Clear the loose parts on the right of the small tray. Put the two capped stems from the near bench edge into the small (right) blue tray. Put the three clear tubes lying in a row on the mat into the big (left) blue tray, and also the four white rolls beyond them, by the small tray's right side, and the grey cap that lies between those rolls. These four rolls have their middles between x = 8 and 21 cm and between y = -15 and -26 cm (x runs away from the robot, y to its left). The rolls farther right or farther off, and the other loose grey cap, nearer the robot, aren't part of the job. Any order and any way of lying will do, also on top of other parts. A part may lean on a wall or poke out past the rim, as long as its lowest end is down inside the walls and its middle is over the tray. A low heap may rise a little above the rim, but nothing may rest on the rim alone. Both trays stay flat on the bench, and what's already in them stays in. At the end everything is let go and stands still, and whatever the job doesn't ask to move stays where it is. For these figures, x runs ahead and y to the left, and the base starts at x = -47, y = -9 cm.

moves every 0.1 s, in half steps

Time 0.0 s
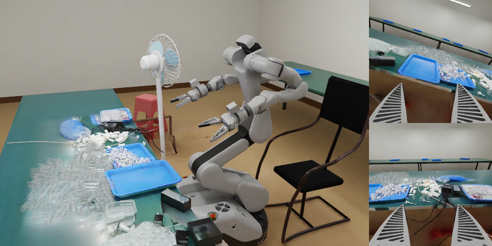C520 R481657772412536470468501595119e641616806 L526659650413537469458472586119e674617719 E500542

B505499503
B510498501
B514497501
B518496501
B520496501
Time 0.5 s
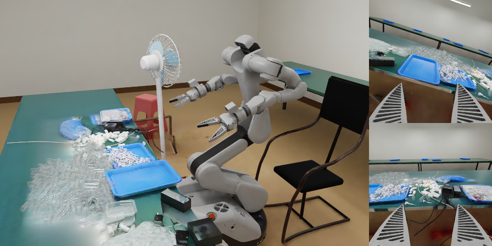C520 R478657772412536470468501595119e639616805 L524659649413537469458472586119e672617718 E500542

B521495501
B521495501
B522494501
B522494501
B522494501
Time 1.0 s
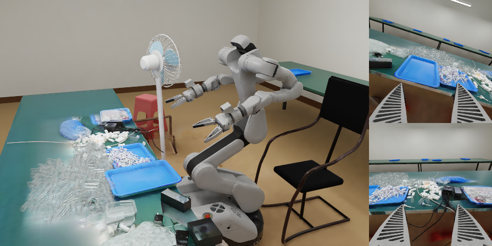C520 R472657770412536470468501595119e633616804 L518659648413537469457472586119e666617717 E500542

B521494501
B521494500
B521494501
B521494501
B521495501
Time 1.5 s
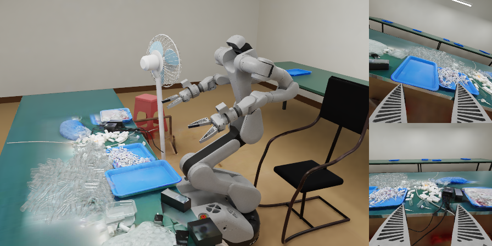C520 R466657769412536470468501595119e626616803 L512659647413537469457472586119e659617716 E500542

B521495501
B521495501
B521494501
B522494501
B522494501
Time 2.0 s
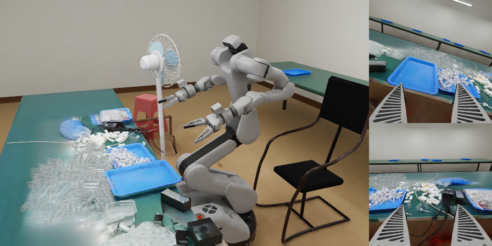C520 R460657768412536470468501595119e620616802 L506659646413537469457472586119e653617715 E500542

B522494501
B522494501
B521494500
B521494500
B521494501
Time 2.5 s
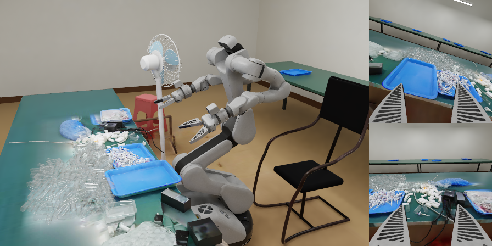C520 R453657767412536470468501595119e614616801 L500659644413537468457472586119e647617714 E500542

B521494501
B521495501
B521495501
B521495501
B521494501
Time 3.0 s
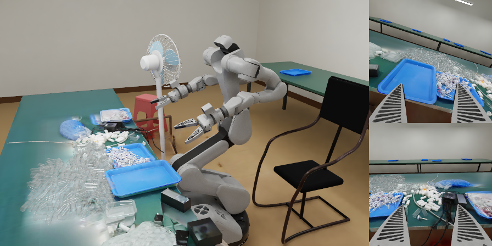C520 R447657766412536469468501595119e607616800 L494659643413537468457472586119e641617713 E500542

B521494501
B521494501
B522494501
B522494500
B522494500
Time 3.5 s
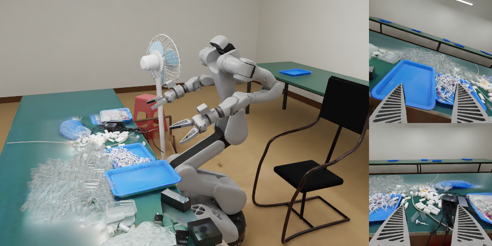C520 R441657765412536469467501595119e601616799 L487659642413537468457472586119e635617713 E500542

B521494501
B521494501
B521494501
B521495501
B521495501
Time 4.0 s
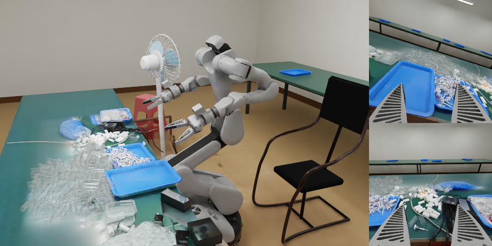C520 R435657764412536469467501595119e595616798 L482659641413537468457472586119e629617712 E500542

B521495501
B521494501
B521494501
B522494501
B522494501
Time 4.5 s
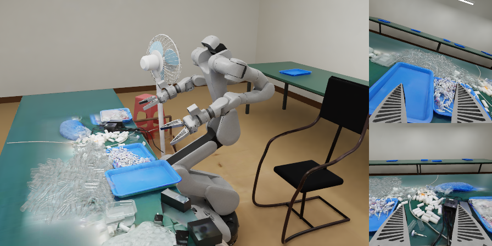C520 R428657762412536469467501594119e589616797 L475659640413537468457472586119e622617711 E500542

B522494500
B521494500
B521494501
B516495501
B511496501
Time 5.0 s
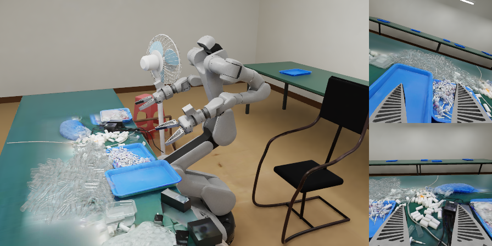C520 R422657761412536469467501594119e583616796 L469659639413537468457472586119e617617710 E500542

B507497500
hold
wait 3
R499504491500498500500e496506500
R499510470498492499500e489520502
R499518435498482499500e475540503
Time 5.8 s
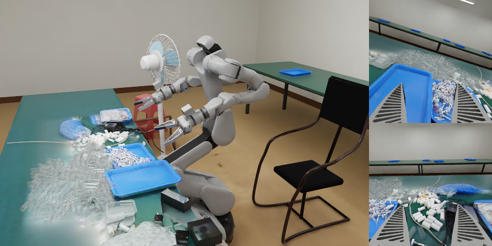C520 R421658757413536465463502593119e580619796 L468659639413537468457472586119e615617709 E500542

R499526406499472497500e462560505
R501530385497464497500e446576507
R502530370499460497500e431586506
R505532363501456496500e415592504
R508530364503454497500e399594501
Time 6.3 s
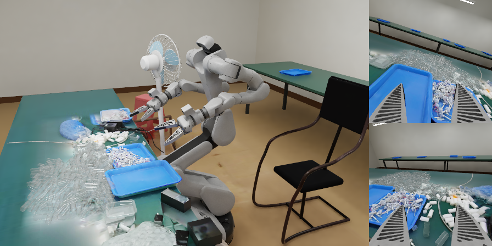C520 R424667725432539437434505575119e564637797 L468659639413537468457472586119e615617709 E500542

R507528374507452498500e387590498
R506526387510454497500e371584496
R499522406512458496500e361574495
R491518426514462497500e353562492
R480510445515466495500e350548488
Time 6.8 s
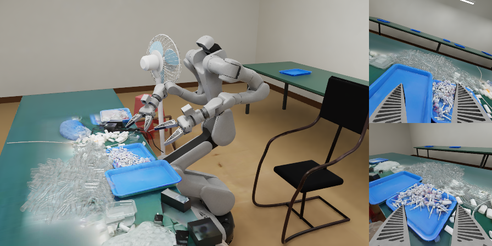C520 R428674702461548421411503546119e536655797 L468659639413537468457472586119e615617709 E500542

R473502464517472496500e349534488
R464490478516478497500e357518489
R459482489514484497500e368506489
R456476496512490496500e378496488
R457472501510492497500e394490492
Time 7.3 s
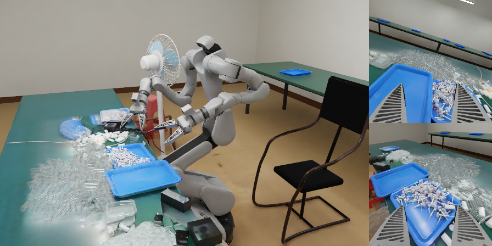C520 R422673696480560422404505528119e502659794 L468659639413537468457472586119e615617709 E500542

R460472504507496498500e413486493
R468476505507498498500e436488495
R480484503e459492495
R487492500e484496498
R496500500
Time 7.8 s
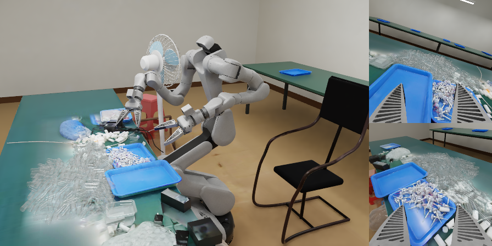C520 R417669697483563424404504526119e490657793 L468659639413537468457472586119e615617709 E500542

hold
hold
hold
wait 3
R500500494e494500498
R510496474502492501500e479496494
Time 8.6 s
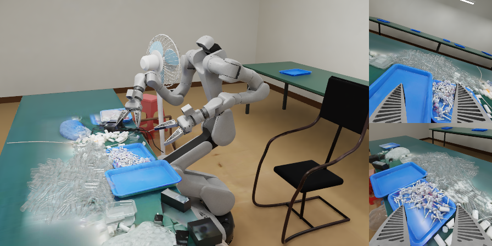C520 R417669695483563425403504525119e488656792 L468659639413537468457472586119e615617709 E500542

R523492449504480501500e457488490
R532490433506472502500e436480489
R533494429509468505500e421470487
R528502438516466508500e409460487
R524512453522466508500e400448488
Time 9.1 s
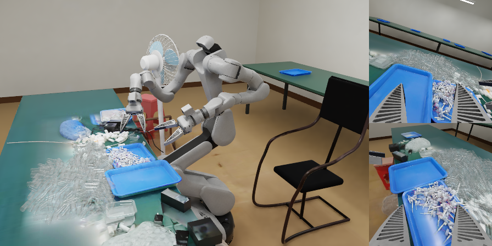C520 R429672679503571430400502498119e472649790 L468659639413537468457472586119e615617709 E500542

R511520476527468508500e397436491
R488532504531474509500e398424498
R465536532534480511500e402416504
R438534556536486512500e410410507
R421526575537494510500e421406511
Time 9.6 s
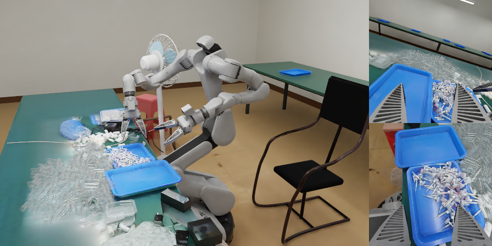C520 R427685686512590458403502478119e449631790 L468659639413537468457472586119e615617709 E500542

R409516588535502509500e432406515
R405502593531506509500e446412518
R404492590526510510500e459422519
R421488579521510508500e470434518
R441484559513508505500e479450516
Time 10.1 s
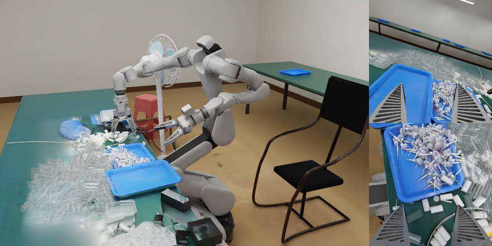C520 R408688710505598481401502484119e438612794 L468659639413537468457472586119e615617709 E500542

R459486534507506503500e488468508
R483492511e495486502
R498496499
R503500497
R503500497
R503500497
R506500496
R506500496
R503500497
R503500497
R505500498
R505500498
R505500498
R505502498
R505502498
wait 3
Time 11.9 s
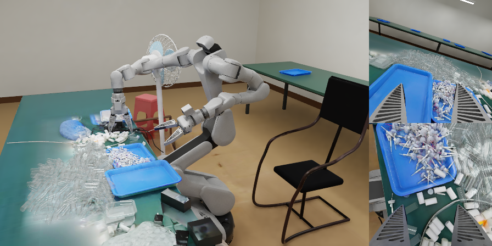C520 R404686713504599484401502486119e436608794 L468659639413537468457472586119e615617709 E500542

R501508496506490502460
R501514496511482504460
R495506492512480507460
R491502490511482506475e482458474
R491500490509486505485e482456478
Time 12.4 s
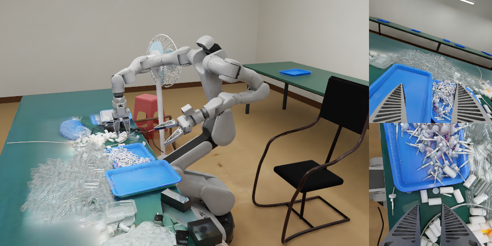C520 R407691713504600494404502472050e434604790 L468659639413537468457472586119e615617709 E500542

R481494488507488509500
R488500491508486507500
R492504493509486505500
R494500493505492504500e489466483
R493496495e492470493
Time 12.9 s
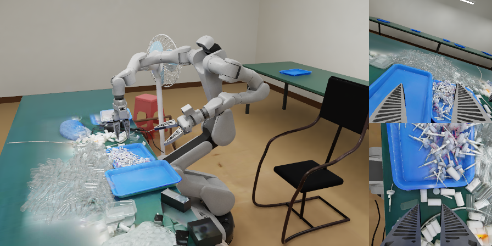C520 R406692712501600501407501464049e432598785 L468659639413537468457472586119e615617709 E500542

R483486494
R491494496
R494498498
R494498498
R494498498
R494498498
R494498498
R496498499
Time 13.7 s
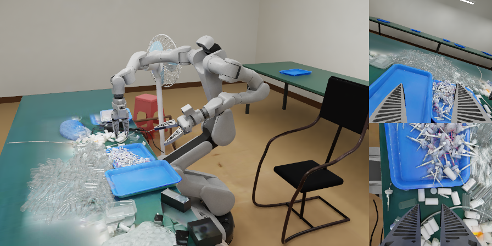C520 R405691712500600501407500463049e432597785 L468659639413537468457472586119e615617709 E500542

hold
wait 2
R496524499
R493550497
R500558500
R506552502e503510493
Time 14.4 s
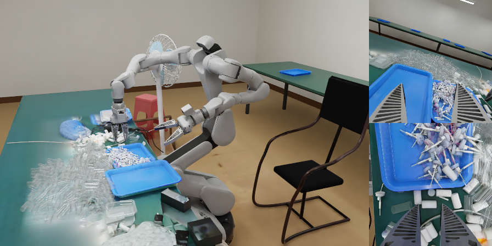C520 R403698711499600500407499464049e432600784 L468659639413537468457472586119e615617709 E500542

R506536502e498498495
R496512499
R498504499500500500495
R502504501501500498495
R502504501501500498495
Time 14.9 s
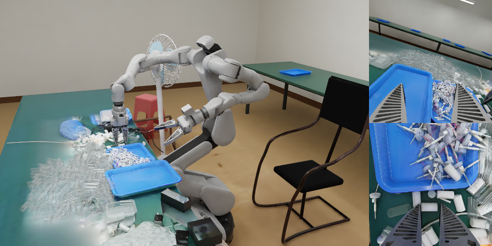C520 R404702711499600500407500464044e432600783 L468659639413537468457472586119e615617709 E500542

R504504501501500498495
R504504501501500498495
R506504502501500498495
R505504504501500498495
R505502504501500498495
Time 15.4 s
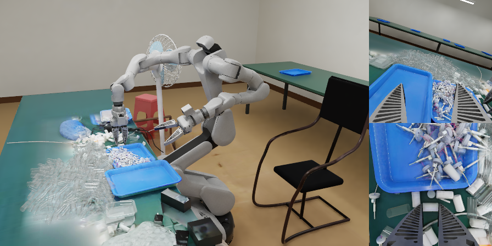C520 R403702711499600500407500464037e432600783 L468659639413537468457472586119e615617709 E500542

R505502504501500498495
R506504502501500498495
R506476502501500498508
R506448502
R499420504
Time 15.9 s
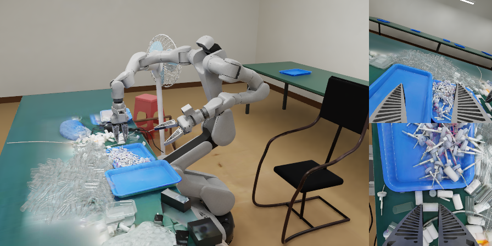C520 R404695711501600500407501463037e432596784 L468659639413537468457472586119e615617709 E500542

R497404503e485424505
R495438502e490444503
R485472499
hold
R501502503
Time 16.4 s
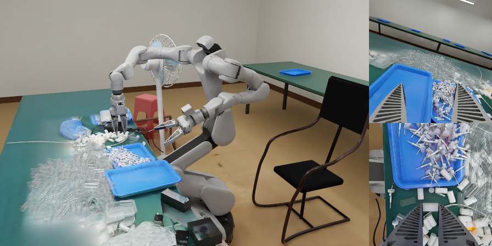C520 R404685711500600500407500463037e430588784 L468659639413537468457472586119e615617709 E500542

R503502503
R503502503
R500502504
R500502504
R500502504
R500502504
R500502504
R500502504
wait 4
R507502471496500500500
R514500441489502500500
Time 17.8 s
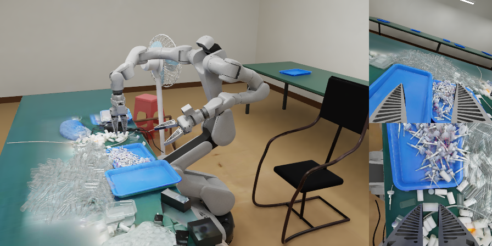C520 R404685708500600498407499464037e430588783 L468659639413537468457472586119e615617709 E500542

R517502444490502498500
R518506447493500497500
R518504434490500498500e501506468
R522502425488500498500e502508467
R512500447490500498500
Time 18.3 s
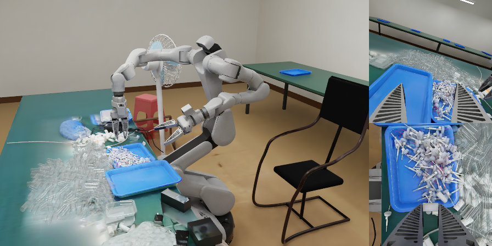C520 R408685693501599489406497465037e431591776 L468659639413537468457472586119e615617709 E500542

R515502444490500498500
R519502432488500498500
R524502424488500498500
R518504447493500497500
R520504448491500496500
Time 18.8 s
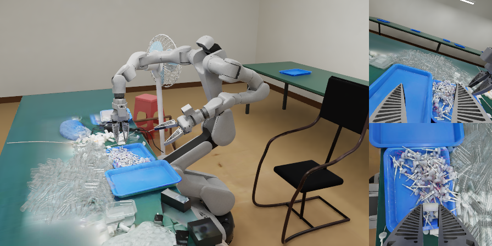C520 R411685680501598482406495466037e432595770 L468659639413537468457472586119e615617709 E500542

R519500432488502498500
R524504424486500497500e509512465
R520504446491500496500e507506475
R514502445492500499500
R517500432488500498500
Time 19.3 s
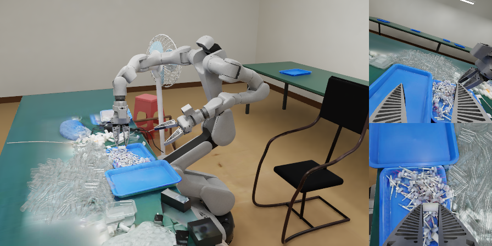C520 R415685663502596472405493468037e434598763 L468659639413537468457472586119e615617709 E500542

R525500422486500497500
R519502443490500498500
R521502444490500498500
R522500431488500498500
R527502423486500497500
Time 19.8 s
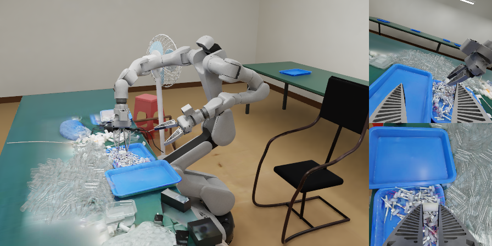C520 R418685647502593463405490470037e438602755 L468659639413537468457472586119e615617709 E500542

R521502444491500496500
R521502444491500496500
R520498429488500498500
R525500422486500497500
R519500443490500498500
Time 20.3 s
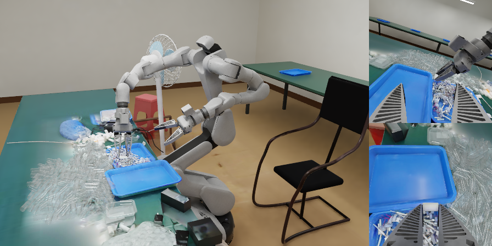C520 R422685633503589455405490472037e443606748 L468659639413537468457472586119e615617709 E500542

R518512447490500498500
R516520435487500500500
R522526431486500497500
R518544453491500496500
R511564476
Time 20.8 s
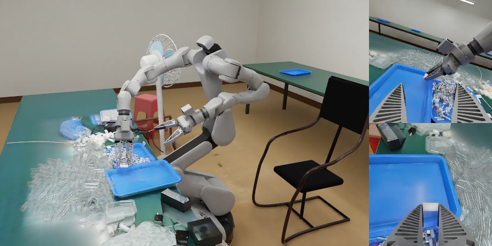C520 R425690620504585448404488474037e450611741 L468659639413537468457472586119e615617709 E500542

R507554492
R508536495
R504530495
R503522497500498500514
R505510498500498500511
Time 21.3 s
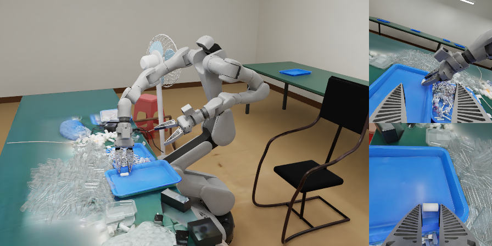C520 R425700620504585448404488474045e454615739 L468659639413537468457472586119e615617709 E500542

R505502498500498500505
R505502498
R505502498
R503502497
R503472499
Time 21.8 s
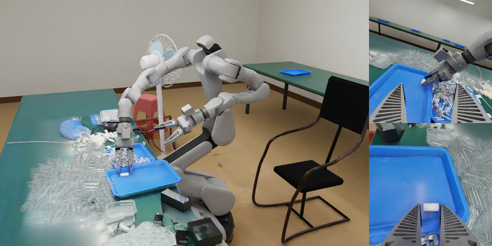C520 R425700619504585448404488474047e454615739 L468659639413537468457472586119e615617709 E500542

R504440500
R496410516498500499495
R492400533500500500495
R482398542499502502495
R484398541499502502495
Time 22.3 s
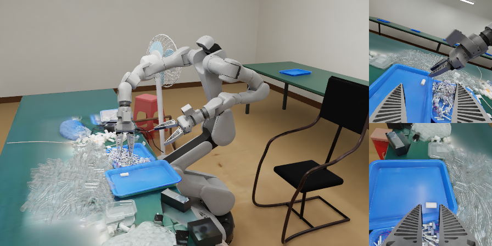C520 R426678626505585448404489473040e444607747 L468659639413537468457472586119e615617709 E500542

R486440525499502502495
R491478507500500500495
R497496501500500500495
R499496497498500499495
hold
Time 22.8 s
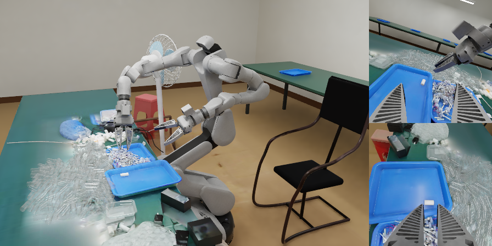C520 R424673628504585448404488473031e442604749 L468659639413537468457472586119e615617709 E500542

hold
hold
hold
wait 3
R491508529507498503500e489490511
R472526607525490512500e466466545
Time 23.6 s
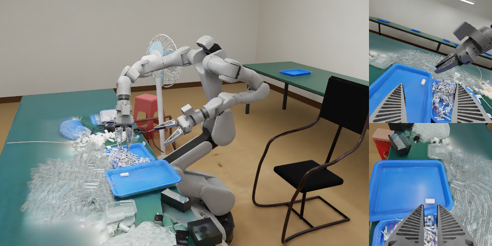C520 R425675633505587452405488470031e440602753 L468659639413537468457472586119e615617709 E500542

R447546709546486520500e445436588
R427544789559490518500e440412620
R437528825560498510500e454404634
R460506793551504502500e472416624
R480492695532506499500e490444584
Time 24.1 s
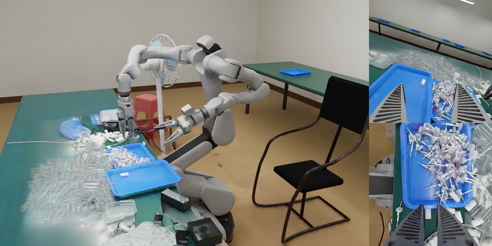C520 R417686698501600495408499460031e430585778 L468659639413537468457472586119e615617709 E500542

R485488580512504502500e498472533
R488492519
R493498506
R496500505
R496500505
R496500505
R496500505
R496500505
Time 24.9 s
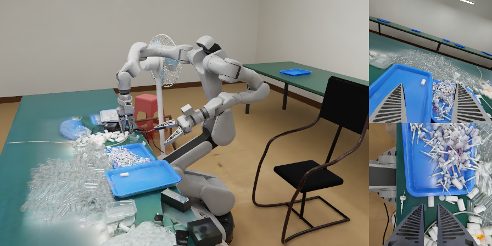C520 R415684708500600500408500462031e430582782 L468659639413537468457472586119e615617709 E500542

R497500503
hold
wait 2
R497530501502498501500
R498558499
R503576497500494500500
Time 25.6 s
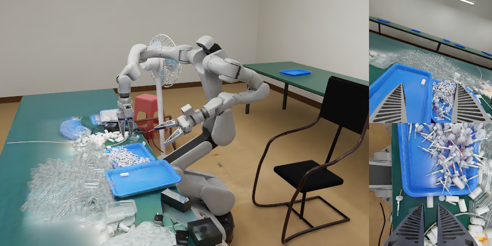C520 R414691708499600501408499461031e430585782 L468659639413537468457472586119e615617709 E500542

R505578498499494497500
R507548498
R504532500e500506494
R501534498e501506492
R498524493
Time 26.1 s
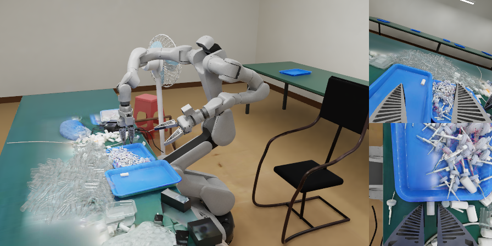C520 R414702709500600501409500459031e430590781 L468659639413537468457472586119e615617709 E500542

R502520494
R503520497
R503516499
R503510499500498500495
R501506498500498500495
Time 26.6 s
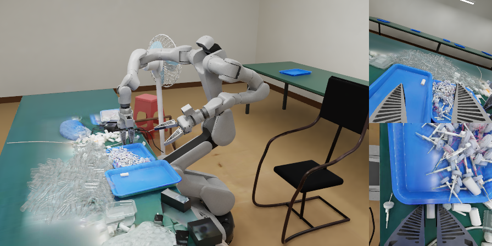C520 R414704708500600501409500459027e431592780 L468659639413537468457472586119e615617709 E500542

R501504496500498500495
R503504499500498500495
R503504499500498500495
R503504499500500500495
R503504499500500500495
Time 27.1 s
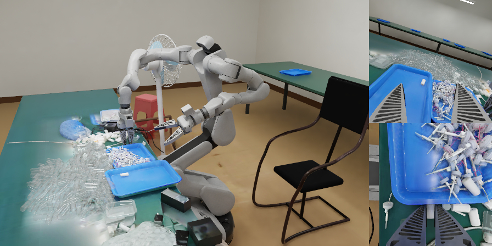C520 R414705708500600501409500459018e431592780 L468659639413537468457472586119e615617709 E500542

R503504499500500500495
R503504499500500500495
R503504499498500499495
R501492503498500499509
R498478506
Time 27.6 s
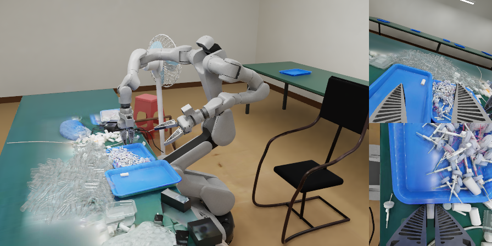C520 R414704709500600500409500459018e430590781 L468659639413537468457472586119e615617709 E500542

R497456503e494460504
R497442501e495450502
R491418495
R496404499
R494436498
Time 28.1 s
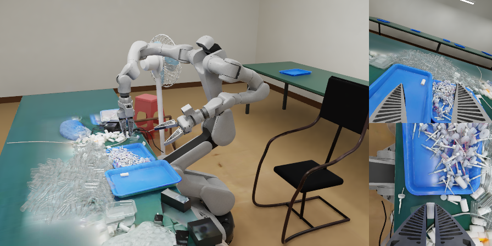C520 R415689710500600501409501459018e429580783 L468659639413537468457472586119e615617709 E500542

R493474495
R501494498
R501498496
hold
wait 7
R509500471496496499500
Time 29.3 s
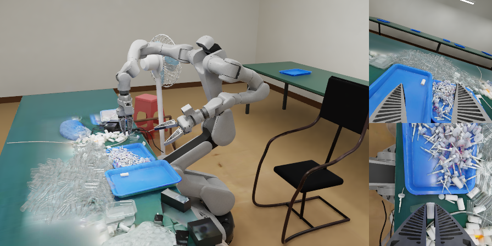C520 R414685708500600500409500459018e429578782 L468659639413537468457472586119e615617709 E500542

R517500442491494496500
R518502453493496497500
R516504453493496497500
R518502436489494496500
R521502427487492495500
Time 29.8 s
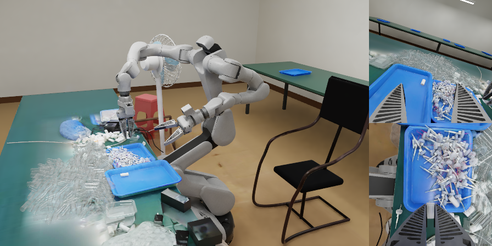C520 R418685696503600493410499456018e430580777 L468659639413537468457472586119e615617709 E500542

R515504454493496497500
R516504453493496497500
R518502436488494498500
R521502427488492498500
R515502454493496497500
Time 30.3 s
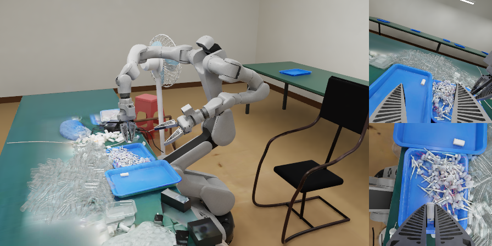C520 R422685681506599484412497452018e430584771 L468659639413537468457472586119e615617709 E500542

R516502453493496497500
R518502436489494496500
R522502425487492495500
R514502452492496499500
R516502453492496499500
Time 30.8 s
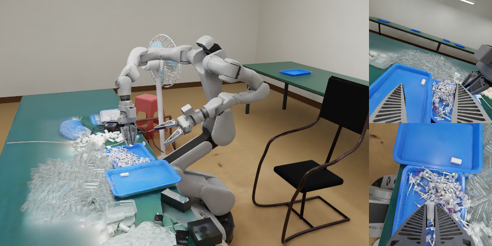C520 R426685667509597477414496449018e432587765 L468659639413537468457472586119e615617709 E500542

R517502438490494498500
R520502429489492496500
R516502453493494497500
R516502453490496498500
R518500436488494498500
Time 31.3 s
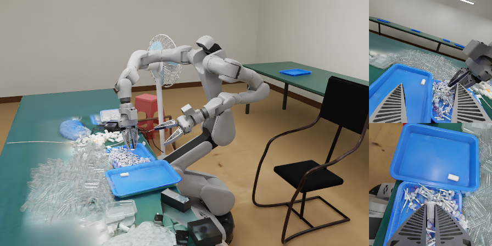C520 R430684652513594468416493446018e434591758 L468659639413537468457472586119e615617709 E500542

R520500429489494496500
R516500453493494497500
R516502453492494499500
R518502436488494498500
R524500426487494495500
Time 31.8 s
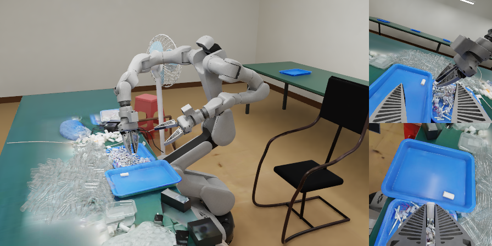C520 R434684637517590461418491443018e439596751 L468659639413537468457472586119e615617709 E500542

R518502453493496497500
R518518458492494499500
R516530446490494498500
R518532447491494496500
R516550470494496498500
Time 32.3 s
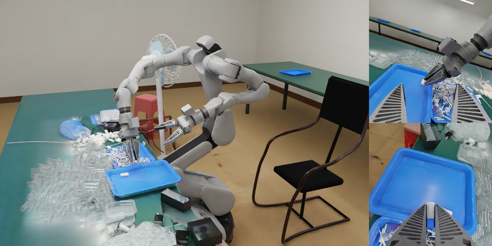C520 R438689625521587455420488441018e445602743 L468659639413537468457472586119e615617709 E500542

R509568486
R505552498
R504532500
R498530499
R498522499502498501514
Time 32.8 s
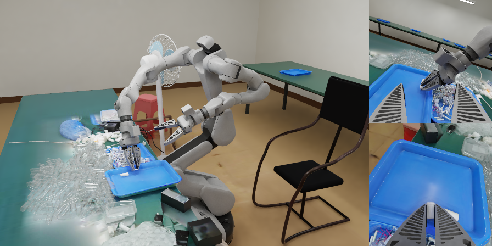C520 R438699624521587455420489441021e449608741 L468659639413537468457472586119e615617709 E500542

R502510501502498501511
R502504501499498502505
R499504502
R494506504
R495506502
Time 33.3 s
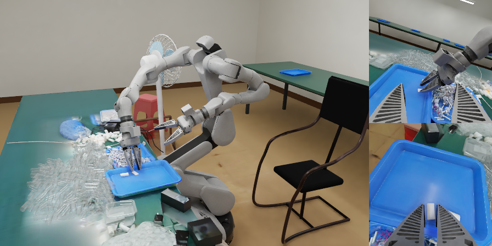C520 R439699623522586455421488440028e449608740 L468659639413537468457472586119e615617709 E500542

R495480502
R497456503
R486428510499502502495
R478416519499502502495
R469410527
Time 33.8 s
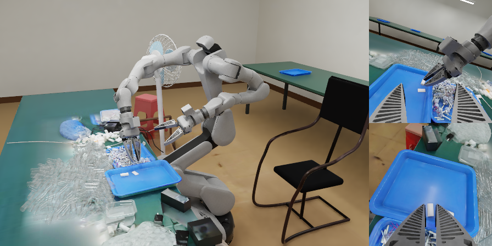C520 R439687626522587455421489440024e444601744 L468659639413537468457472586119e615617709 E500542

R469410531
R469412531
R469412531
R478446519
R487480506
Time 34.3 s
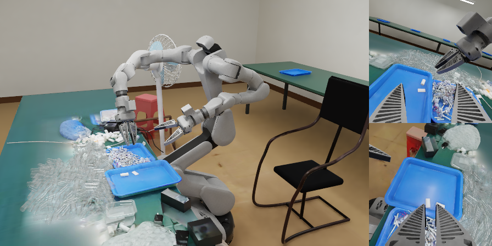C520 R433668632521587455420488441024e436590752 L468659639413537468457472586119e615617709 E500542

R497498501
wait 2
R468516535507498505500e494494511
R393558624525498518500e481486540
R313592731546498530500e470476574
R372552659531498520500e480482552
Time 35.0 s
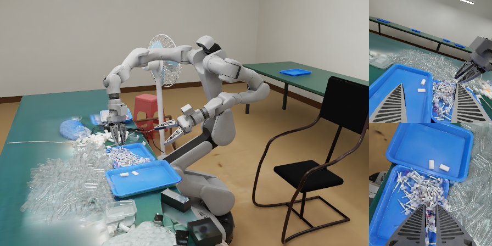C520 R411681661510596474423491437024e433587761 L468659639413537468457472586119e615617710 E500542

R373536685534500517500e482478559
R357546756549500518500e481474574
R382524716537504514500e486480565
R450500586515500506500e495490530
R488498519
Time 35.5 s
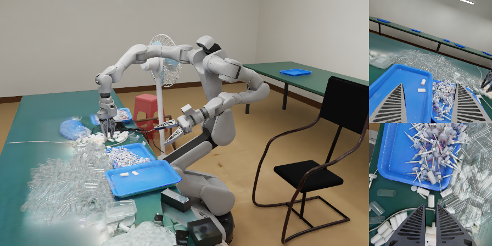C520 R389687702500600500423501436024e430583772 L468659639413537468457472586119e615617710 E500542

hold
R497502503
R497502503
R497502503
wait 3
R501526498500502500500
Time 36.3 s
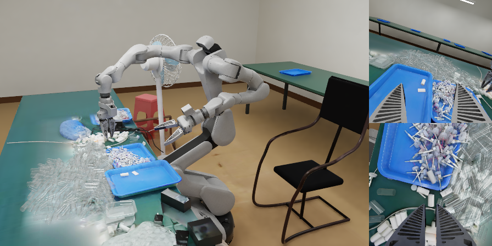C520 R388688702500600501423500436024e430584772 L468659639413537468457472586119e615617710 E500542

R501550496
R503566497
R505564498500502500500
R505550498e504514491
R504538501e501506492
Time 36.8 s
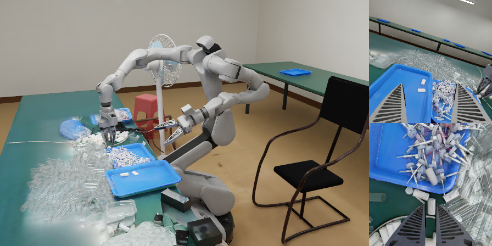C520 R388701702500600501422501437024e431590770 L468659639413537468457472586119e615617710 E500542

R500520494
R501516496
R505518498
R503516499
R503512499498500499495
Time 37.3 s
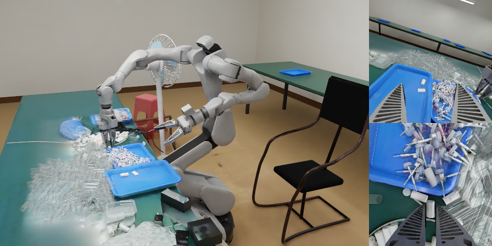C520 R388703701500600501422500437022e432591768 L468659639413537468457472586119e615617710 E500542

R503508499498500499495
R502506501500502500495
R503506499500502500495
R503506499500500500495
R504506501501500498495
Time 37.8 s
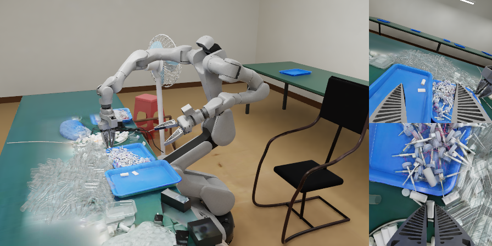C520 R388703701499600501422500437015e432591769 L468659639413537468457472586119e615617710 E500542

R504506501501500498495
R504506500498500499495
R504476500498500499508
R504444501
R498410499e491430507
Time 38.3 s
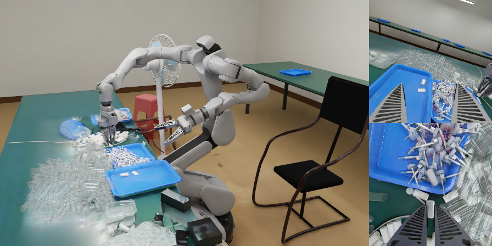C520 R389697702500600501423501437015e431587770 L468659639413537468457472586119e615617710 E500542

R497392497e493420506
R491428495
R494474498
hold
hold
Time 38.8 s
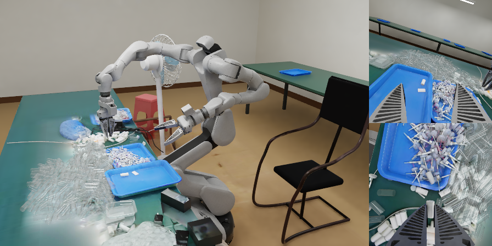C520 R388685701499600500423499436015e430578771 L468659639413537468457472586119e615617710 E500542

hold
hold
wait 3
R520500475497502497500
R539500453494502493500
R529504464496500494500
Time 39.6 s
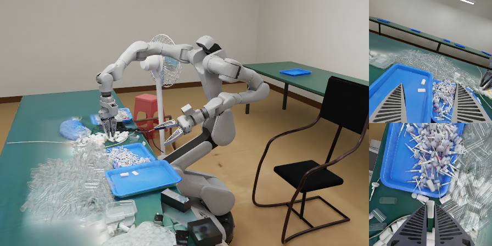C520 R393685696502600498422500438015e430578769 L468659639413537468457472586119e615617710 E500542

R529506464494500493500
R543502450492502493500
R548504441490502492500e505498476
R550506442490500492500e505498476
R541500443491500495500
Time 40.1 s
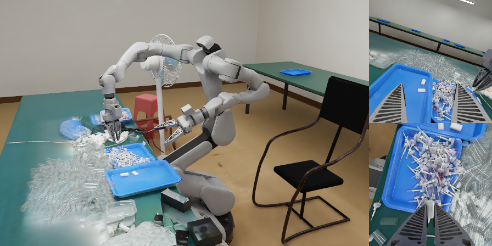C520 R403685684509599490421501439015e431579765 L468659639413537468457472586119e615617710 E500542

R544498440490500492500
R548502441491502490500
R548504441492502493500
R547506443492502493500
R547504443490502492500
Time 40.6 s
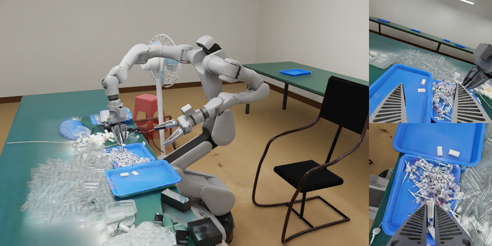C520 R415684669516597482420502440015e433582759 L468659639413537468457472586119e615617710 E500542

R547504443490502492500
R549506444491500490500
R548506441493502491500
R551504440490502492500
R550504442490500492500
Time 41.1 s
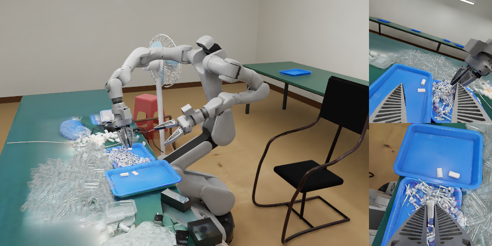C520 R427684655523594474419503442015e436587753 L468659639413537468457472586119e615617710 E500542

R549504444493500491500
R551504440491502490500
R554504441490502492500
R552504443490502492500
R552504443491502490500
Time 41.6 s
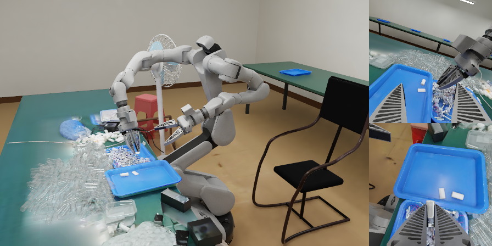C520 R439683640529589466418505443015e440592747 L468659639413537468457472586119e615617710 E500542

R550504442491502490500
R547522445490500492500
R545540449492500493500
R536538460494500493500
R521548478
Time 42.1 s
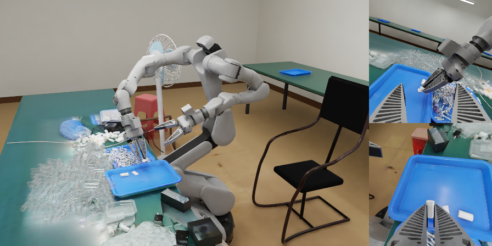C520 R448690629534585461418507443015e446600740 L468659639413537468457472586119e615617710 E500542

R508564490
R505558498
R509540499
R506522500500498500514
R506512500500498500511
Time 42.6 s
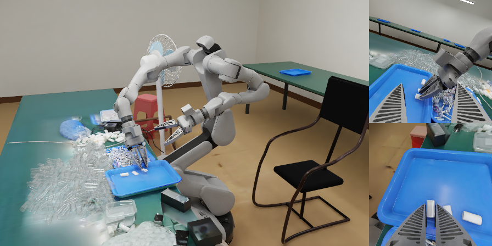C520 R449698628535585460418507444021e450606738 L468659639413537468457472586119e615617710 E500542

R504506501499500502505
R502506501
R497504501
R496502499
R496472500
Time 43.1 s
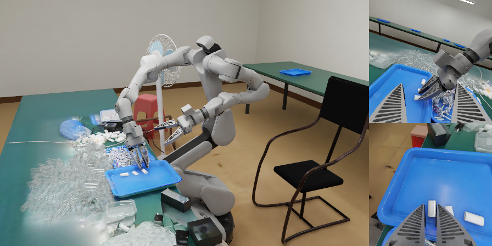C520 R450699628534585460418506443026e450606739 L468659639413537468457472586119e615617710 E500542

R496444500
R483416511500500500528
R474406522499500502528
R467402530499500502514
R465402531
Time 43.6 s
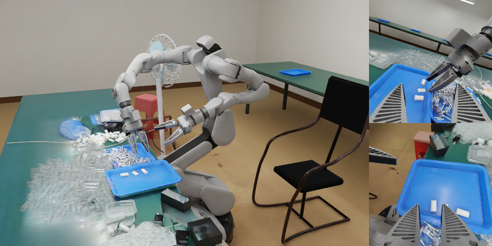C520 R446678634535585461418507443053e441593746 L468659639413537468457472586119e615617710 E500542

R476440519
R488478504
hold
hold
hold
R434534573517506511500e488490521
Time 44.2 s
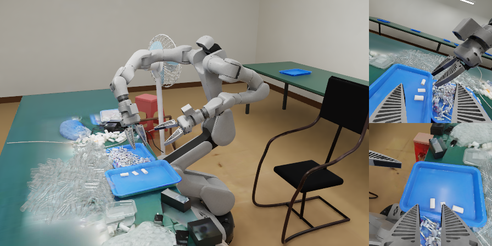C520 R442674638533586462418507443053e438588750 L468659639413537468457472586119e615617710 E500542

R293580747558522533500e466464568
R324560705548520527500e472470556
R310520747550528527500e474462569
R372514687538518519500e481474551
R394492655529522515500e487476546
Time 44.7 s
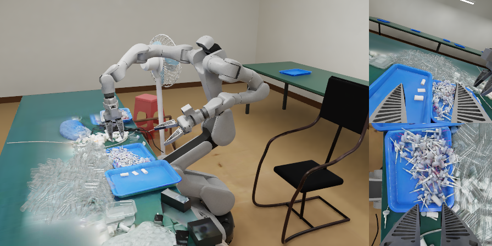C520 R403685689510599496408508462053e432581763 L468659639413537468457472586119e615617710 E500542

R448496587516510508500e493486523
R474498535507504505500
R496500505
R497502503
R497502503
R497504503
R496504505
R496504505
R496504505
R496504505
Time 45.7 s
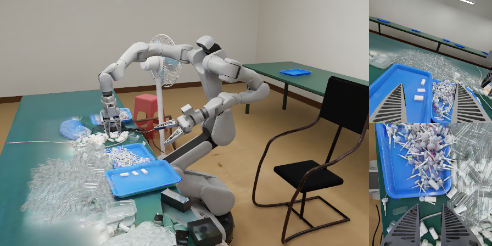C520 R397684700507600503406507467053e431580765 L468659639413537468457472586119e615617710 E500542

R496504505
R497502503
hold
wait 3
R502530501
R503560503498502499500
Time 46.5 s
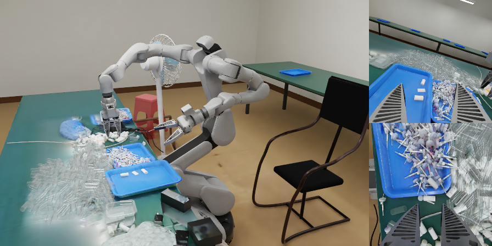C520 R396687700506600503406507467053e431581765 L468659639413537468457472586119e615617710 E500542

R507548503
R510546502
R507556498
R509554499
R509544499
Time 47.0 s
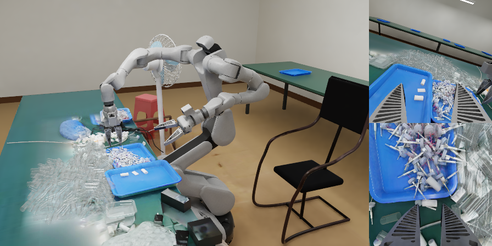C520 R397699701507600502406507468053e432589765 L468659639413537468457472586119e615617710 E500542

R507530498
R505520498
R501510498500500500495e501496492
R501506498500500500495e500494494
R498496493499500502495
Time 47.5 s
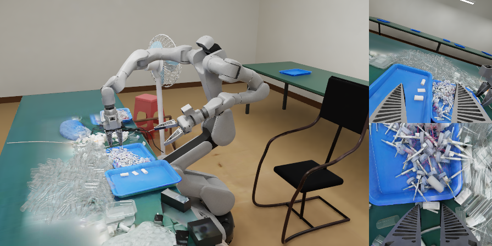C520 R398703702507600503406508468048e432590765 L468659639413537468457472586119e615617710 E500542

R498498493499500502495
R500498496500500500495
R500498496500500500495
R501498496500500500495
R501498496500500500495
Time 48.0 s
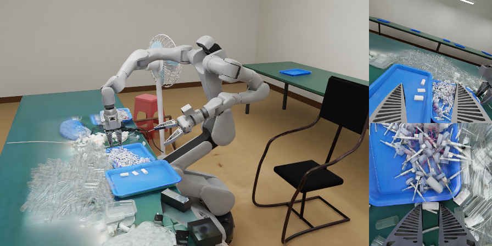C520 R398703701506600503406507468039e432590764 L468659639413537468457472586119e615617710 E500542

R501500498500500500495
R501500498500500500495
R501500498500500500495
R501498498500500500508
R499488504
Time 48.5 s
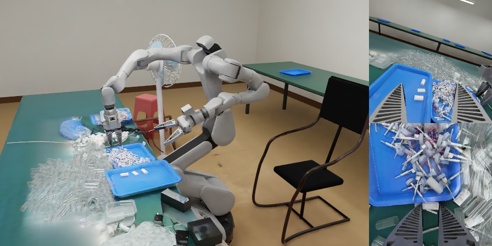C520 R398703701506600503406507467038e432589764 L468659639413537468457472586119e615617710 E500542

R497476507
R497460507
R499450504
R497430501
R498412499
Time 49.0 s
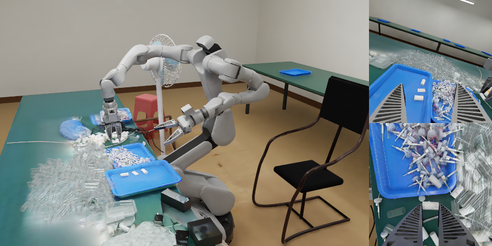C520 R397693703506600504406507467038e431583766 L468659639413537468457472586119e615617710 E500542

R499440497
R500476496
R504494495
R504496495
R504496495
R504496495
R504496495
R501498496
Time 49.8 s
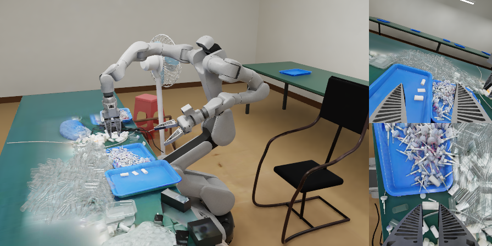C520 R397686703506600503406507468038e431578767 L468659639413537468457472586119e615617710 E500542

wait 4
R511500470494500500500
R522500442489500500500
R517506461494500500500
R517508461494500500500
R519504443489502500500
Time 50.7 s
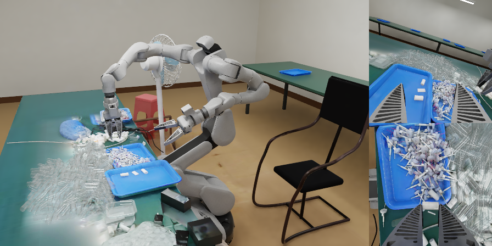C520 R400685692506600497406505467038e431580765 L468659639413537468457472586119e615617710 E500542

R527506435487502500500
R526508437489502500500
R527508435489500500500
R527506435489500500500
R527508435489502500500
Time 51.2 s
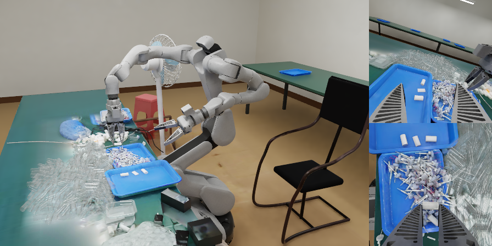C520 R407684673506599484405500468038e433584759 L468659639413537468457472586119e615617710 E500542

R527508435487502500500
R527508435487500500500
R525508434489500500500
R528506431489500500500
R530506432487500500500
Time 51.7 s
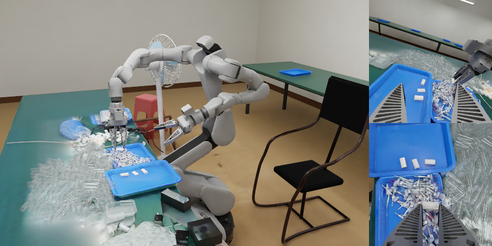C520 R413684655505596473405496469038e436588752 L468659639413537468457472586119e615617710 E500542

R527506433487502500500
R528508431487502500500
R531508430487500500500
R531506430487500500500
R529506430487500500500
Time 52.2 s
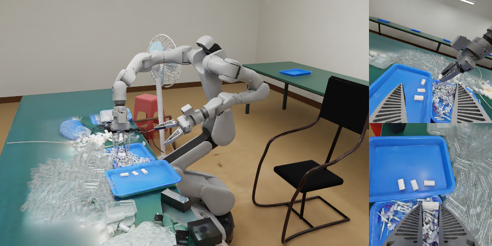C520 R419685638504592462404493471038e441594746 L468659639413537468457472586119e615617710 E500542

R529506430487500500500
R529506430487500500500
R531504430487500500500
R529504430487500500500
R527522433489500500500
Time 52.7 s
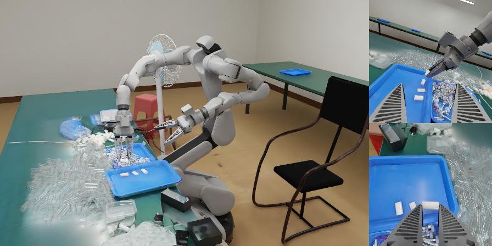C520 R426685620504588452404490473038e448599738 L468659639413537468457472586119e615617710 E500542

R525538439489500502500
R523538451489500500500
R514552473
R508566486
R508558497
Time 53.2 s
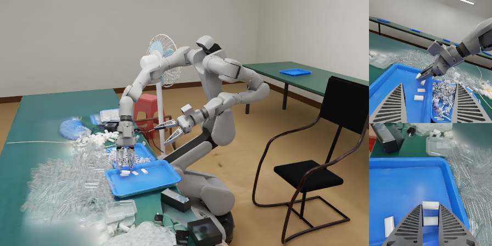C520 R428695612504585447404488474038e457607732 L468659639413537468457472586119e615617710 E500542

R509540499
R504524501502498501514
R504512501502498501511
R503504499499498502505
R500506500
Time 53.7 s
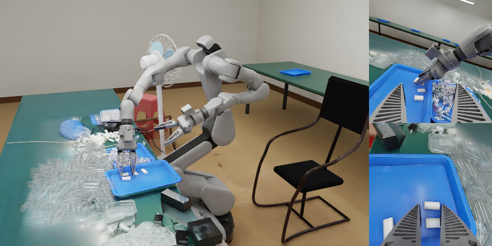C520 R430700611504585447404488473049e460609730 L468659639413537468457472586119e615617710 E500542

R497506503
R497504501
R497474501
R499444504
R487416518500502500495
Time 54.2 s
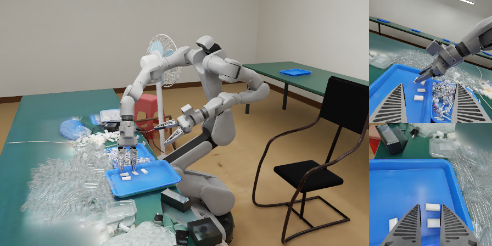C520 R431692612505585447404489473048e455605733 L468659639413537468457472586119e615617710 E500542

R478404535501502503495
R472400545501502503495
R474400546501500503495
R477440528501500503495
R486480510499502502495
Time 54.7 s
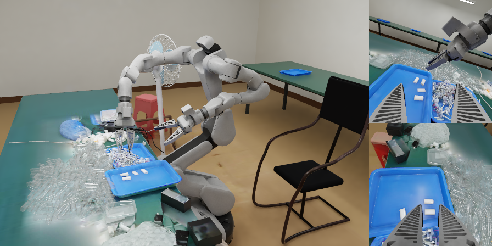C520 R427672619504585448404489473038e443594742 L468659639413537468457472586119e615617710 E500542

R497500503500500500495
R497502503500500500495
R497504501499500502495
R496502500499500502495
R497504501500500500495
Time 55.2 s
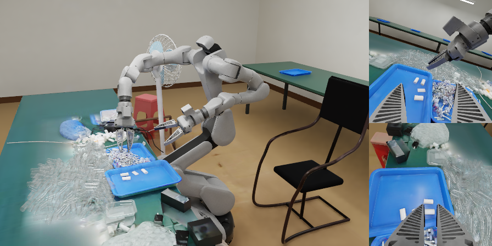C520 R427672620504585447404488473028e442594743 L468659639413537468457472586119e615617710 E500542

R497504501
hold
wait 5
R484510530507496505500e491492512
R451532612523488513500e468472546
R413544713544482519500e446442587
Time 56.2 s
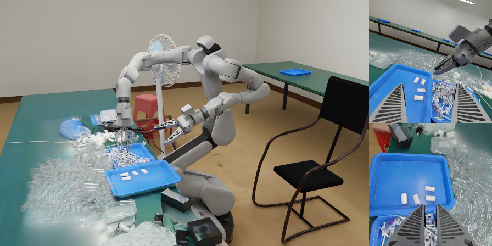C520 R424677630504589454406487468026e440592747 L468659639413537468457472586119e615617710 E500542

R390542798559484518500e440422619
R401522830560490512500e452416634
R435502798551498502500e471426624
R465488694532502499500e486450582
R483486575512502502500e496476533
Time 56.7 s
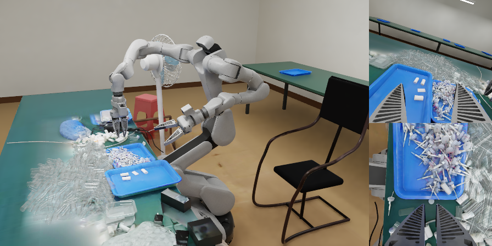C520 R407685702501600500410500455026e430576775 L468659639413537468457472586119e615617710 E500542

R494492515
R497496503
R496496500
R496496500
R496496500
R497498501
R497498501
R497498501
R497498501
R497498501
hold
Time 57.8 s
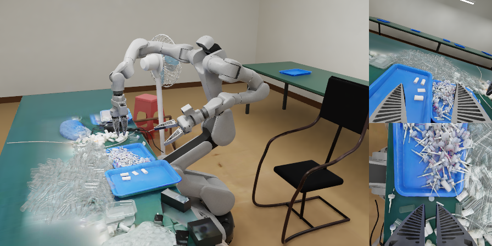C520 R406684703500600501410500456026e430576776 L468659639413537468457472586119e615617710 E500542

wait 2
R498528499
R496556499
R501574498
R501578496
R503562497
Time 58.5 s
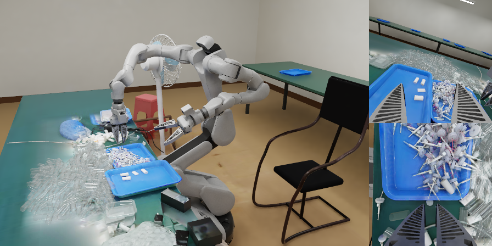C520 R405697703499600501410499456026e430583774 L468659639413537468457472586119e615617710 E500542

R505546498
R503532497
R503524497
R501518496
R501516498
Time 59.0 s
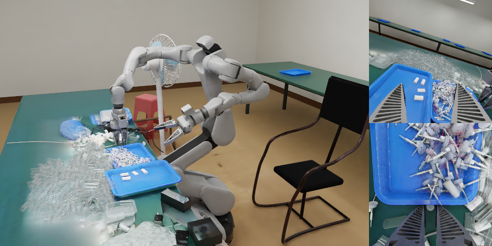C520 R405703703499600501410500456026e430587773 L468659639413537468457472586119e615617710 E500542

R501510498498498499495
R501506498498498499495
R501504498500498500495
R503504499501498498495
R503502499501500498495
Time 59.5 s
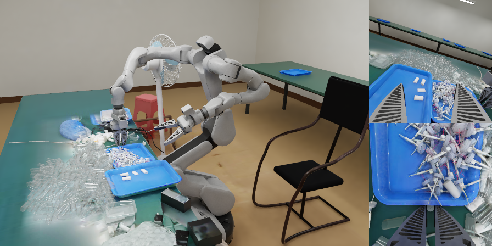C520 R405704703500600501410500456018e430588773 L468659639413537468457472586119e615617710 E500542

R503502499500500500495
R503504499500500500495
R503502499500500500495
R501490503500500500508
R498478506
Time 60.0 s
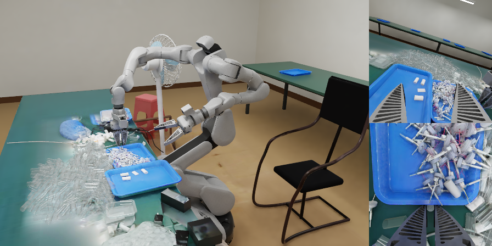C520 R405704703499600501410500456017e430587773 L468659639413537468457472586119e615617710 E500542

R496458505
R497444503
R498422499
R498404495
R496436494
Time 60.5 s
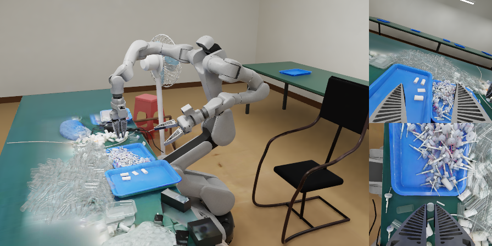C520 R405687705500600501410500456017e430577776 L468659639413537468457472586119e615617710 E500542

R496476494
R501496496
R503496497
R503496497
R501498496
R501498496
R501498496
R501498496
R501498496
R501498496
R501498496
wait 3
R513500471494498498500
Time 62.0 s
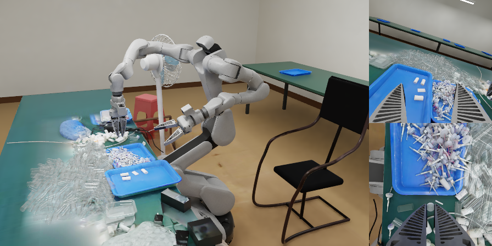C520 R405685703500600500410500456017e430576776 L468659639413537468457472586119e615617710 E500542

R526500443491498496500
R519506460493500497500
R519508460493500497500
R525504445491500496500
R531504435490500498500
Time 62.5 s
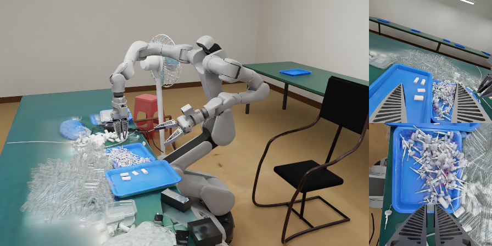C520 R411685689502600491411498455017e430579771 L468659639413537468457472586119e615617710 E500542

R531506435490500498500
R530508437489500496500
R530508437489500496500
R531508435489498496500
R534508434489498496500
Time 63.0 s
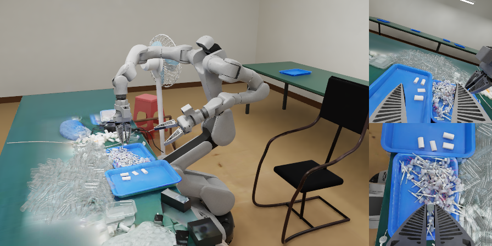C520 R418685672505598481411496455017e432584765 L468659639413537468457472586119e615617710 E500542

R534506432488498498500
R534506432488498498500
R534506432489500496500
R534506434489500496500
R534506432489498496500
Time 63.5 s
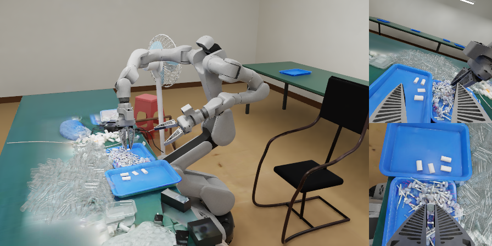C520 R424685657507596472411493456017e434589758 L468659639413537468457472586119e615617710 E500542

R534506432489498496500
R534506432488498498500
R534506432489498496500
R534506432489500496500
R535504430488500498500
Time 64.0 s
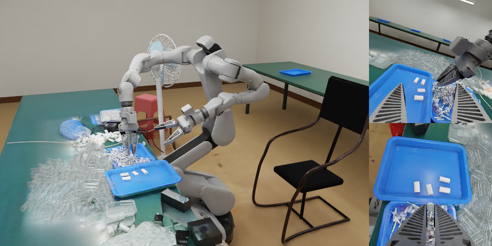C520 R432685637510592461411491456017e439595750 L468659639413537468457472586119e615617710 E500542

R537506431489498496500
R536504432489498496500
R534504432488498498500
R531520435488498498500
R530534438488500498500
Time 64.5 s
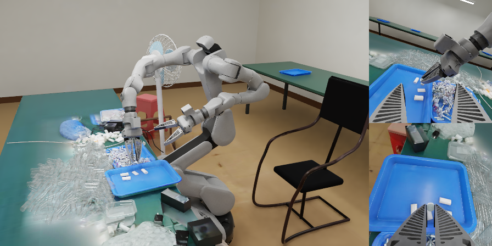C520 R439687622512587453411489456017e445600742 L468659639413537468457472586119e615617710 E500542

R527534450491500496500
R520548469
R513564483
R510558495
R509542499
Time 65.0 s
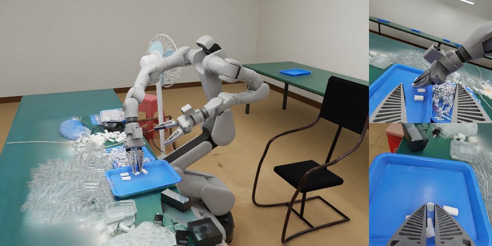C520 R442699614514585449410488457017e453609737 L468659639413537468457472586119e615617710 E500542

R504524501502498501514
R505512504502498501511
R504504501500500500505
R501504503
R499504502
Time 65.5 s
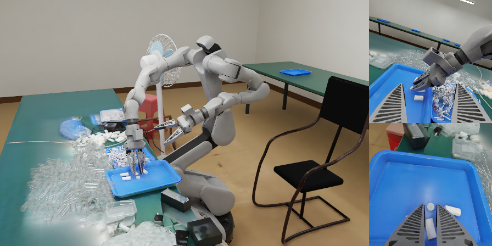C520 R443700614514585449411488456027e453609737 L468659639413537468457472586119e615617710 E500542

R499504502
R499478502
R499452502
R491424512
R488414527
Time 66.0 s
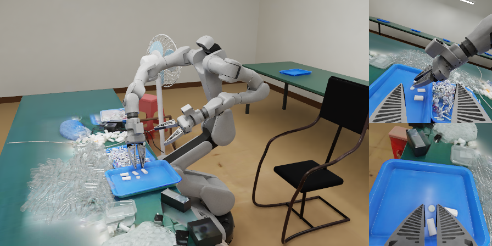C520 R444689616515585449411490456027e449604739 L468659639413537468457472586119e615617710 E500542

R484410537
R481410538
R481410540
R483410540
R483410539
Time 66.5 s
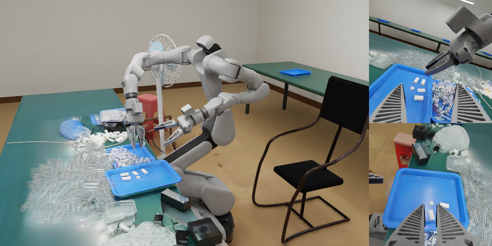C520 R442666625515585449411489456027e439592749 L468659639413537468457472586119e615617710 E500542

R483410539
R488448525
R492484510
hold
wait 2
R494506511503500503500e496496505
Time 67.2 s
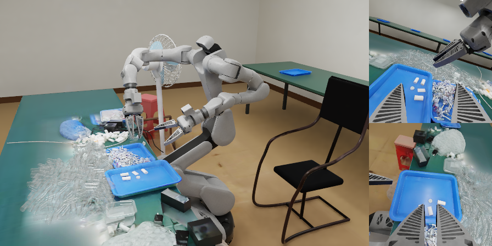C520 R441657629514585449411489457027e436587752 L468659639413537468457472586119e615617710 E500542

R478522536508500507500e491488518
R453546574514502514500e481476538
R432560611519504518500e476462557
R417566646525506518500e475452572
R410566676528510517500e479444584
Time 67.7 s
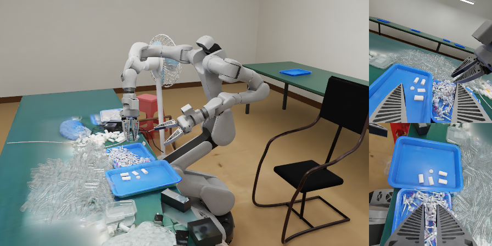C520 R428673657502594466411486457027e432578766 L468659639413537468457472586119e615617710 E500542

R416562701529514515500e485440597
R431556722528516511500e492438606
R452548730528518504500e501440610
R479536721523520500500e512446605
R504526698518522496500e519454601
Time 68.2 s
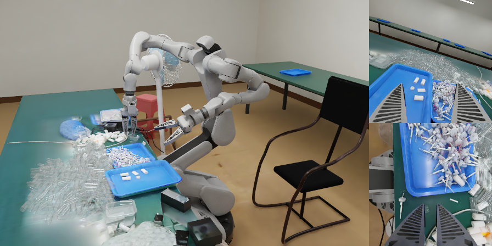C520 R417689716495600492405493469027e431565791 L468659639413537468457472586119e615617710 E500542

R526518668515520493500e524464588
R535512633511518493500e524472573
R535508594507514494500e520480555
R523504553503508497500e513490533
R506500517e506496513
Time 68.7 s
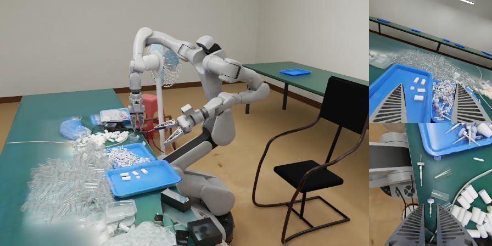C520 R425692743500600501402500480027e436560805 L468659639413537468457472586119e615617710 E500542

hold
hold
hold
hold
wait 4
R501526496
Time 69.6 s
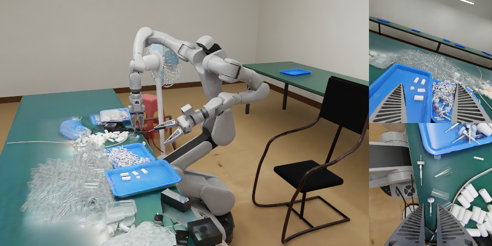C520 R425693743500600500402500480027e436560806 L468659639413537468457472586119e615617710 E500542

R501550496
R506556500
R506550502
R504534501
R504520501
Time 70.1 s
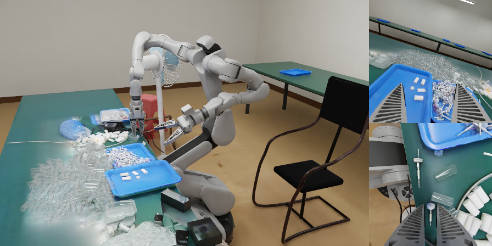C520 R425702743500600500402500480027e434566804 L468659639413537468457472586119e615617710 E500542

R502510501500498500495
R502506501500498500495
R502504501500498500494
R502504501500498500494
R502502501501500498494
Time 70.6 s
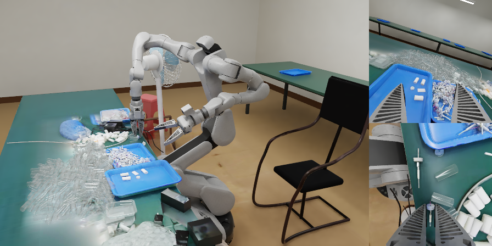C520 R425703743500600500402500480019e434566804 L468659639413537468457472586119e615617710 E500542

R502502501501500498494
R502502501500500500495
R502502501500498500495
R502484501500498500507
R502464501
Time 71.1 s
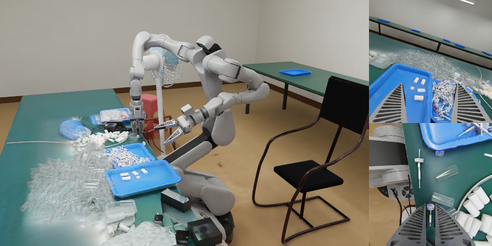C520 R425701743500600500402500479018e434565804 L468659639413537468457472586119e615617710 E500542

R500442500
R499428502
R496452499
R494482498
hold
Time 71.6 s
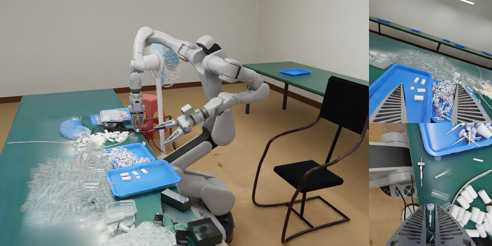C520 R425692743500600500402500479018e436559805 L468659639413537468457472586119e615617710 E500542

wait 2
R505498470501498498504
R508498439500494500500
R510504463
R509506465503494499500
R509504443503494499500
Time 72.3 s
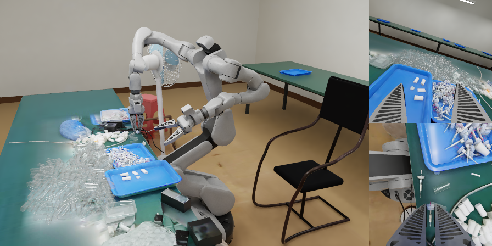C520 R426690731500600500403500475018e433559796 L468659639413537468457472586119e615617710 E500542

R513506432503492499500
R514508435502490501500
R515506433500490500500
R514506435501492498500
R515506433503492499500
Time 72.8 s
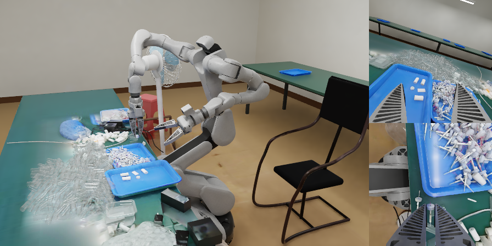C520 R429690713500600500405499468018e431561779 L468659639413537468457472586119e615617710 E500542

R513506430503492499500
R515506433501492498500
R513506432500492500500
R514504428502490501500
R513504432502490501500
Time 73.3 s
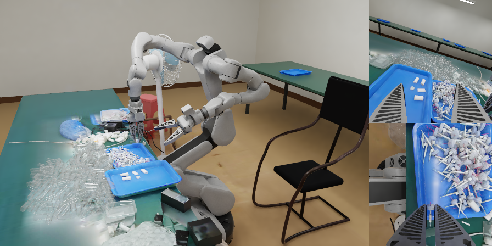C520 R431690697500600500407500463018e433564764 L468659639413537468457472586119e615617710 E500542

R512520447500492500500
R509534459
R510544474
R508548490
R504544500
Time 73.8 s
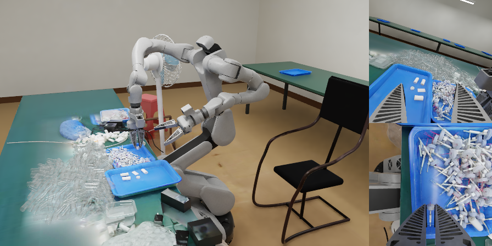C520 R433698688500600500409500460018e435571755 L468659639413537468457472586119e615617710 E500542

R502536501
R501522498500498500514
R501510498500498500509
R502506501
R502506501
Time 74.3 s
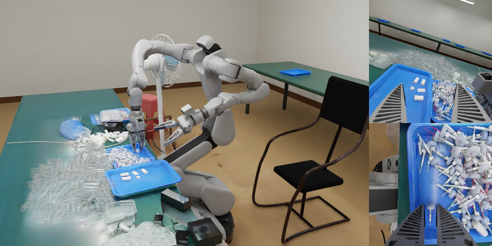C520 R433701688500600500409500459028e435573755 L468659639413537468457472586119e615617710 E500542

R502506501
R500506500
R500478500500504500500
R502450501500508500500
R502442529499514502504
R503450559501518503500
R507474573502516501500
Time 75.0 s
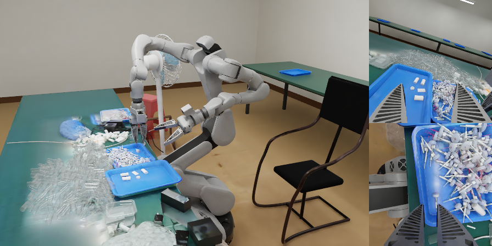C520 R435692696500600501405500469030e433567761 L468659639413537468457472586119e615617710 E500542

R506494569500512500500
R508502565500510500500
R503502544500508500500
R502502535500506500500e499484525
R502504535500506500500e500482523
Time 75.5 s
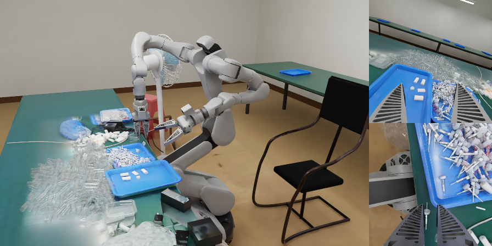C520 R437692708501600501403501476030e431564772 L468659639413537468457472586119e615617710 E500542

R503500527499504502500
R502500522499504502500
R503502520
R501502515500504500500
R502502511
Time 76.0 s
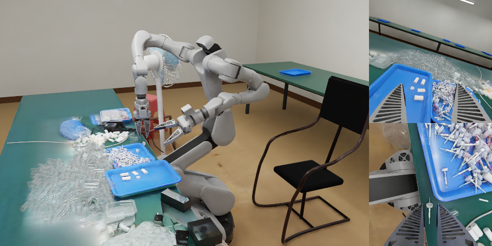C520 R438692713500600501402500479030e431562777 L468659639413537468457472586119e615617710 E500542

R500502511
R500504511
R500504511500502500500
R500502511
R500502506
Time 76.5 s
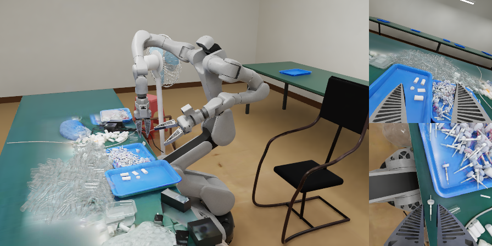C520 R438692716500600501402500480030e431563779 L468659639413537468457472586119e615617710 E500542

hold
hold
hold
R498526499
R498550499498502499500
R502556501
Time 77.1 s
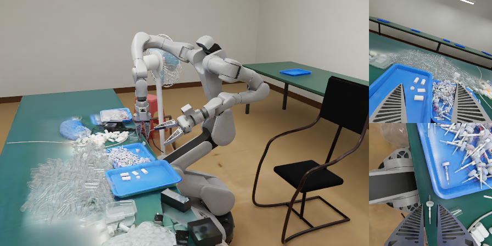C520 R437697716500600500402500481030e430565779 L468659639413537468457472586119e615617710 E500542

R504548500
R503534499
R502522501
R502510501502500501495
R500506500502500501495
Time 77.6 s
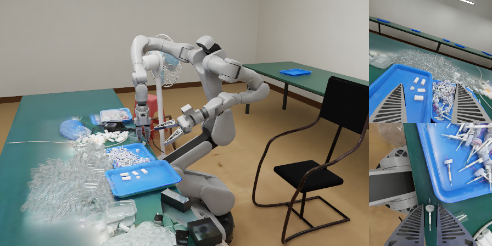C520 R438703716500600500402500481029e430570778 L468659639413537468457472586119e615617710 E500542

R502504501500500500494
R504502501500500500494
R504502501500500500494
R504502501501500498494
R502502501501500498494
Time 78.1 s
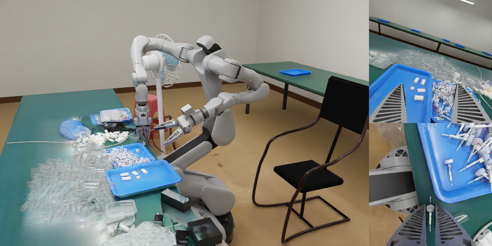C520 R438703716500600500402500482019e430570778 L468659639413537468457472586119e615617710 E500542

R500502500500500500494
R502502501500500500495
R502502501500500500507
R502484501
R504464501
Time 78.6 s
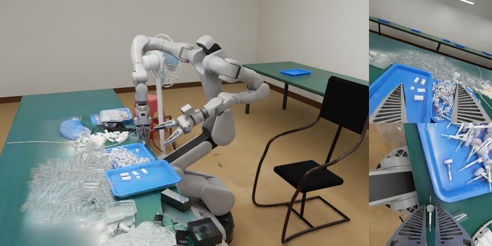C520 R438701716500600500402500482018e430569778 L468659639413537468457472586119e615617710 E500542

R500440500
R500428500
R498454499
R496484499
hold
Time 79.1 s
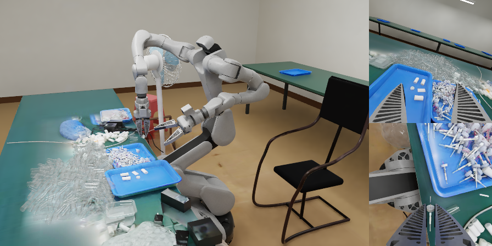C520 R438692716500600500402500482018e431562779 L468659639413537468457472586119e615617710 E500542

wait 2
R501498470501502498504
R501498441500504500500
R505502431502504501500
R503504430502506501500
R503506430
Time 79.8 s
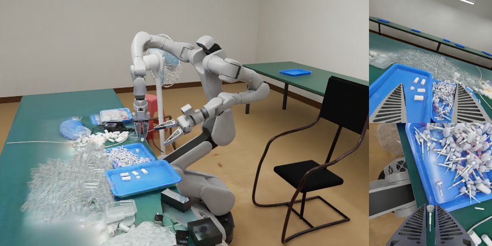C520 R437690701499600500401499486018e433564766 L468659639413537468457472586119e615617710 E500542

R502506432500504500500
R508506433501506498500
R508506433501506498500e524508430
R508514434501506498500e528510431
R501518434
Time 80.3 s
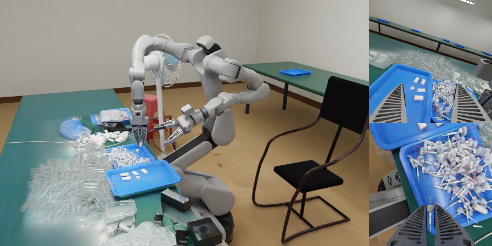C520 R437691683500600500400500492018e437567751 L468659639413537468457472586119e615617710 E500542

R504532461
R504546491
R501544503
R504536501
R502522501500502500514
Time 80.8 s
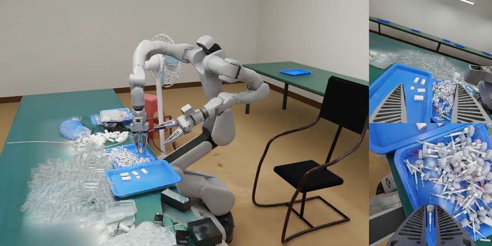C520 R438699680500600500400500492021e439573746 L468659639413537468457472586119e615617710 E500542

R500510500500502500509
R500506500
R502506501
R502506501
R501506503
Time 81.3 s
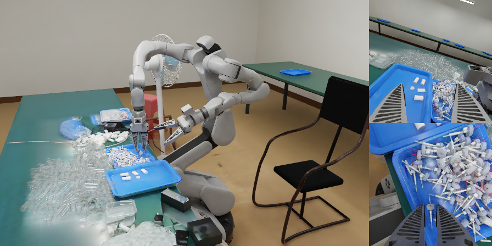C520 R438700680500600500400500493028e439573746 L468659639413537468457472586119e615617710 E500542

R501474503502490501533
R501444503502480501533
R486450525499476502517
R473472554499474502500
R476484553500480500500
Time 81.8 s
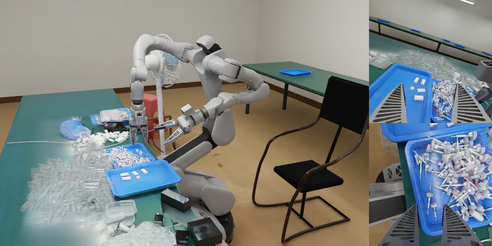C520 R436692686500600501403500476060e437565751 L468659639413537468457472586119e615617710 E500542

R476492551498482499500
R471500560498480499500
R473502567500480500500
R483500539500488500500
R486500537499488497500
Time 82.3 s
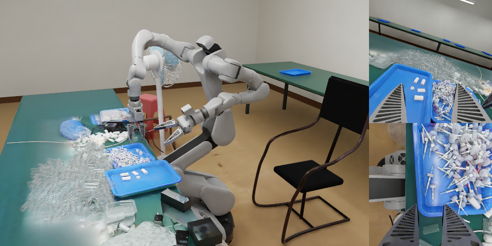C520 R430691699500600501408500461060e434559763 L468659639413537468457472586119e615617710 E500542

R477502555498482499500
R475502561498480499500
R486500537498488499500
R489500528500490500500
R486502531500488500500
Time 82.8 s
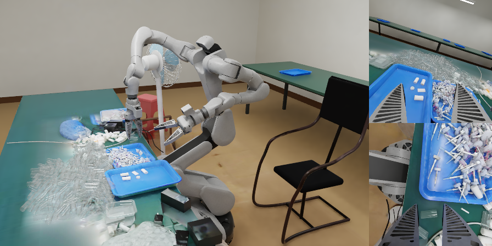C520 R424692712499600501415500448060e433555775 L468659639413537468457472586119e615617710 E500542

R489500530501490498500
R491500524499492497500
R493502519498494499500
R496502518500494500500
R495500513
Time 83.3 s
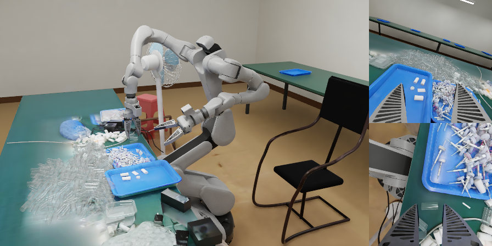C520 R422692717500600501418500443060e433553780 L468659639413537468457472586119e615617710 E500542

R498500512
R498502512500496500500
R498502512
R498502512500496500500
R497502507
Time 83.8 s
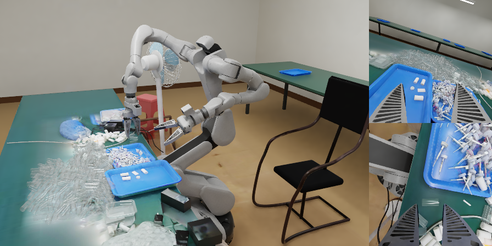C520 R421692720499600501419500441060e434552781 L468659639413537468457472586119e615617710 E500542

hold
hold
hold
hold
R499524502
R499548502
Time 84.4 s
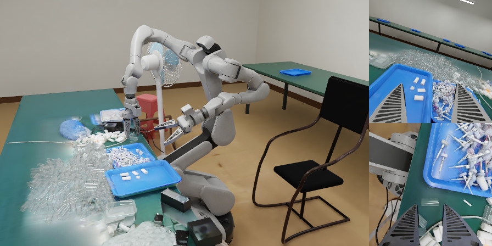C520 R420694720499600501420500441060e433554781 L468659639413537468457472586119e615617710 E500542

R502554501
R504546500
R504532500
R504522501
R502512501500498500495
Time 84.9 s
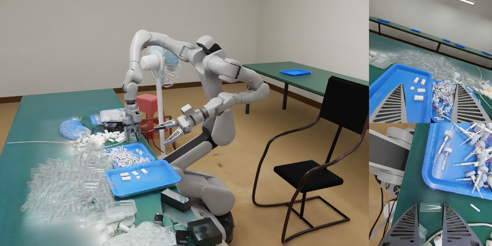C520 R420702720499600501420500440059e432559780 L468659639413537468457472586119e615617710 E500542

R500506500500498500495
R503504499498500499494
R502504501501500498494
R502504501501500498494
R502504501500500500494
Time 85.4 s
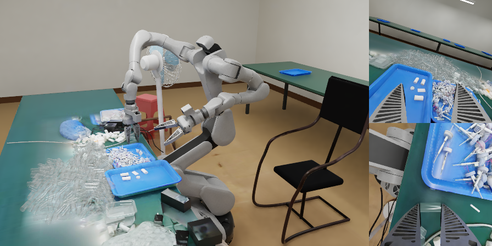C520 R420702720500600500420500440050e432559780 L468659639413537468457472586119e615617710 E500542

R504504501500500500495
R502504501500500500495
R502486501500500500507
R502468501
R500446500
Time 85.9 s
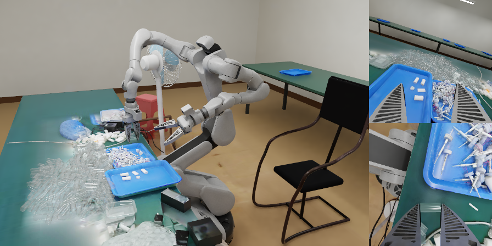C520 R421698721500600501420500440049e432557780 L468659639413537468457472586119e615617710 E500542

R500432500
R497454497
R495482496
R501498498
hold
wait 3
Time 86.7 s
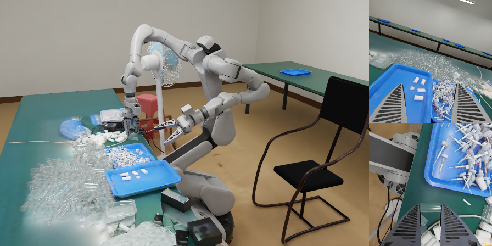C520 R420691721500600500420500440049e434551782 L468659639413537468457472586119e615617710 E500542

R511488472497500497500
R520476446491498495500
R517482455493496497500
R520486454493496495500
R523484438491496495500
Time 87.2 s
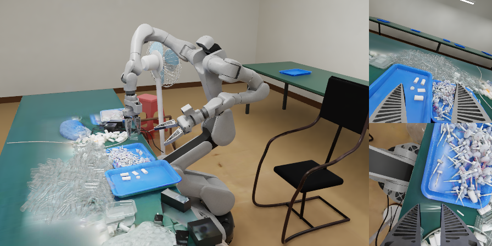C520 R424686709503600495421499439049e434551780 L468659639413537468457472586119e615617710 E500542

R526486431489496494500
R521494455493498495500
R521500455493498495500
R525502439491496495500
R529504430489496494500
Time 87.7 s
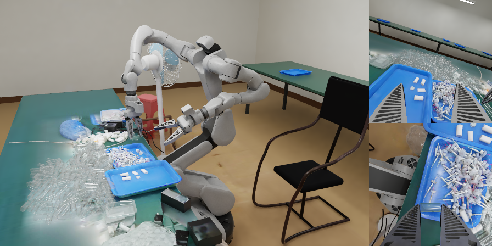C520 R430685694507599487422497437049e434554775 L468659639413537468457472586119e615617710 E500542

R523506451493496495500
R521504450493496495500
R526502437491496495500
R532504431491496495500
R524506453493498495500
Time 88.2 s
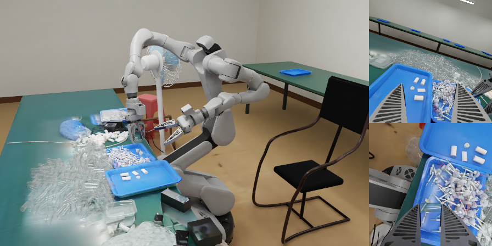C520 R435685680511598481424496435049e433558768 L468659639413537468457472586119e615617710 E500542

R523504451493496495500
R526502437491496495500
R531504428490496492500
R524504453494496493500
R524504453493496495500
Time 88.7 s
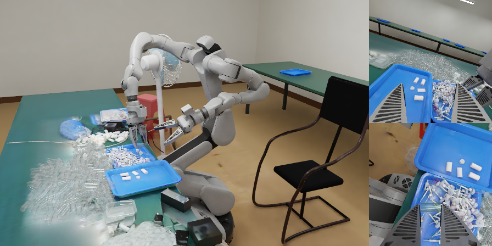C520 R439685668515596475425495434049e433563763 L468659639413537468457472586119e615617710 E500542

R528502438491496495500
R531504428489496494500
R525504452493498495500
R527504452493496495500
R528502438491496495500
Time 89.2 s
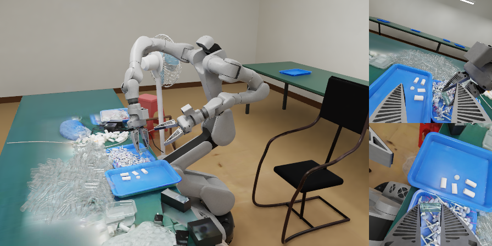C520 R445685652519593468427492432049e435569755 L468659639413537468457472586119e615617710 E500542

R532502431490496492500
R525504452493496495500
R525504452493496495500
R528502438491496495500
R531504430489494494500
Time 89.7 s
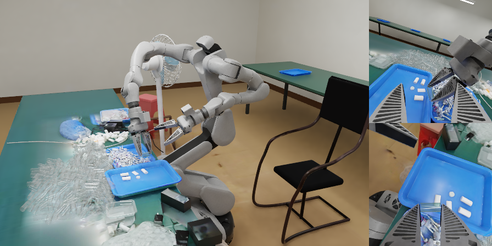C520 R451685637524589462428490431049e438577748 L468659639413537468457472586119e615617710 E500542

R525504452493496495500
R526516454493496495500
R528524442491496495500
R532528437489494494500
R526548459493496495500
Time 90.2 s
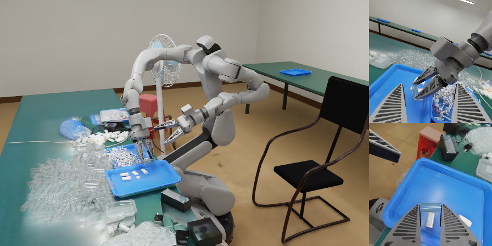C520 R455689623529585456429488430049e443588740 L468659639413537468457472586119e615617710 E500542

R519568479
R513556494e521558489
R511538500e517544496
R505534504
R501522503502500501514
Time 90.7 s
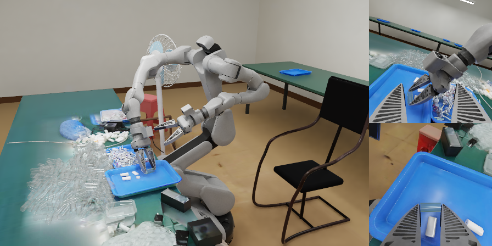C520 R457699621529585456429488430052e447598738 L468659639413537468457472586119e615617710 E500542

R504510500500498500511
R503506503500498500505
R501506503
R501504503
R501504503
R501478503
R501452503
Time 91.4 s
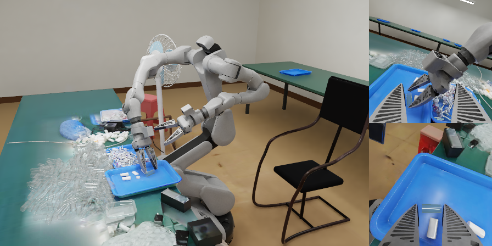C520 R458697621530585457430489429060e447597739 L468659639413537468457472586119e615617710 E500542

R491426512500500500495
R485414524499502502495
R478408530499502502494
R477406534501500503494e467436543
R478408536501500503494e473438543
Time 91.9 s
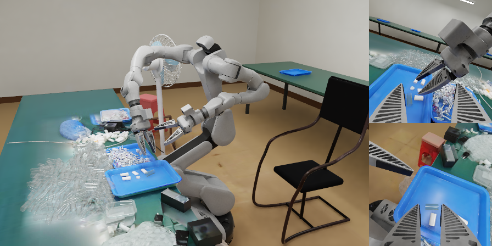C520 R456675628530585457430489429049e439581746 L468659639413537468457472586119e615617710 E500542

R477412538499500502494
R480408535499500502494
R480408535499502502494
R486444520500502500494
R491480507500500500494
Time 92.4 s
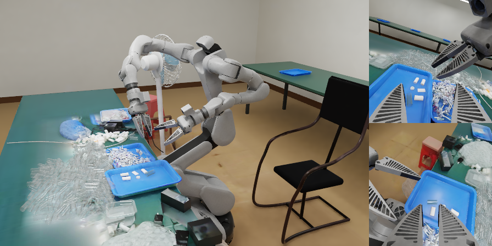C520 R453658635530585457430489430037e435568755 L468659639413537468457472586119e615617710 E500542

R497498501500500500494
R498498499499500502494
hold
hold
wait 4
R488510510501498503500e499498504
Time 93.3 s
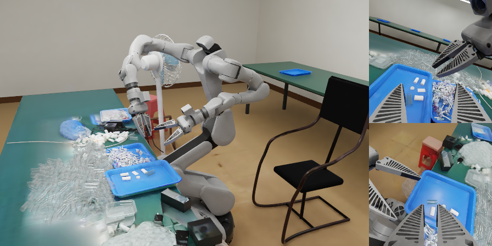C520 R453658636529585457430488430030e435567756 L468659639413537468457472586119e615617710 E500542

R458532538505492515500e496488516
R421558579510484530500e492474533
R398570618513478539500e489460551
R385574653516472542500e492450567
R389570687521466540500e497442576
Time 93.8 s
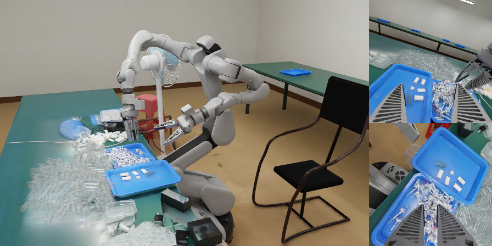C520 R428676666507596472450479416030e434559767 L468659639413537468457472586119e615617710 E500542

R406560710524462533500e503438582
R434548721526462523500e509440585
R466538720525466512500e516446583
R496528704524470505500e519452575
R518518673520474499500e520460565
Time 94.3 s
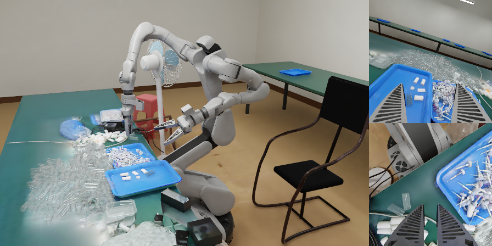C520 R416689722497600496481495402030e436546786 L468659639413537468457472586119e615617710 E500542

R528510630512482496500e519470552
R522504577506490496500e511482532
R513500528e504494512
R504500506
R503502503
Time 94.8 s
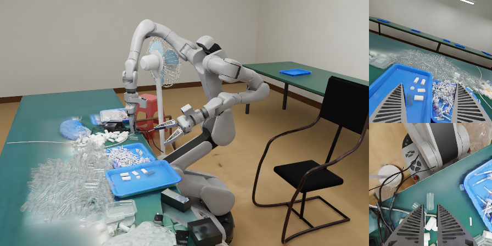C520 R419689736499600500487500401030e438543793 L468659639413537468457472586119e615617710 E500542

R503502503
R503502503
R503502503
R503500503
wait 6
R497526501
R496550500
R497558503
R499554504e480550501
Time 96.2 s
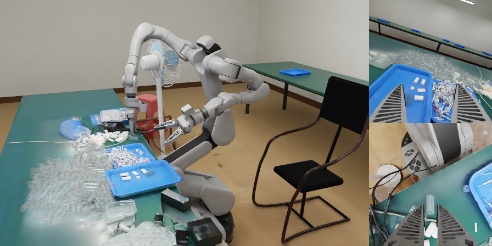C520 R419697736499600500488500401030e436548791 L468659639413537468457472586119e615617710 E500542

R499542502e485546507
R503532499
R501522498
R498514495
R496508494500502500495e496518505
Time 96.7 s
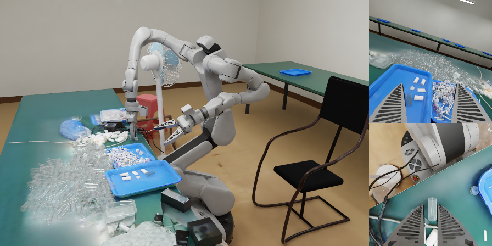C520 R419703737500600500488500401030e434554792 L468659639413537468457472586119e615617710 E500542

R496504494500502500495e497514507
R499502497500502500494
R499502497499500502494
R499502497499500502494
R499500497500500500494
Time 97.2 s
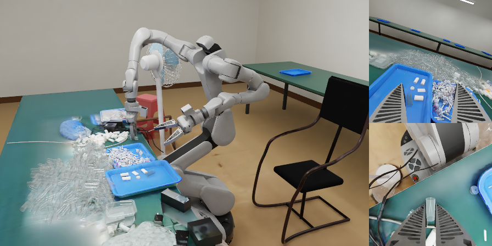C520 R419704737500600500487500401021e434555793 L468659639413537468457472586119e615617710 E500542

R499500497500500500495
R499500497500500500495
R500482496500500500507
R500462496
R500438496
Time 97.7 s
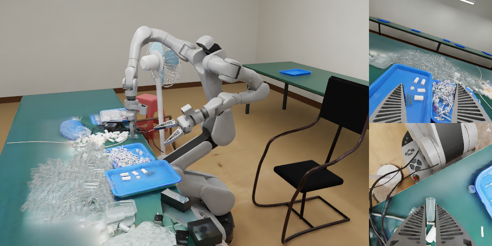C520 R419699737500600501487501401021e435553794 L468659639413537468457472586119e615617710 E500542

R498424493
R497452492e510482523
R497482492e503500514
hold
hold
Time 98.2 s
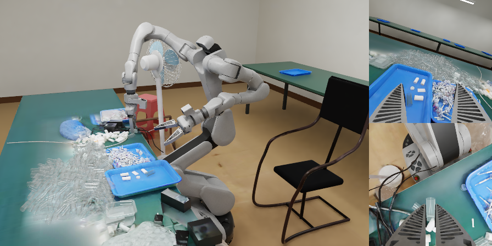C520 R419691736500600500487500401021e437548798 L468659639413537468457472586119e615617710 E500542

hold
R510484474497506497500
R520466448497512492500
R520468437495514492500
R517478434495514492500
R522484436495514490500
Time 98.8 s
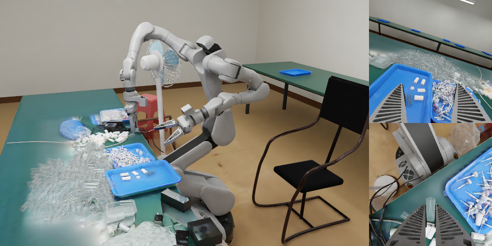C520 R424684722507600495477497403021e436549794 L468659639413537468457472586119e615617710 E500542

R513494464498508495500
R514502463498508495500
R522502442497512492500
R525504435495514490500
R517506461498508493500
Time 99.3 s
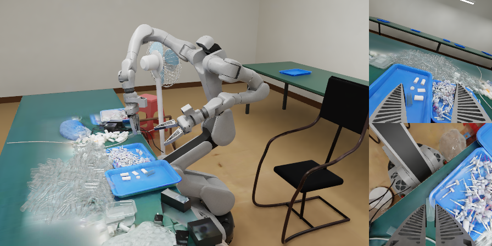C520 R429683710512599491469495405021e434552788 L468659639413537468457472586119e615617710 E500542

R517506461498508495500
R523502440497512492500
R526502431495514490500
R517506461498508495500
R517506461498508495500
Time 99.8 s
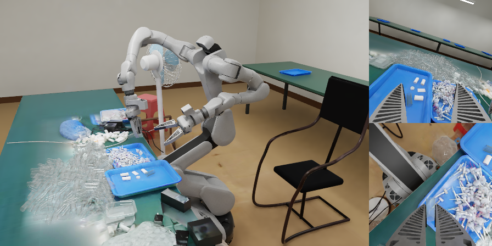C520 R434684697517598487460495409021e432557781 L468659639413537468457472586119e615617710 E500542

R523502440497512492500
R524504430495512490500
R517506460498508493500
R519506460498508495500
R524502441495512492500
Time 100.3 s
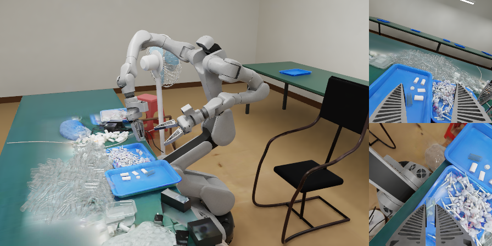C520 R439683683522596481451494413021e432561774 L468659639413537468457472586119e615617710 E500542

R526502431495512490500
R516506457498508495500
R518506458498508495500
R524502441495512492500
R526502431495514490500
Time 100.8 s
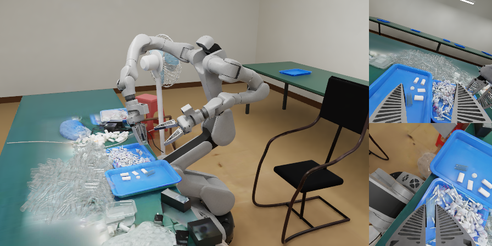C520 R444683669527593475443495418021e432567766 L468659639413537468457472586119e615617710 E500542

R518504458498508493500
R518506458498508495500
R524504441495512492500
R529504430495514490500
R518504458498508493500
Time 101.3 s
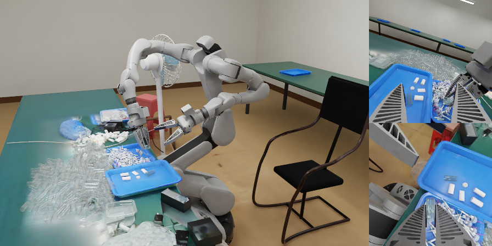C520 R449683655530590470435496424021e433573759 L468659639413537468457472586119e615617710 E500542

R519504456496508494500
R524502441495512492500
R530504432495512490500
R521504457498508493500
R520514458498508493500
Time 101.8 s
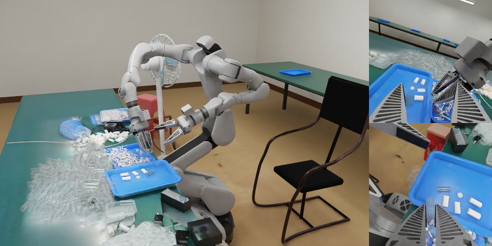C520 R454684644533588465430497429021e436579753 L468659639413537468457472586119e615617710 E500542

R522522442495512492500
R526526443495512492500
R518546468498506495500
R509566486
R508548497
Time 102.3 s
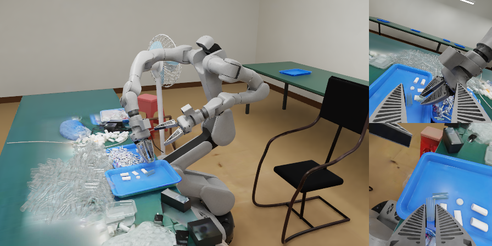C520 R456692634534585460425498434021e439589747 L468659639413537468457472586119e615617710 E500542

R507530498
R501526496
R503520499500500500514
R504508500500500500511
R500504500500500500505
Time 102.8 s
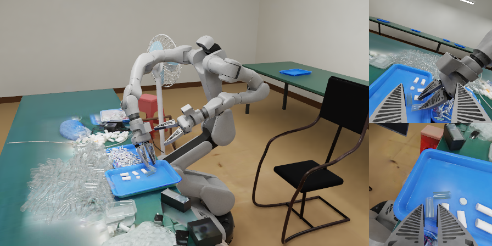C520 R457697634534585460425499434031e440593746 L468659639413537468457472586119e615617710 E500542

hold
hold
R502504501
R502476501
R502448501
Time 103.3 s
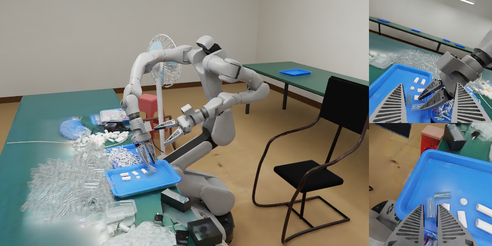C520 R458695634534585460425499434031e440590747 L468659639413537468457472586119e615617710 E500542

R492418510500500500534
R485406524500500500534
R480400531499502502516
R478400535
R477402534
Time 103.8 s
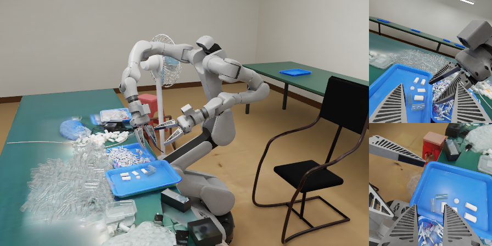C520 R456673641535585460425499433064e435575754 L468659639413537468457472586119e615617710 E500542

R477402534
R485438518
R492476503
R500494500
R501494498
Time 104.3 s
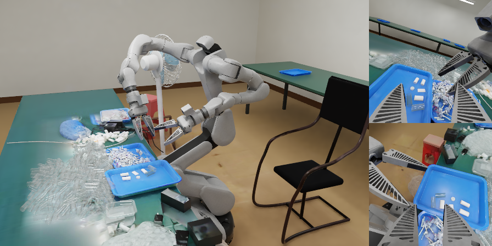C520 R453663645534585460425499434064e434567759 L468659639413537468457472586119e615617710 E500542

R501494498
R501496498
R501496498
R501496498
R501496498
R501496498
R501496498
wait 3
R484510515503500503500e497498507
R440538563510500514500e493486529
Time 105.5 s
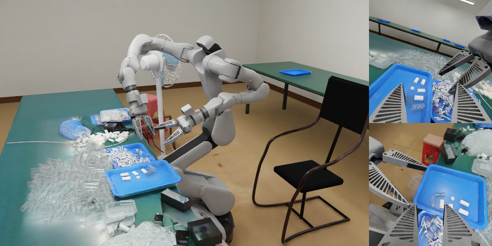C520 R453663645533585460425498434064e434567760 L468659639413537468457472586119e615617710 E500542

R387570630520502527500e488472560
R352580683525504535500e488458588
R341576729528504538500e495452609
R359564755527502536500e504450625
R394548757525502529500e517454630
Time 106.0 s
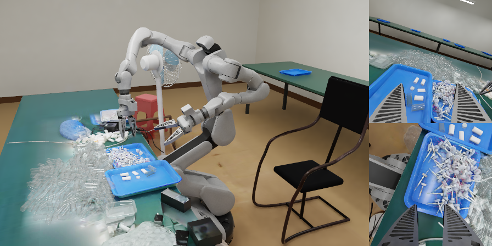C520 R416685703503599485426492433064e433557785 L468659639413537468457472586119e615617710 E500542

R441534736520500520500e527464628
R481526698514498514500e535474618
R512520650507498509500e535484599
R525514599e532492574
R521508551e520496544
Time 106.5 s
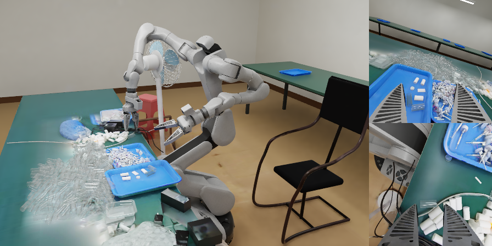C520 R414692744494600494428492432064e440551809 L468659639413537468457472586119e615617710 E500542

R506502517e507500515
R498500506
R499502504
R499502504
R498502506
R498502506
R499502504
R499504504
R499504504
R499502504
R499502504
R499504504
R499504504
R499502504
R497526501
R497550501
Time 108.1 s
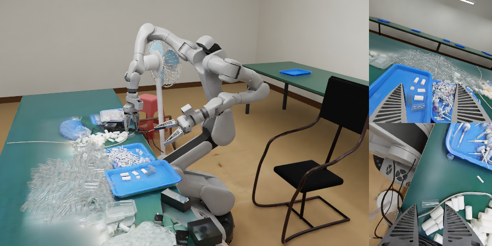C520 R415694745493600493427491432064e440552811 L468659639413537468457472586119e615617710 E500542

R499554502
R500548500
R500532500
R501520503e494528504
R499510502502498501495e497520507
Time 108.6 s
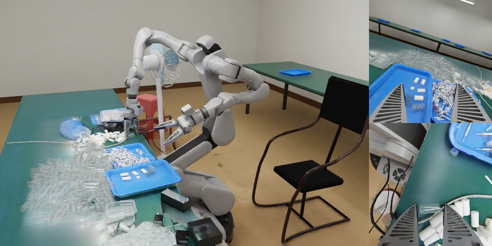C520 R414702744493600494428490431064e437558809 L468659639413537468457472586119e615617710 E500542

R504508506503500499495
R503506503501498498494
R501504503501498498494
R503504503501500498494
R505506504500500500494
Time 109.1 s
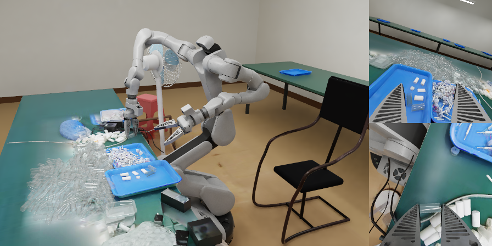C520 R414702745493600494428491431051e437560810 L468659639413537468457472586119e615617710 E500542

R506506502500500500494
R503504503501500498494
R503504503501500498495
R503504503501500498495
R506488502501498498507
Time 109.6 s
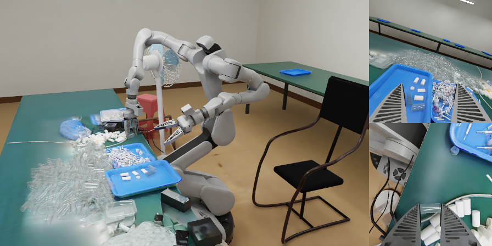C520 R414702745493600494428491431049e438559810 L468659639413537468457472586119e615617710 E500542

R506470502
R504448501
R502436501
R500458500
R500486500e507500511
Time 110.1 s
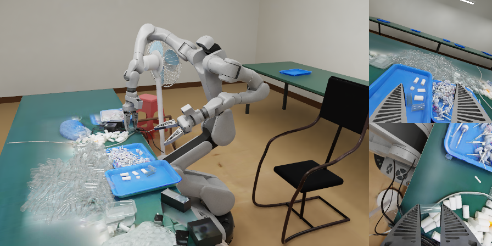C520 R414691745493600494428491431049e441553812 L468659639413537468457472586119e615617710 E500542

R505502504e501508509
R501504503
R503504503
R501504503
R501504503
R501504503
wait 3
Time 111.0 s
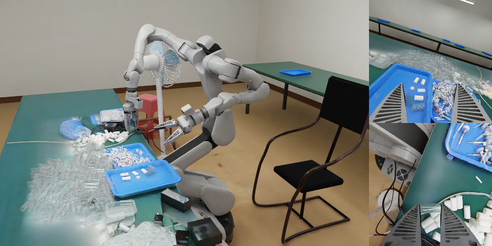C520 R414691745494600494428492431049e441554813 L468659639413537468457472586119e615617710 E500542

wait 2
R508488473498502499500
R518476447494504498500
R517484460495502496500
R516490457495502496500
R520488441495504496500
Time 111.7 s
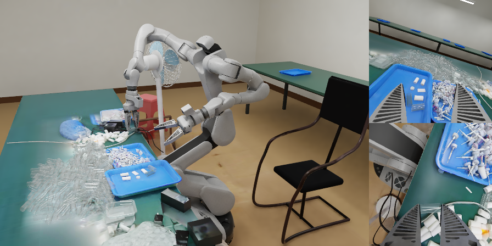C520 R418687733496599490426490433049e439554809 L468659639413537468457472586119e615617710 E500542

R522488436495504496500
R516496459
R514502458494504498500
R518502441493506497500
R522504436493504495500
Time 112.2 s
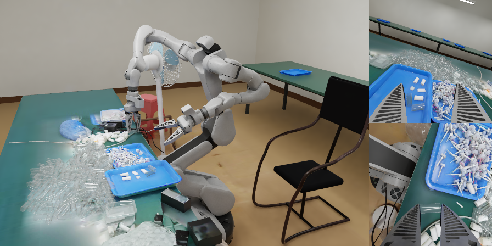C520 R422685718498599484424489436049e435556802 L468659639413537468457472586119e615617710 E500542

R516506459
R516504457497502497500
R519502439495504496500
R521504433495504496500
R516506459
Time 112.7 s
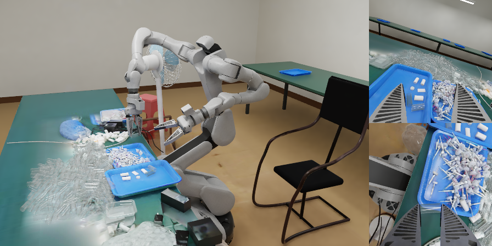C520 R427685704501598480422488438049e432560792 L468659639413537468457472586119e615617710 E500542

R516506457497504497500
R519502439493504495500
R523504434493504495500
R516506457
R516506457497502497500
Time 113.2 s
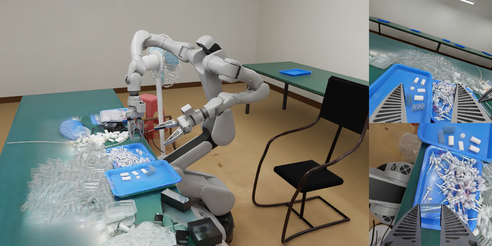C520 R431685690504597476420488441049e431563784 L468659639413537468457472586119e615617710 E500542

R519502439493504495500
R522504431493504497500
R516506457
R519504456497502497500
R521502439495504496500
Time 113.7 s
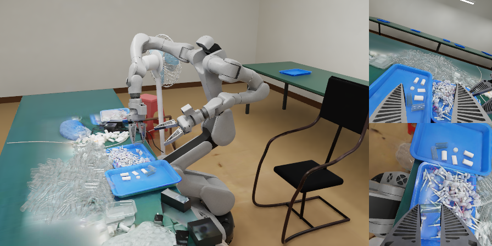C520 R436685675505595470418487444049e430568775 L468659639413537468457472586119e615617710 E500542

R522504431493504495500
R517506455497504497500
R517504455497504497500
R521502439495504496500
R524502432493504495500
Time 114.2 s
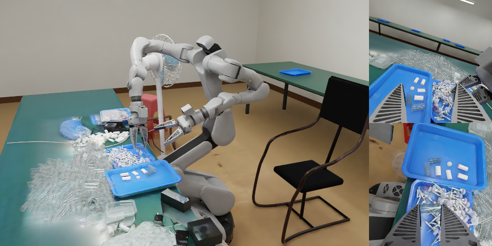C520 R440685660507594466416487448049e431573765 L468659639413537468457472586119e615617710 E500542

R517504455495502496500
R517504455495502496500
R522502436493504495500
R528502427493504495500
R521502450
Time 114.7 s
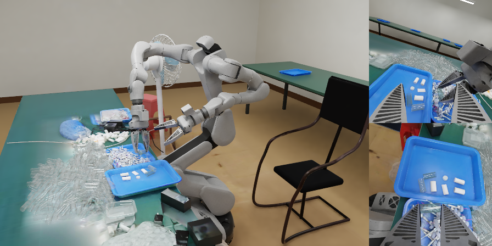C520 R444685646509592461414488451049e434578756 L468659639413537468457472586119e615617710 E500542

R520502452494502498500
R523502438493504497500
R527502429493504495500
R521502450495502496500
R523502451495502496500
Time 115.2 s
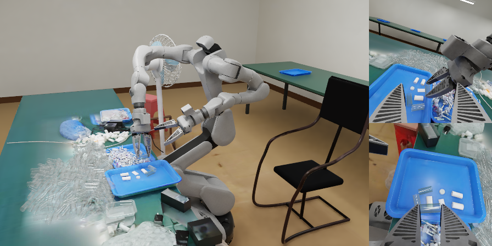C520 R448685632510589456412487454049e438583748 L468659639413537468457472586119e615617710 E500542

R526500437493502495500
R531500428494502493500
R524502449495502496500
R523512451493502495500
R523520440493502495500
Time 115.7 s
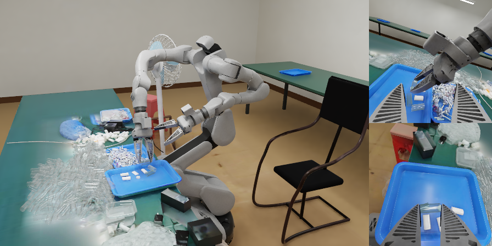C520 R452687618512587451410488457049e445589739 L468659639413537468457472586119e615617710 E500542

R527524435493502495500
R523546455
R515566476
R512552492
R510534495
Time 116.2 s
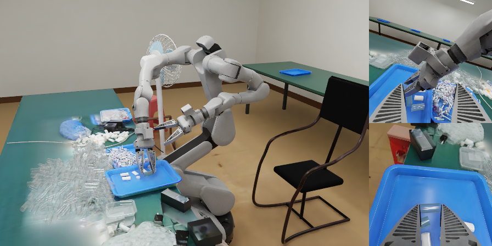C520 R455697610513585449410488458049e453599732 L468659639413537468457472586119e615617710 E500542

R503532499e513534500
R503522499500500500514e507526503
R507512505501502498511
R501502503500500500505
hold
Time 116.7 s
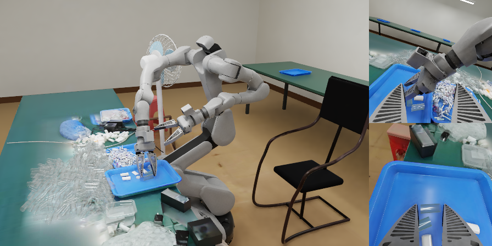C520 R456700610513585449410488458060e454603732 L468659639413537468457472586119e615617710 E500542

hold
hold
R500474500
R500448500
R479424509
R464414521
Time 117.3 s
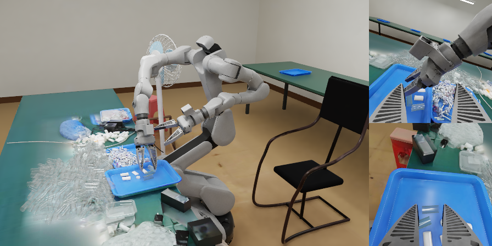C520 R456690611514585449410489457060e450596734 L468659639413537468457472586119e615617710 E500542

R454410525
R453412527
R470446518
R485480507
Re499506502
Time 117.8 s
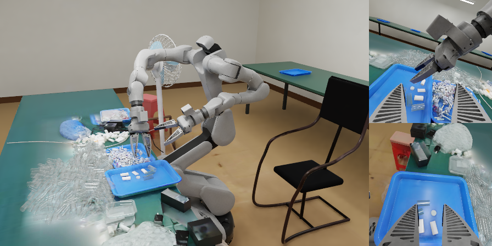C520 R449676615513585449410488458060e444587739 L468659639413537468457472586119e615617710 E500542

hold
R501506503
R501504503
hold
hold
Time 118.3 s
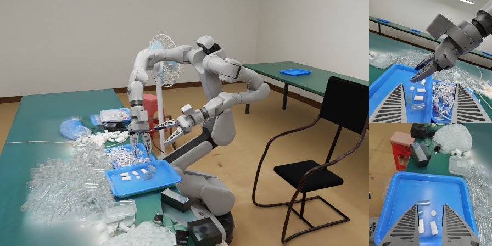C520 R449676615513585449410488458060e444588739 L468659639413537468457472586119e615617710 E500542

hold
hold
hold
hold
hold
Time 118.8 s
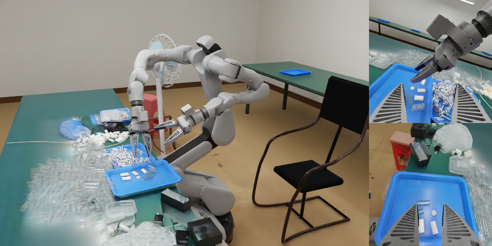C520 R449676615513585449410488458060e444588739 L468659639413537468457472586119e615617710 E500542

hold
hold
hold
hold
hold
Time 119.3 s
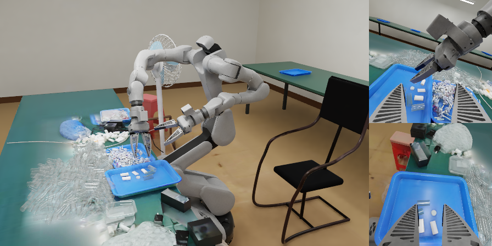C520 R449676615513585449410488458060e444588739 L468659639413537468457472586119e615617710 E500542

done
